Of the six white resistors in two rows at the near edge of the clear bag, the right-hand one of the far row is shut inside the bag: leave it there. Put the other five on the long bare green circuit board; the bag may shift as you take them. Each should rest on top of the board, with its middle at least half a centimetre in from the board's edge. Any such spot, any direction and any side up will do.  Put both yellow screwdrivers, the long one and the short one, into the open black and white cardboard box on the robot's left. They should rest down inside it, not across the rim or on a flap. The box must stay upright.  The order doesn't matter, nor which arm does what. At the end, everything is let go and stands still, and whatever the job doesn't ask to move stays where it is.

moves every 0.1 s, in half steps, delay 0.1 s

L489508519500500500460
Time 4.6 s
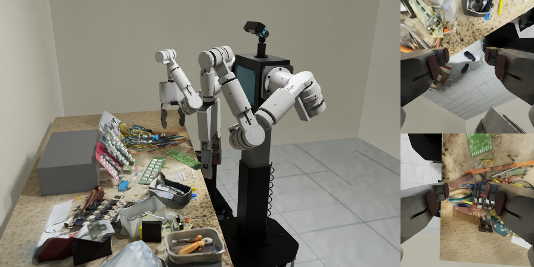C519 R456682801500600500405500469101e489637768 L509658589506600506539492592102e544616572

R503500497 L477514543499498502460
R503502497 L466522567499498502476e492496506
L458528583499500502482e488492509
L454532590495498502509
R503500497 L450536601
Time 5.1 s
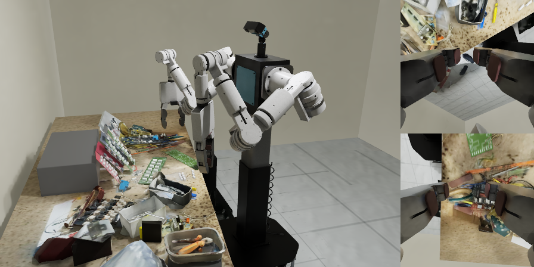C519 R456682801500600500405500469101e489637768 L501663603506600504538494592044e541616576

L446538612499500504500
L447538611e463506563
L448542607497500503500e466506567
L448546605497498503505
L452560600497498501506
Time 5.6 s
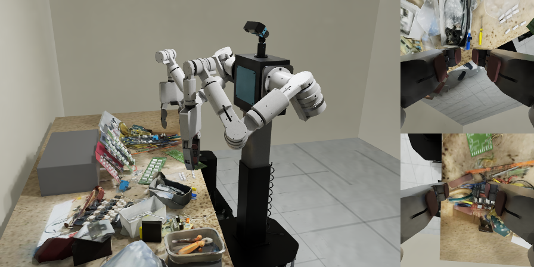C519 R456682801500600500405500469101e489637768 L487674631502600501537498593040e531620592

L458572591497498501500
L471580566497498503500
L482586545
L491574525
L499558510
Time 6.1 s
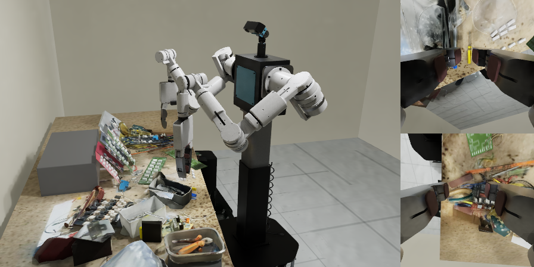C519 R456682801500600500405500469101e489637768 L478695649501600499536501593039e530627604

L499542504499498502505
L499532504e512530513
L499516504e506520513
L500502506
L498498506
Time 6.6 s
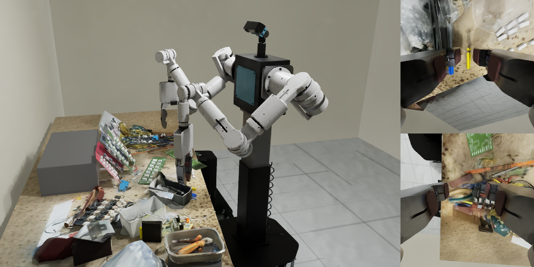C519 R456682801500600500405500469101e489637768 L478705649500600498536501593041e533634605

L498498506
L497498503502500501505
L497498503502500501506
hold
hold
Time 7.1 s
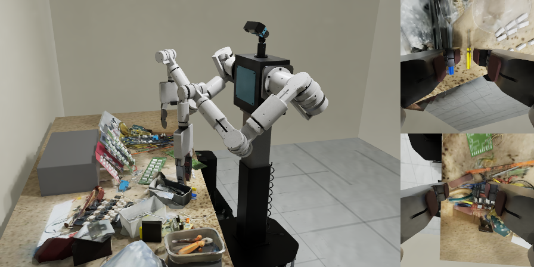C519 R456682801500600500405500469101e489637768 L478704649500600499536501593044e533634605

hold
hold
hold
hold
hold
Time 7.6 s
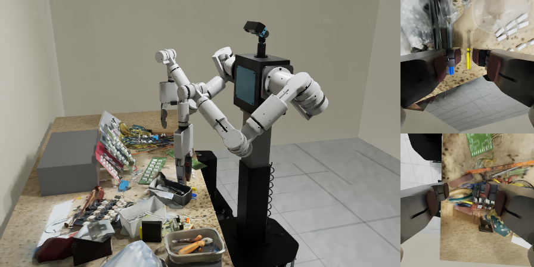C519 R456682801500600500405500469101e489637768 L478704649500600499536501593041e533634605

hold
hold
hold
hold
hold
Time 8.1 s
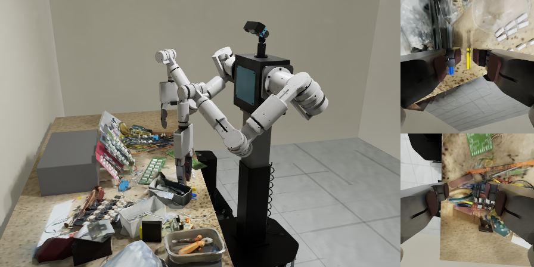C519 R456682801500600500405500469101e489637768 L478704649500600499536501593040e533634605

hold
L500500500500500500505
hold
hold
hold
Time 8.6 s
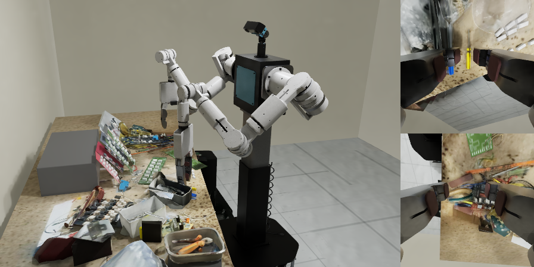C519 R456682801500600500405500469101e489637768 L478704649500600499536501593043e533634605

hold
hold
L500500500500500500505
L500500500500500500505
hold
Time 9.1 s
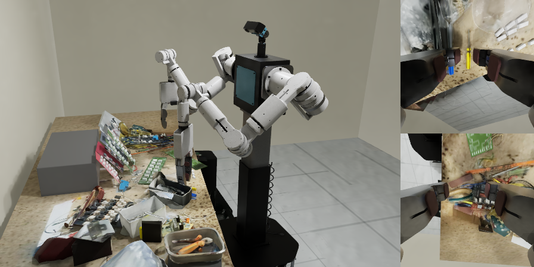C519 R456682801500600500405500469101e489637768 L478704649500600499536501593043e533634605

hold
hold
hold
hold
L500500500500500500506
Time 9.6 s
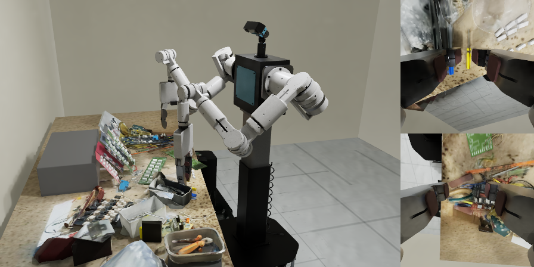C519 R456682801500600500405500469101e489637768 L478704649500600499536501593038e533634605

L500500500500500500505
hold
hold
hold
hold
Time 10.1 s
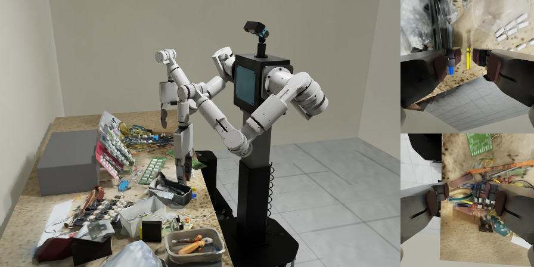C519 R456682801500600500405500469101e489637768 L478704650500600499536501593039e533634605

hold
L500500500500500500505
hold
hold
hold
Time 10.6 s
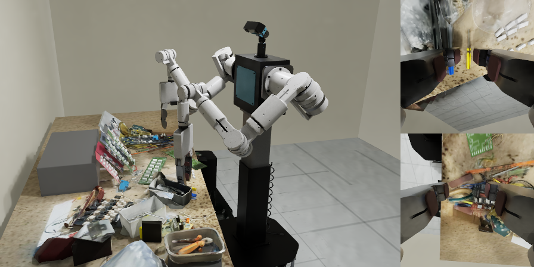C519 R456682801500600500405500469101e489637768 L478704649500600499536501593043e533634605

L501510503
L501518503
L503522503
L503524503498500499505
L503520503498502499505e507520515
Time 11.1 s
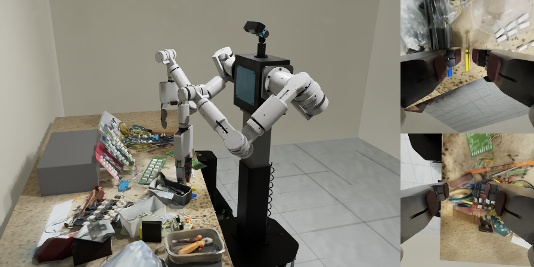C519 R456682801500600500405500469101e489637768 L478707650500600499536501593040e533635605

L503516503e509520516
L502512505
L501510503
L500506500
hold
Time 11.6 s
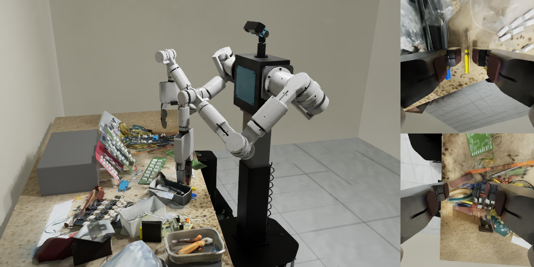C519 R456682801500600500405500469101e489637768 L478711651500600498536502593038e535638607

L500500500500500500505
L500500500500500500505
hold
hold
hold
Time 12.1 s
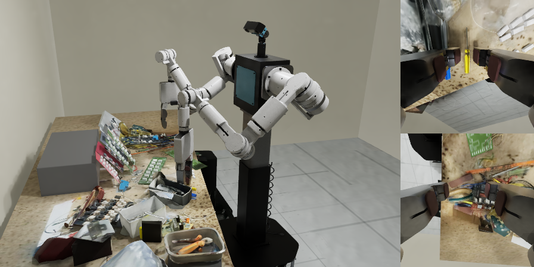C519 R456682801500600500405500469101e489637768 L478711651500600498536501593042e535638607

hold
hold
hold
L500500500500500500505
L500500500500500500505
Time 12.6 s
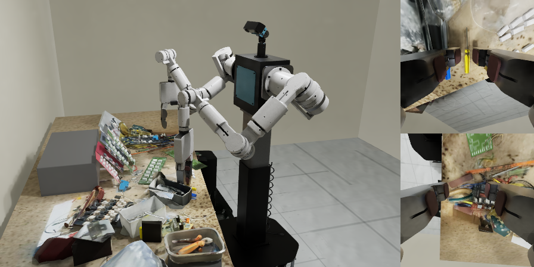C519 R456682801500600500405500469101e489637768 L478711651500600498536501593041e535638607

hold
hold
hold
hold
hold
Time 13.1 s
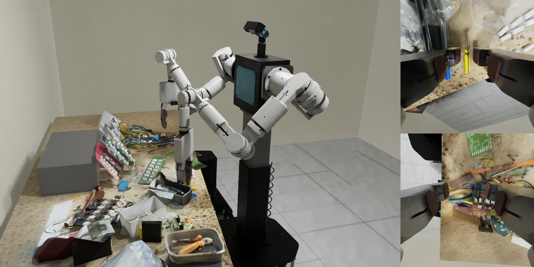C519 R456682801500600500405500469101e489637768 L478711651500600498536502593041e535638607

L500502500
hold
L500502500
L500502500500500500505
Le504508508
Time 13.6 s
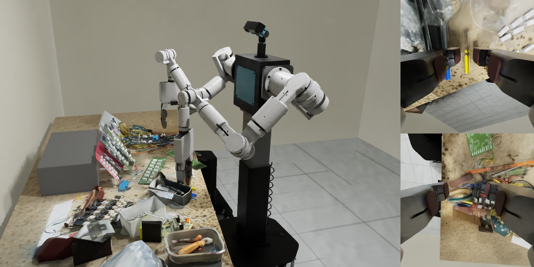C519 R456682801500600500405500469101e489637768 L478711651500600498536501593043e535638607

Le504508508
hold
hold
hold
L500500500500500500505
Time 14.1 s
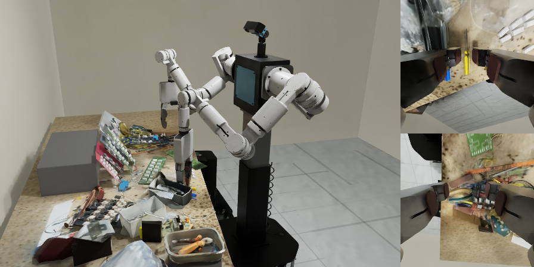C519 R456682801500600500405500469101e489637768 L478711651500600499536502593039e535639608

hold
hold
hold
hold
hold
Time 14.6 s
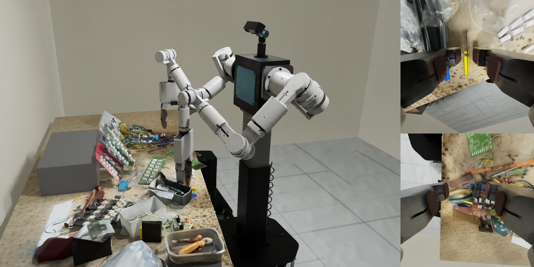C519 R456682801500600500405500469101e489637768 L478711651500600499536501593039e535639608

hold
L500500500500500500505
L500500500500500500505
hold
hold
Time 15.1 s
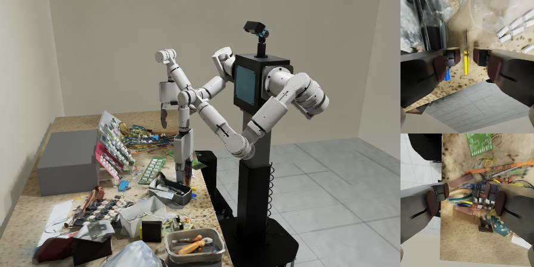C519 R456682801500600500405500469101e489637768 L478711651500600499536501593043e535639608

hold
hold
hold
L500500500500500500505
L500500500500500500505
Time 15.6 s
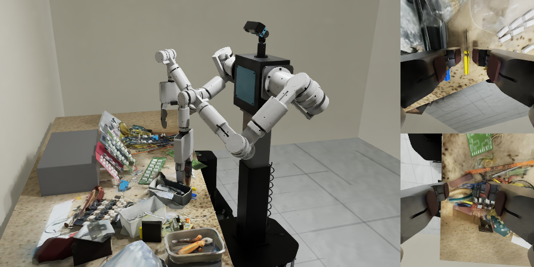C519 R456682801500600500405500469101e489637768 L478711651500600499536501593040e535639608

hold
L500502500
hold
L500502500
hold
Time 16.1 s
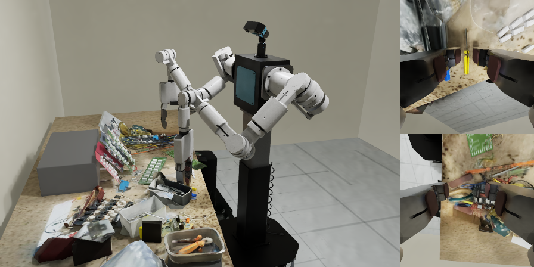C519 R456682801500600500405500469101e489637768 L478712651500600499536501593040e535639608

hold
L500502500500500500505
L500502500500500500505
hold
hold
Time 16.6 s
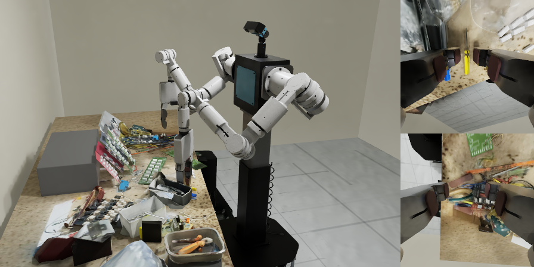C519 R456682801500600500405500469101e489637768 L478712651500600499536501593043e535639608

hold
hold
hold
hold
L500500500500500500505
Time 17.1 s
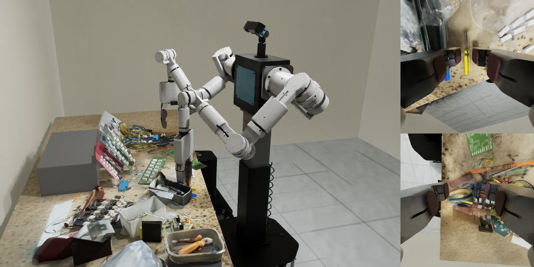C519 R456682801500600500405500469101e489637768 L478712651500600499536501593039e535639608

L500500500502500501505
hold
hold
hold
hold
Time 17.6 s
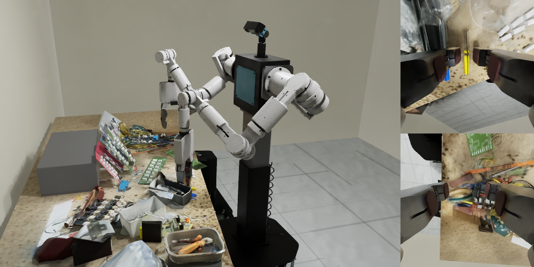C519 R456682801500600500405500469101e489637768 L478712651500600499537501593040e535640608

hold
L500500500500500500505
hold
L500502500
hold
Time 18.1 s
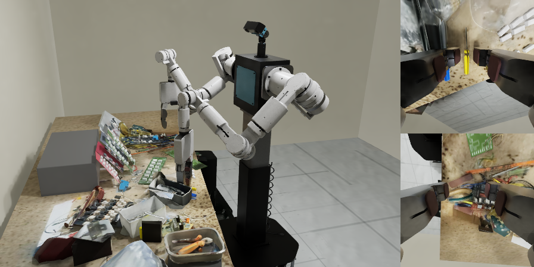C519 R456682801500600500405500469101e489637768 L478712651500600499537501593043e535640608

hold
hold
hold
L500500500500500500505
L500500500500500500505
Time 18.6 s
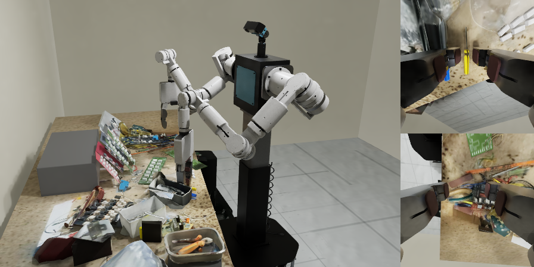C519 R456682801500600500405500469101e489637768 L478712651500600499537501593041e536640608

hold
hold
hold
hold
hold
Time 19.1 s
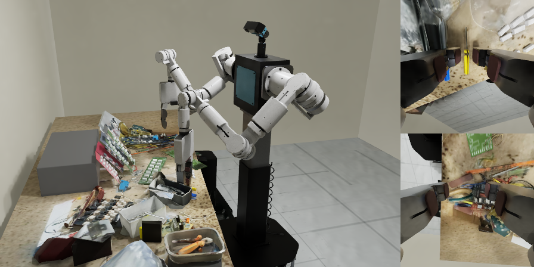C519 R456682801500600500405500469101e489637768 L478712651500600499537501593039e536640608

hold
L500500500500500500505
hold
hold
hold
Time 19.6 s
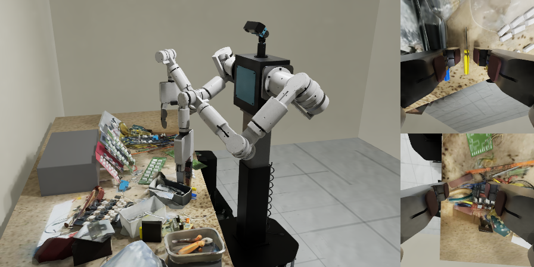C519 R456682801500600500405500469101e489637768 L478712651500600499537501593043e536640608

hold
hold
hold
L500502500500500500505
hold
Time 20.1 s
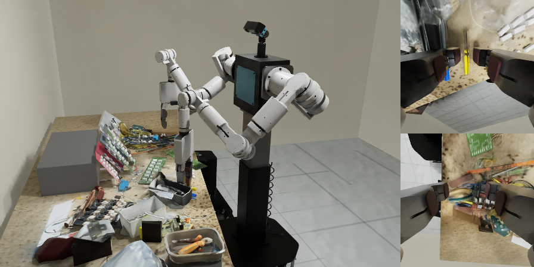C519 R456682801500600500405500469101e489637768 L478712651500600499537501593043e536640608

hold
hold
hold
hold
L500502500500500500505
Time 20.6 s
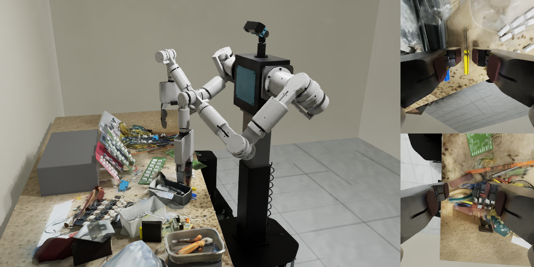C519 R456682801500600500405500469101e489637768 L478712651500600499537501593039e536640608

L500500500500500500505
hold
hold
hold
hold
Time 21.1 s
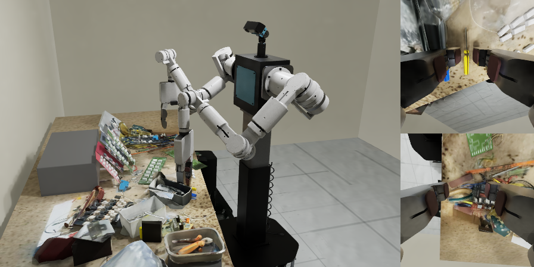C519 R456682801500600500405500469101e489637768 L478712651500600499536501593040e536640608

hold
L500500500500500500505
L500500500500500500505
hold
hold
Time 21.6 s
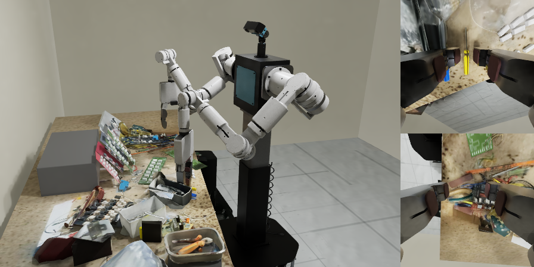C519 R456682801500600500405500469101e489637768 L478712651500600499536501593043e536640608

L500502500
hold
hold
L500502500500500500505
hold
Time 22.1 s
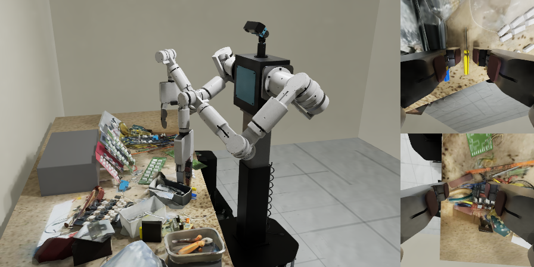C519 R456682801500600500405500469101e489637768 L478712651500600499537501593041e536640608

hold
hold
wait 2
L500500500500500500476
L500502500500500500476
hold
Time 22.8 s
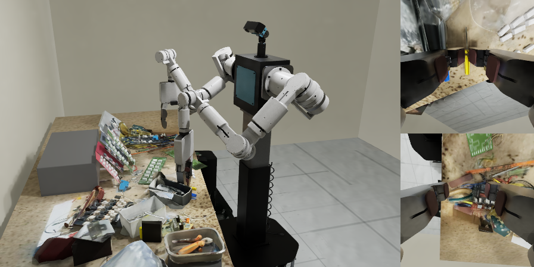C519 R456682801500600500405500469101e489637768 L478713651500600499537501593017e536640608

hold
L500502500
hold
L501488498e498500512
L500476500e493496514
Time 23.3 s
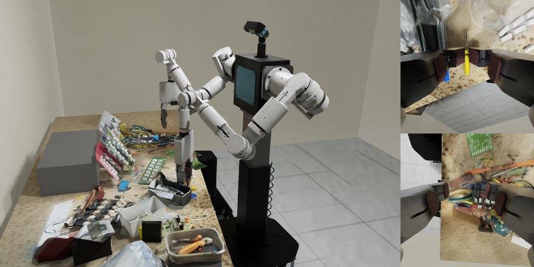C519 R456682801500600500405500469101e489637768 L478712651500600499536501593016e535640608

L499462504
L499452502
L496428499
L497410497500504500500
L480404472500508500500
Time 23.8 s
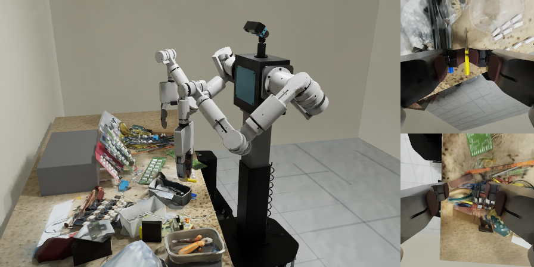C519 R456682801500600500405500469101e489637768 L479699650500600499537501593016e532634609

L468406446500510500500e471418460
L458444420499508502500e487432440
L449478397499508502500
L460506410500506500500
L468518427500504500500
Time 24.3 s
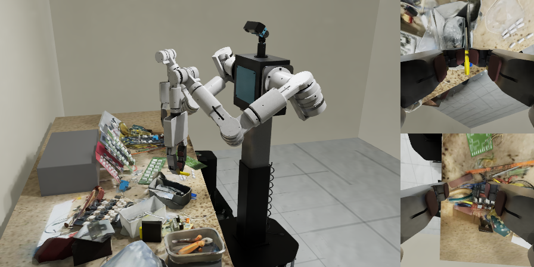C519 R456682801500600500405500469101e489637768 L469684632500600499546501589016e528619600

L483530458
L494538481
L498522493
L501506498
Le500508506
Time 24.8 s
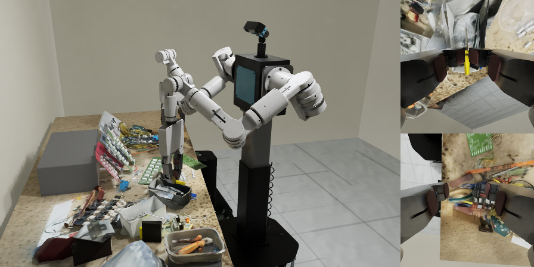C519 R456682801500600500405500469101e489637768 L466690625501600500547500588016e530620595

Le500508506
L499500504
hold
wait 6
L500518500
L500534500
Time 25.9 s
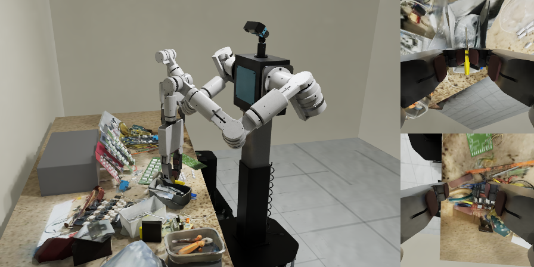C519 R456682801500600500405500469101e489637768 L466691624500600499547500588016e530621596

L501544498
L501548498
L501540498
L501532498
L501526498
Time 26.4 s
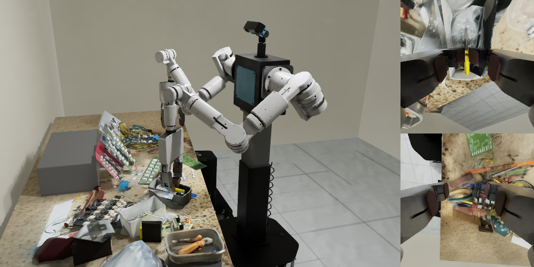C519 R456682801500600500405500469101e489637768 L465701625500600500547500588016e532626596

L503522499
L501510498
hold
hold
hold
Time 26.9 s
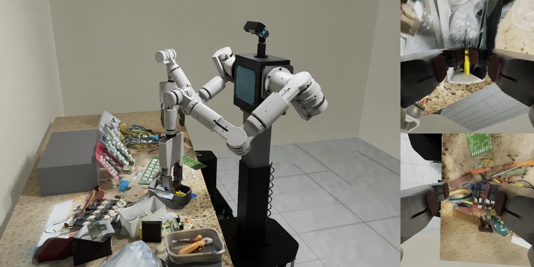C519 R456682801500600500405500469101e489637768 L466705624501600500547500588016e533628595

L500500500500502500514
L500500500500500500514
hold
L500498500
L500480500
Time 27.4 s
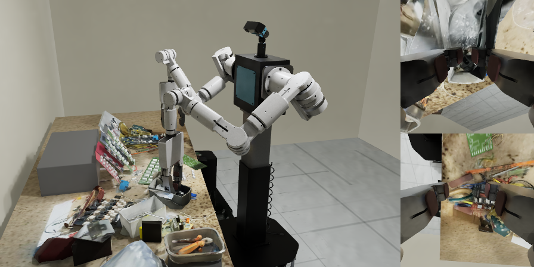C519 R456682801500600500405500469101e489637768 L466705624501600500548500588031e533627595

L500466500
L497448501
L497434501
L479426524501508503506
L462424548501516504500
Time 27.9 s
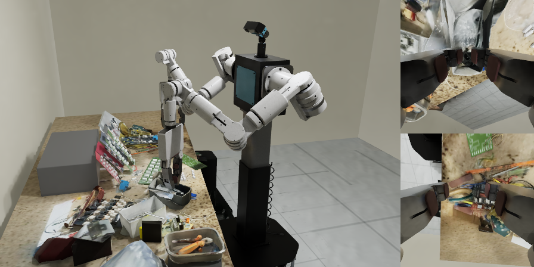C519 R456682801500600500405500469101e489637768 L465693624501600499548500587032e530621597

L444452569501518504500
L432484584501518503500
L444496576501516503505
L455498561501512503505
L465500547500508500500
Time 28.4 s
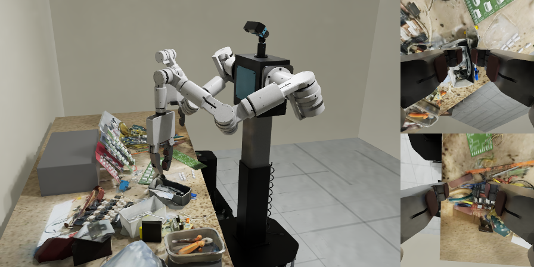C519 R456682801500600500405500469101e489637768 L451685643498600501561500579032e521607611

L472500539
L485498520
L498498506
L500500500502500501506
hold
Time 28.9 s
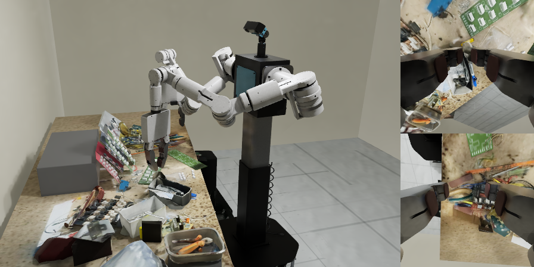C519 R456682801500600500405500469101e489637768 L445685650497600502564500577032e519601619

hold
hold
hold
L500498500500500500506
hold
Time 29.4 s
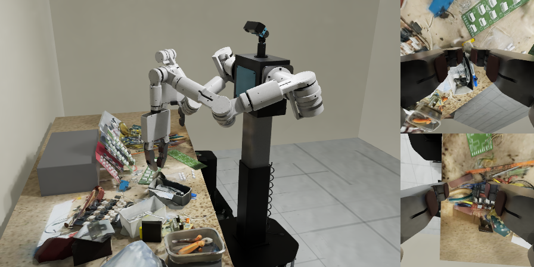C519 R456682801500600500405500469101e489637768 L445685650497600502564501577032e519602618

hold
hold
hold
L502500501500500500505
L502500501500500500505
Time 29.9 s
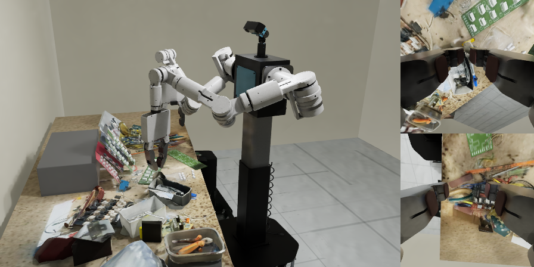C519 R456682801500600500405500469101e489637768 L445685650497600502564501577029e519602618

hold
hold
hold
hold
L500502500500500500507
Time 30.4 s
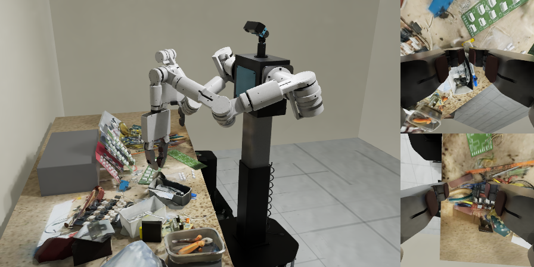C519 R456682801500600500405500469101e489637768 L445685650497600502564501577027e519602618

hold
hold
hold
hold
L500500500500500500505
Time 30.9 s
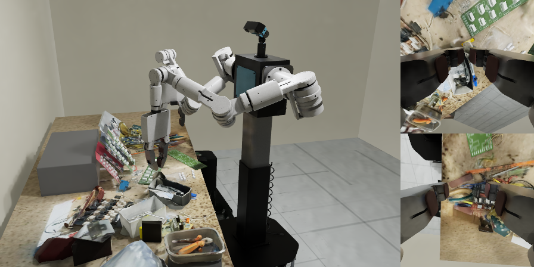C519 R456682801500600500405500469101e489637768 L445685650497600502564500577028e519602618

hold
hold
hold
hold
L498500499500500500506
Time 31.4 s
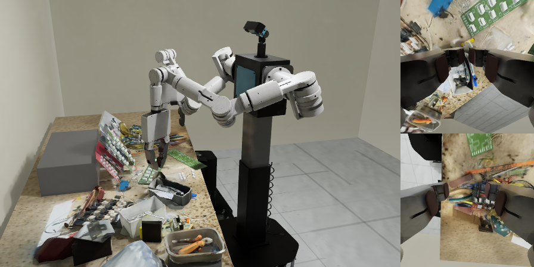C519 R456682801500600500405500469101e489637768 L445685650497600502564500577025e519602618

L500500500500500500505
L492502510500494500540
L483506519500488500540
L481522525500484500521
L476534526500482500510
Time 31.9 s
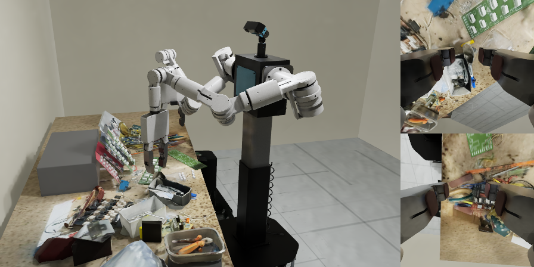C519 R456682801500600500405500469101e489637768 L444687652498600502559500581074e519601621

L488554517500490500500
L497570508
L501564503e503524499
L503552499e503516497
L501538496
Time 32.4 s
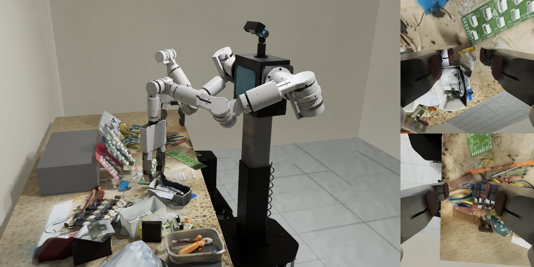C519 R456682801500600500405500469101e489637768 L440701655497600502554500584079e519605625

L503530499
L500516500
hold
hold
hold
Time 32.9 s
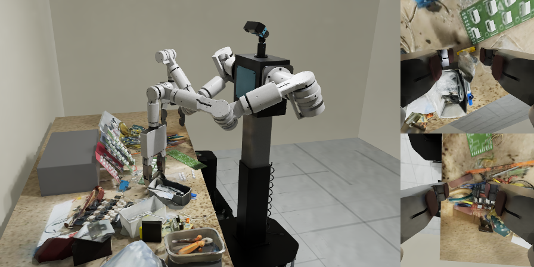C519 R456682801500600500405500469101e489637768 L441706655497600502554500584079e519607625

hold
L498506499
L497514501
L497518501
L497518501
L497516501
L499514502
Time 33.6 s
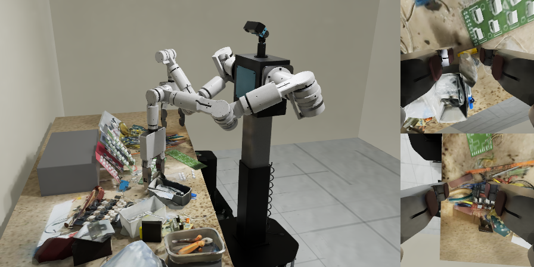C519 R456682801500600500405500469101e489637768 L440709655497600501553500585079e519608625

L499510502
L499508502
hold
hold
hold
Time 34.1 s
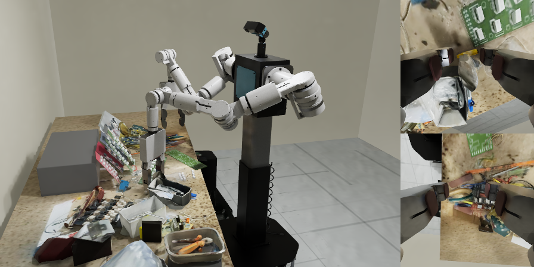C519 R456682801500600500405500469101e489637768 L440711655497600501553500585079e519608626

hold
hold
hold
hold
L500502500
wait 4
L500500500500500500482
L500502500500500500482
L500502500500500500506
L500502500500500500505
L500502500500500500505
L500502500500500500505
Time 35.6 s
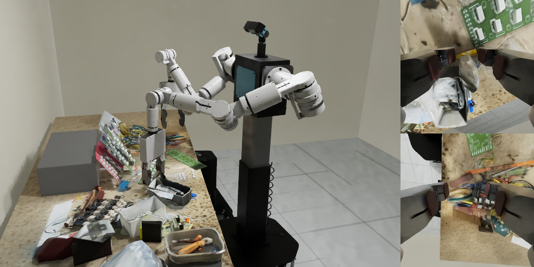C519 R456682801500600500405500469101e489637768 L440712655497600501553500585060e519608627

L497490501500500500506
L495476502
L489460507
L484448509
L487422508
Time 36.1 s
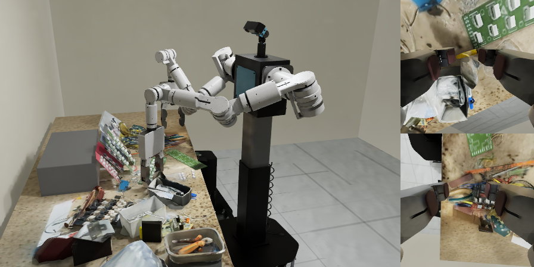C519 R456682801500600500405500469101e489637768 L438707656497600501553501585059e519603628

L492400506e495414521
L507408486498536499500e498446482
L521420463496572501500
L541456449497580501500
L555486432498582499500
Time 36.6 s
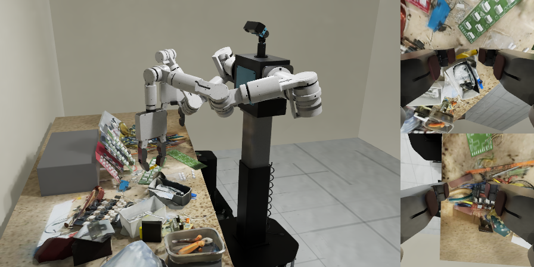C519 R456682801500600500405500469101e489637768 L441684653497600501580502560059e518592625

L560500430498582499500
L559504427498582499500e525560416
L556508431498578499500e528558431
L555512441500574500500
L538524458500554500500
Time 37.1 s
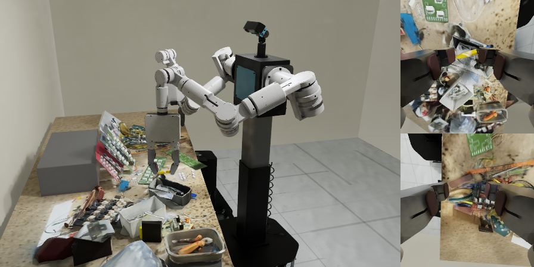C519 R456682801500600500405500469101e489637768 L457684635499600501599501484059e523606602

L520536473498534499500
L508524488498518499500e508530503
L503506499e500522513
L501502504
L499500502
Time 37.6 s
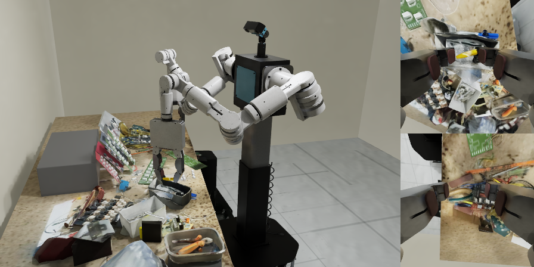C519 R456682801500600500405500469101e489637768 L461689629500600500592500462059e527612596

hold
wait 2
L500520500
L500538500500496500500
L503548499
L503552499
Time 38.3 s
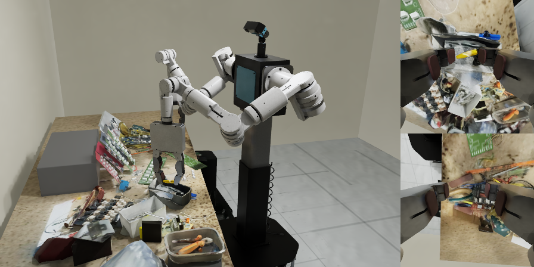C519 R456682801500600500405500469101e489637768 L461694630500600500593500462059e528615597

L502544501e509538512
L502536501e507534515
L501530504
L502524501
L502512501
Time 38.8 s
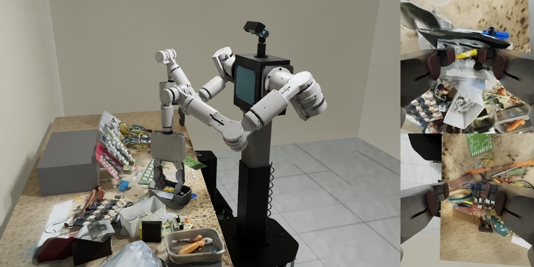C519 R456682801500600500405500469101e489637768 L461704629500600500593500463059e530622598

hold
hold
hold
L500500500500500500519
L500498500500500500519
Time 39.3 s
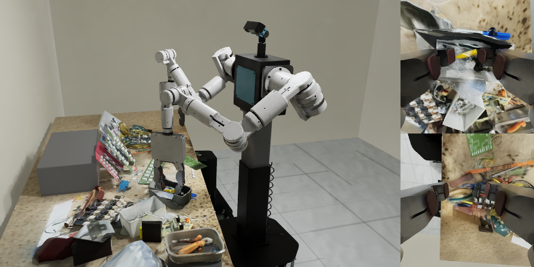C519 R456682801500600500405500469101e489637768 L461705630500600500593500463065e530623598

hold
hold
L500482500
L500464500
L499448502
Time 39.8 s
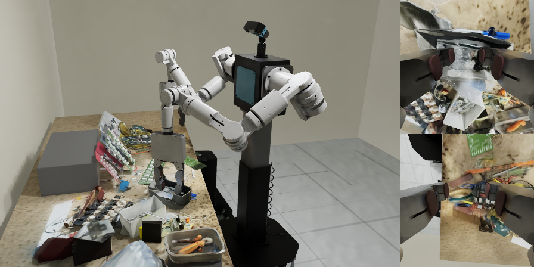C519 R456682801500600500405500469101e489637768 L461703629500600500593500463074e530622598

L500436506
L507430534513492500500
L517430561526484498500e500500506
L526460583540472499500e520546497
L531490604551464499500
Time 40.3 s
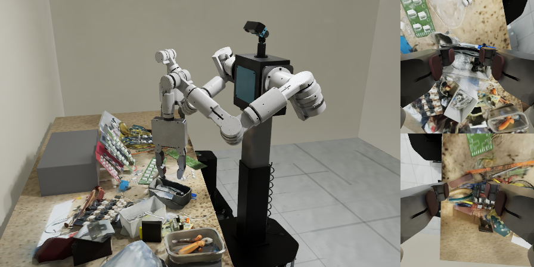C519 R456682801500600500405500469101e489637768 L464686639500599514596504472074e529620599

L536508604554464496500
L538512604556464496500
L533532594554464498500
L530550585550466496500
L524562559540474495500
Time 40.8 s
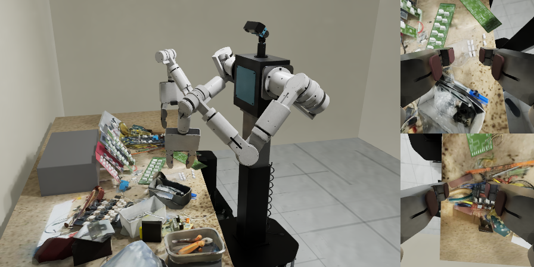C519 R456682801500600500405500469101e489637768 L472690667489580559599507509074e548649599

L513564534531480496500
L508556520516488497500
L505546510
L502532507
L502526505
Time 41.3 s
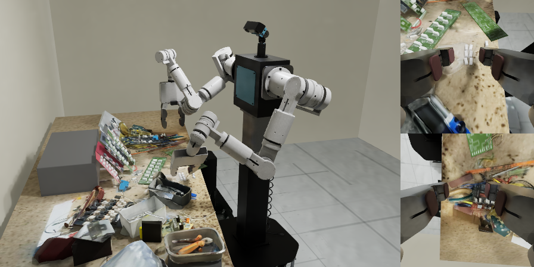C519 R456682801500600500405500469101e489637768 L474703674482568571597502524074e565665604

L501512503
hold
hold
hold
L501508503500500500476
L502518507500500500476
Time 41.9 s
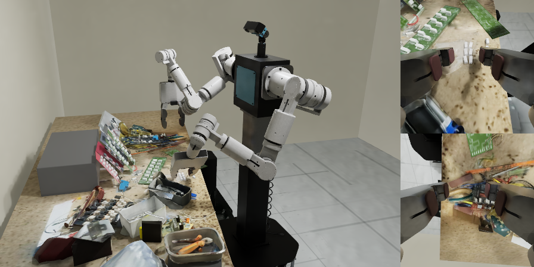C519 R456682801500600500405500469101e489637768 L474706675482568571597502524063e567666604

L504518508
L502516507
L501512504500500500505
L503510503500500500505
L501506503
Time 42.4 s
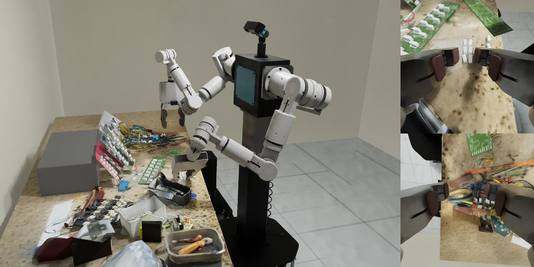C519 R456682801500600500405500469101e489637768 L475710676481568571597502524049e568667605

hold
hold
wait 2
L503500499500502500477
L504500499500502500477
hold
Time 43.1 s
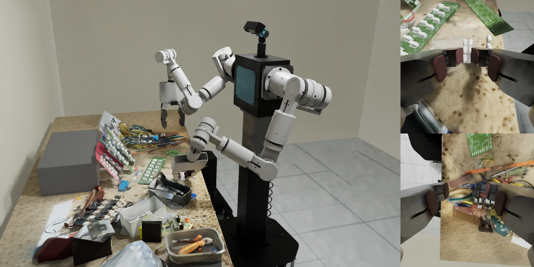C519 R456682801500600500405500469101e489637768 L474710676481568571597502523024e568667606

L500502500
hold
L500502500
L500488500
L500474500
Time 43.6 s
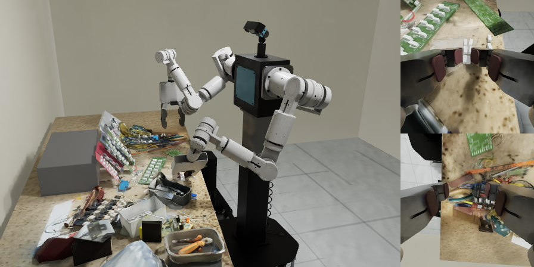C519 R456682801500600500405500469101e489637768 L475710676482568571597502523023e568667606

L501460509
L500450517
L502464554
L505480589
L510492611
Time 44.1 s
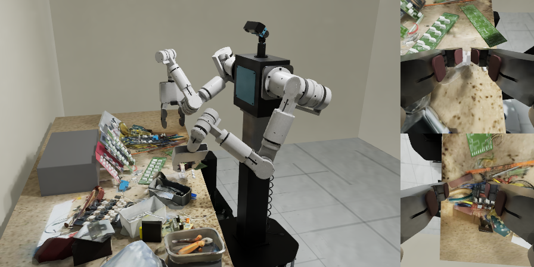C519 R456682801500600500405500469101e489637768 L475701684482569570597502523023e565666609

L511498625
L514500630
L514500630e498506537
L512500618e493500519
L512506604
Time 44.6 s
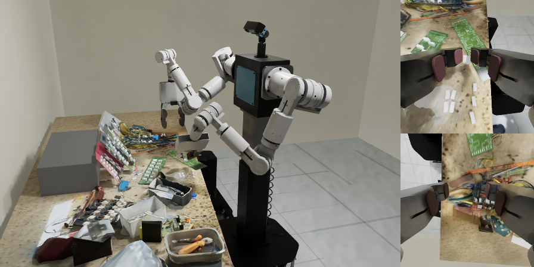C519 R456682801500600500405500469101e489637768 L478700717482568571597503523023e564669623

L509516577
L508526556e500500489
L506530532e500498464
L502534507
L500528500
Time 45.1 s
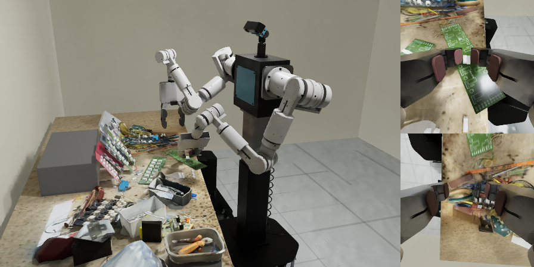C519 R456682801500600500405500469101e489637768 L479705734482568571597502522023e563669625

L502522501
L502512501e499498478
Le497496480
L499502496
hold
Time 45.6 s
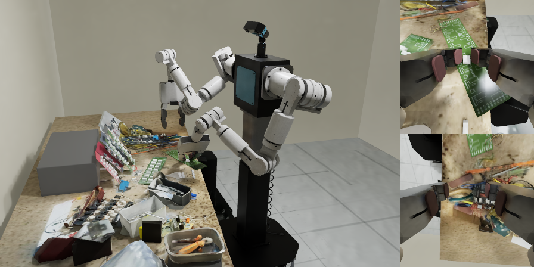C519 R456682801500600500405500469101e489637768 L479709733482568571597502522023e564669622

hold
hold
L500500500500498500526
L500498500500498500526
L500496500500500500506
Le491494484
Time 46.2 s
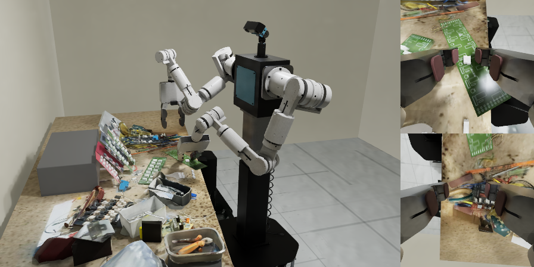C519 R456682801500600500405500469101e489637768 L479709733482569570597502523050e564669622

L500484500e485490482
L499472497
L498462482
L497458467
L491474435500500500505
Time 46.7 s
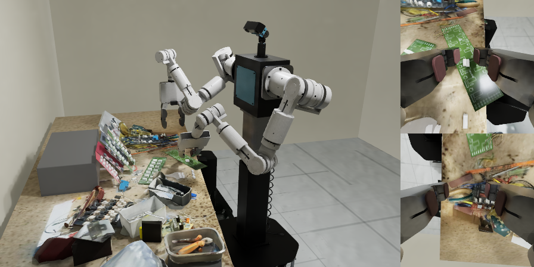C519 R456682801500600500405500469101e489637768 L480702732482568571597502523046e561667617

L486490406e499484430
L484496388e507482420
L483500378500502500500
L483500380
L482500381
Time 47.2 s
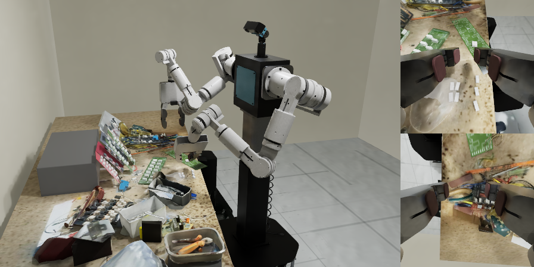C519 R456682801500600500405500469101e489637768 L476699705483568572598502521046e562662601

L487504404
L489508422498500499505
L494518449
L496528469
L498528487
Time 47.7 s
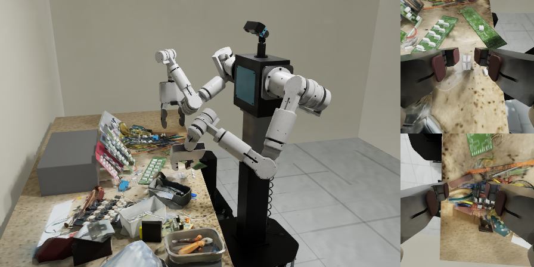C519 R456682801500600500405500469101e489637768 L473701684484568571598502521048e564658590

L501526496
L503514499
L502504501500498500506
L500502500500498500505
hold
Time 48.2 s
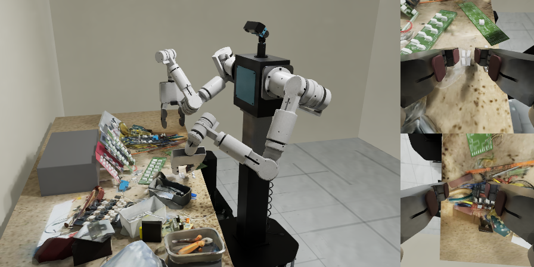C519 R456682801500600500405500469101e489637768 L474706683484568571598502520050e566659590

hold
hold
hold
L500500500500500500505
hold
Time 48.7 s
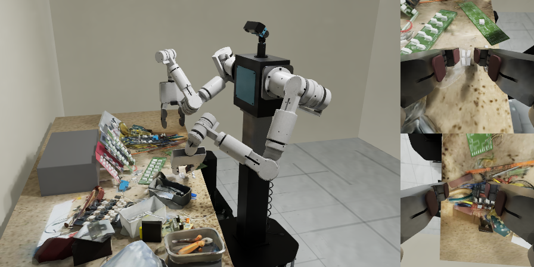C519 R456682801500600500405500469101e489637768 L474706683484568571598502521048e566660590

hold
hold
hold
hold
L500500500500500500505
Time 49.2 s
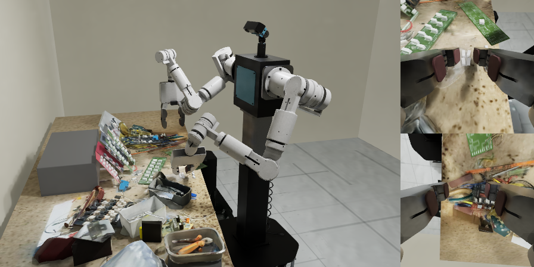C519 R456682801500600500405500469101e489637768 L474706683484568571598502521045e566660590

L500500500500500500505
hold
hold
hold
hold
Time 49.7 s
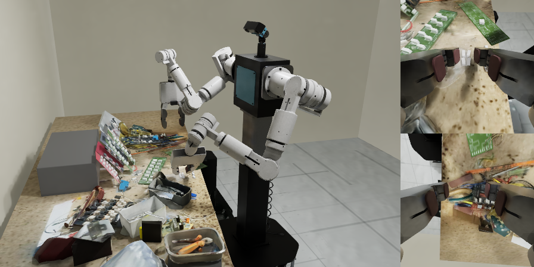C519 R456682801500600500405500469101e489637768 L474706683484568571598502521046e566660590

hold
L500500500500500500505
hold
hold
hold
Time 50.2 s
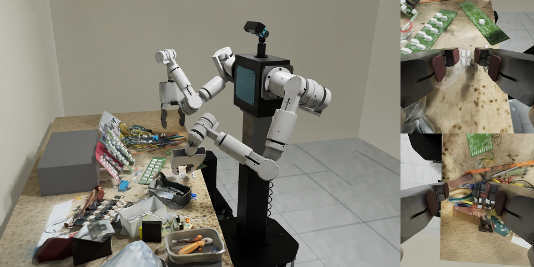C519 R456682801500600500405500469101e489637768 L474706683484568571598502521049e566660590

hold
hold
hold
L500500500500500500505
hold
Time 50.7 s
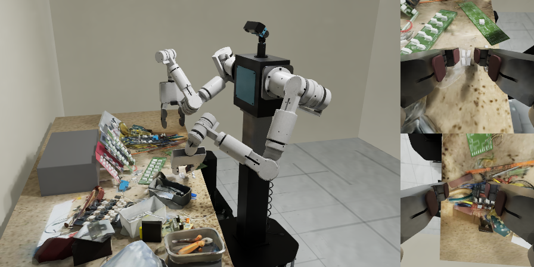C519 R456682801500600500405500469101e489637768 L474706683484568571598502521049e566660590

hold
hold
hold
hold
L500500500500500500505
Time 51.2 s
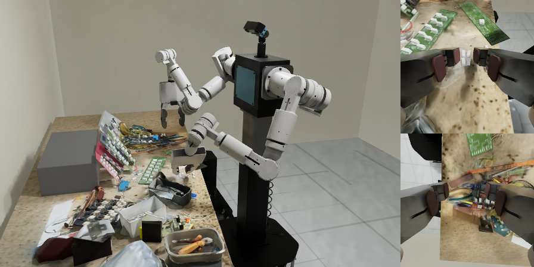C519 R456682801500600500405500469101e489637768 L474706683484568571598502521046e566660590

hold
hold
hold
hold
hold
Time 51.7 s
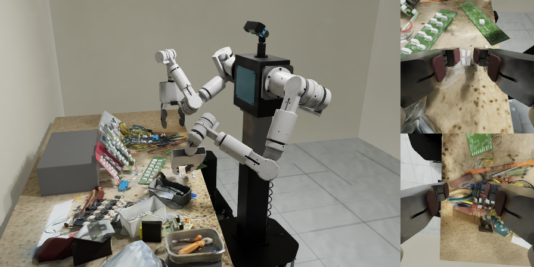C519 R456682801500600500405500469101e489637768 L474706683484568571598502521045e566660590

L500500500500500500506
hold
L500508500
L500516500
L500518500500498500500
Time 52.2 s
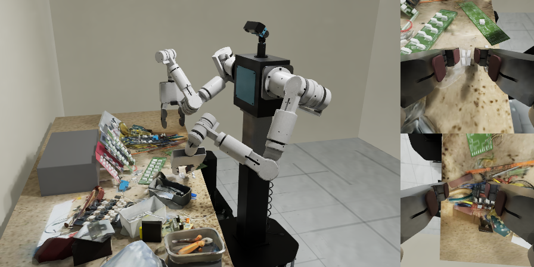C519 R456682801500600500405500469101e489637768 L474707683484568571598502521047e566660590

L500516500
L500512500500498500505
L500508500
L500504500
hold
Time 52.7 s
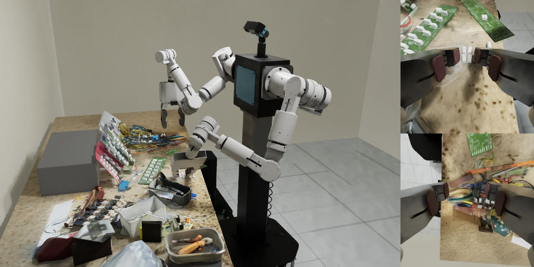C519 R456682801500600500405500469101e489637768 L474710683482568571597502523048e568661590

hold
hold
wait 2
L500502500500500500479
L500502500500500500479
L500502500
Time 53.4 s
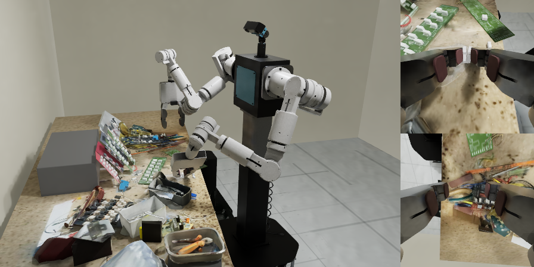C519 R456682801500600500405500469101e489637768 L473710683482568571597502523025e568661591

L500504500
hold
hold
L500488500
L502476501
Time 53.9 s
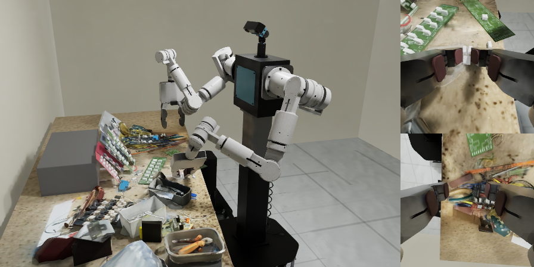C519 R456682801500600500405500469101e489637768 L473710683482568571597502523024e568661591

L504462508
L503450516
L514462551
L526478583
L536492608
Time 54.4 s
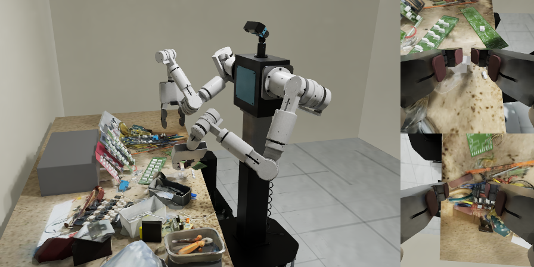C519 R456682801500600500405500469101e489637768 L475701690481569570597502524024e565660591

L539498619
L540502616
L536502604e440400386
L529516574e442392376
L524542529493500502500
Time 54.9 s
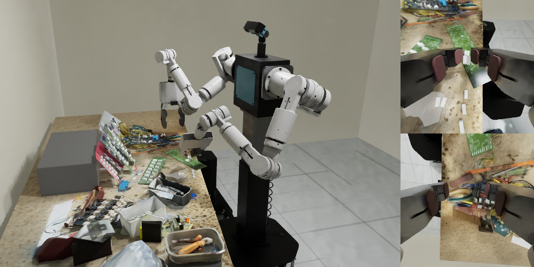C519 R456682801500600500405500469101e489637768 L483700720481567572597502523024e560656590

L514538520
L506530513e529548540
L502526505e535554546
L504518508
L501508503
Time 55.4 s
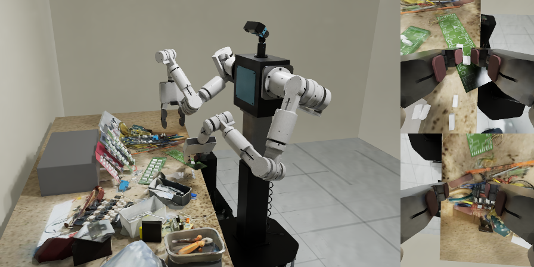C519 R456682801500600500405500469101e489637768 L487709724482569570597502523024e561658591

Le509510510
Le507510509
hold
hold
hold
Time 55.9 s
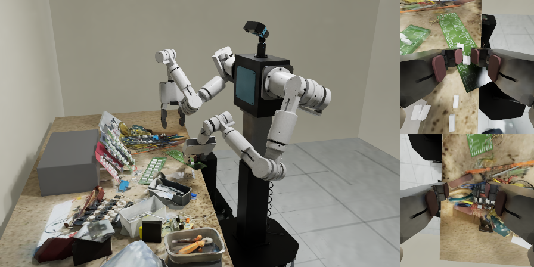C519 R456682801500600500405500469101e489637768 L487709724482569570597502523024e563660594

L500500500500500500517
L500500500500500500517
L500498500e517526531
L500496500e520532541
L501482504
L500472500
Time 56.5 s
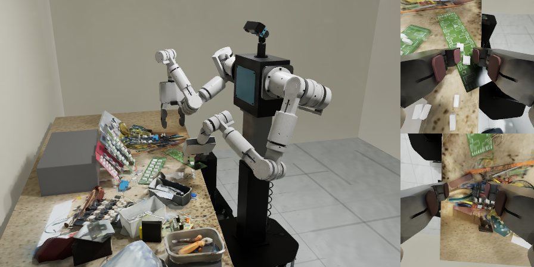C519 R456682801500600500405500469101e489637768 L487709724482569570597502523039e564663597

L492464487502504501500e477476481
L484462473499506502500e480484497
L467470450500508500500
L453484428500514500500
L442492412500514500500
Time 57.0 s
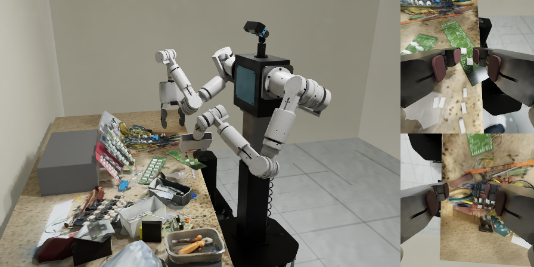C519 R456682801500600500405500469101e489637768 L483700717487568572599502516039e558657594

L439494409500516500500
L449500423500512500500
L458502439500508500500
L473516461
L483524477500502500500
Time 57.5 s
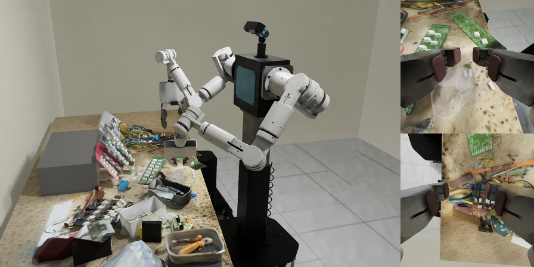C519 R456682801500600500405500469101e489637768 L471702696496568573600502504039e549645588

L495524490
L499522497
L500512500
hold
hold
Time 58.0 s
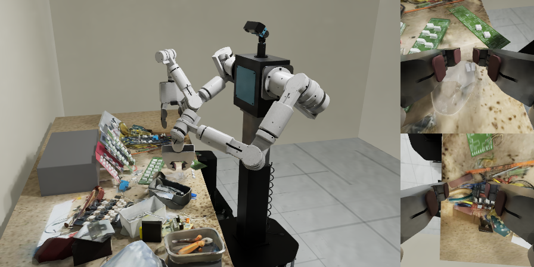C519 R456682801500600500405500469101e489637768 L469706694497568573600502503039e548645589

hold
L499510502
L501518504500502500500
L502518494
L501514485500504500500
L499508478
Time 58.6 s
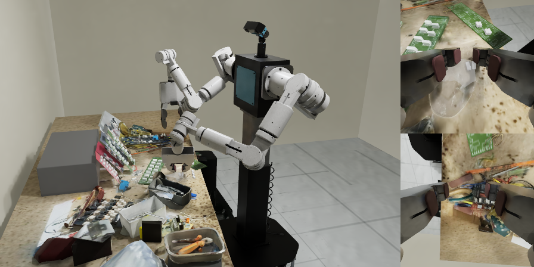C519 R456682801500600500405500469101e489637768 L469709694497568573600502502039e548645589

L498502474500502500500
L500500470498504499500
L498500470
L497500473500502500500
L500500477
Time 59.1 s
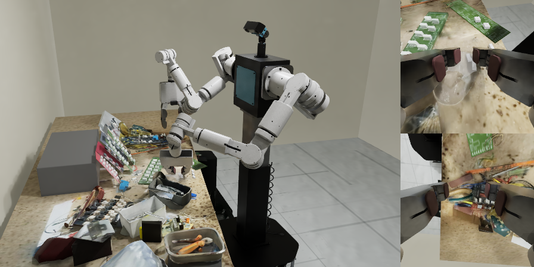C519 R456682801500600500405500469101e489637768 L469709688500568573600502498039e547643588

L500488487
L499478496
L510482489
L521488482
L521496482
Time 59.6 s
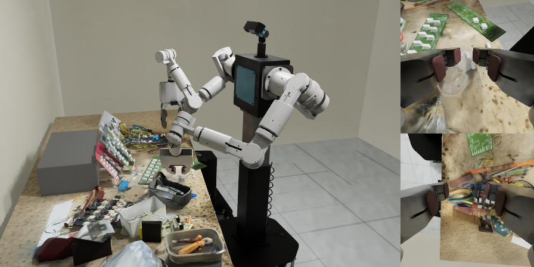C519 R456682801500600500405500469101e489637768 L470706684500568573600503498039e548641585

L518502485
L510502491
L503500497
hold
hold
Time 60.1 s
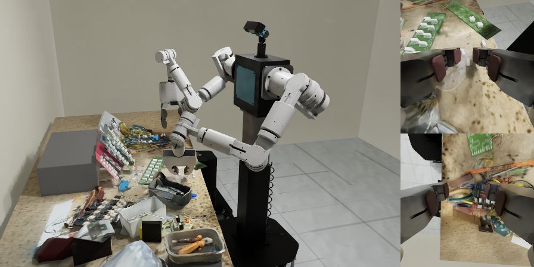C519 R456682801500600500405500469101e489637768 L473706681500568573600503498039e551642582

hold
L503510499500500500496
L503518499
L503518499
L504516501
L502514501
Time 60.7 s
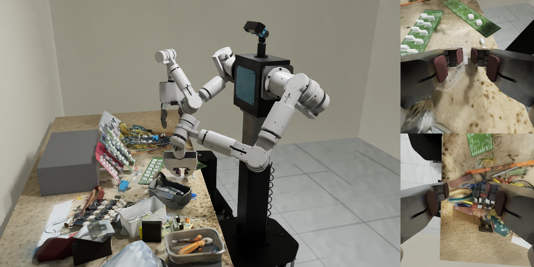C519 R456682801500600500405500469101e489637768 L475709681500568573600502498027e552643583

L503510499500500500509
L503504499500500500507
hold
hold
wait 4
L497502501500500500486
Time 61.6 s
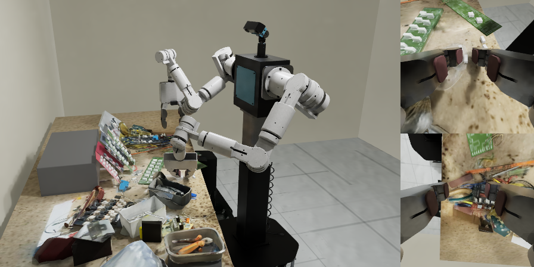C519 R456682801500600500405500469101e489637768 L475710681500568573600502498034e553644583

L496504501500500500486
L497504501
hold
L498502499
hold
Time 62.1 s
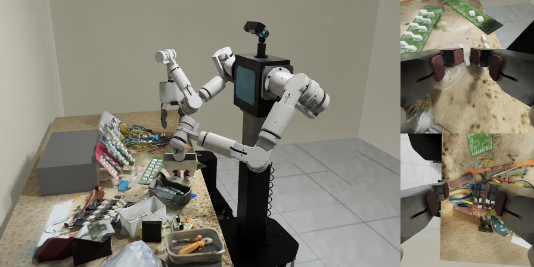C519 R456682801500600500405500469101e489637768 L474711681500568573600502498017e552644583

L500488500
L502476501
L504462506
L506452513
L524462540
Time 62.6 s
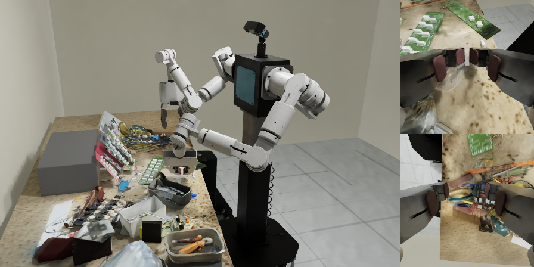C519 R456682801500600500405500469101e489637768 L474705682500568573600502498017e552644583

L540476567
L556490589
L562500600
L562502596
L555504585
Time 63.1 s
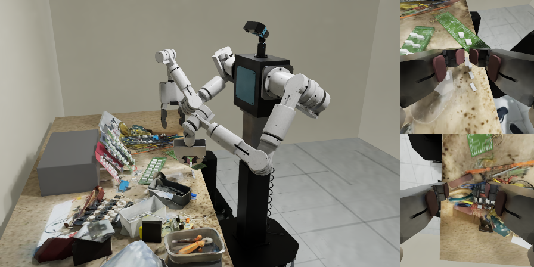C519 R456682801500600500405500469101e489637768 L487701702500569573600502498017e555649585

L540516561
L528526542
L515530522
L507530509e515522518
L503522503e513520517
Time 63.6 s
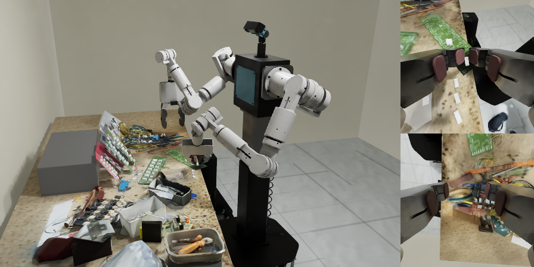C519 R456682801500600500405500469101e489637768 L494707714500569573600502498017e558655591

L501516503
L499510502
L499502502
hold
hold
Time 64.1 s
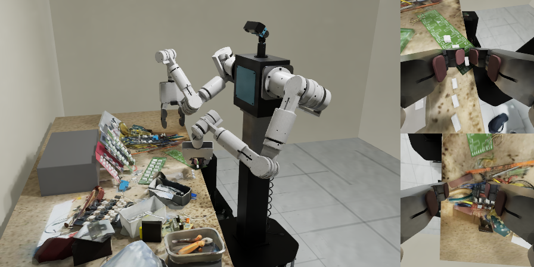C519 R456682801500600500405500469101e489637768 L495710715500569573600502498017e560658593

hold
L500498500500500500518
L500498500500500500518
L500498500500500500506
L500498500
L501484498
L501472498
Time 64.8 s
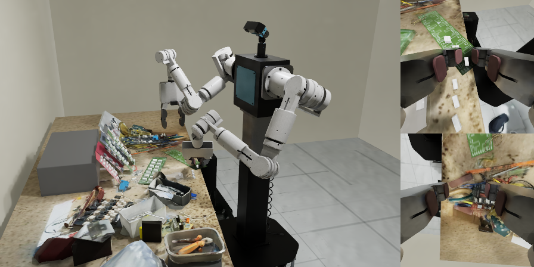C519 R456682801500600500405500469101e489637768 L495709715500568573600502498033e560657592

L501462492
L505454485e494490494
L509446469e498486480
L513440458
L510448459
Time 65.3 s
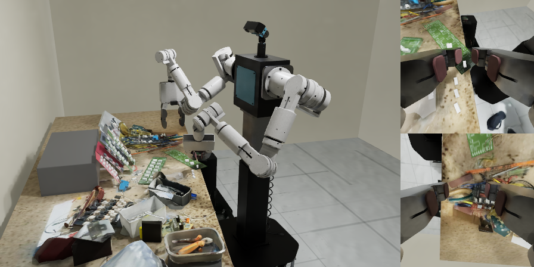C519 R456682801500600500405500469101e489637768 L497697710500568573600502498033e558654589

L509458463
L505478480
L499496491e498484480
Le501502503
Le502506507
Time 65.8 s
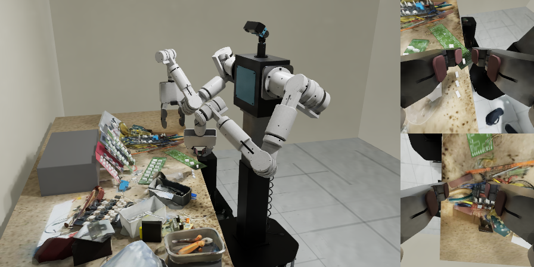C519 R456682801500600500405500469101e489637768 L497690704500568573600503498033e557647580

Le502508507
Le502508507
Le502508507
Le502508507
Le502508507
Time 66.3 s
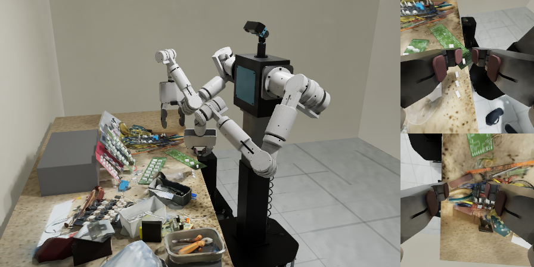C519 R456682801500600500405500469101e489637768 L497689704500568573600503498033e557647580

Le502508507
Le502508507
Le502508507
Le502508507
Le502508507
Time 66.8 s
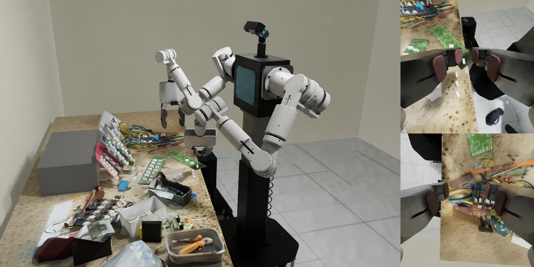C519 R456682801500600500405500469101e489637768 L497689704500568573600503498033e557647580

Le502508507
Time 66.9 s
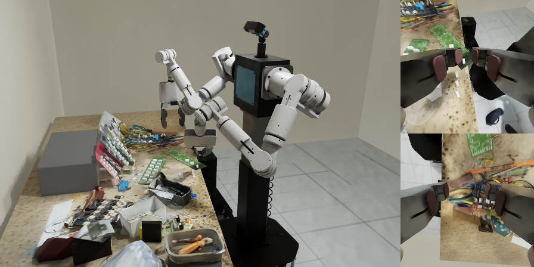C519 R456682801500600500405500469101e489637768 L497689704500568573600503498033e557647580

done
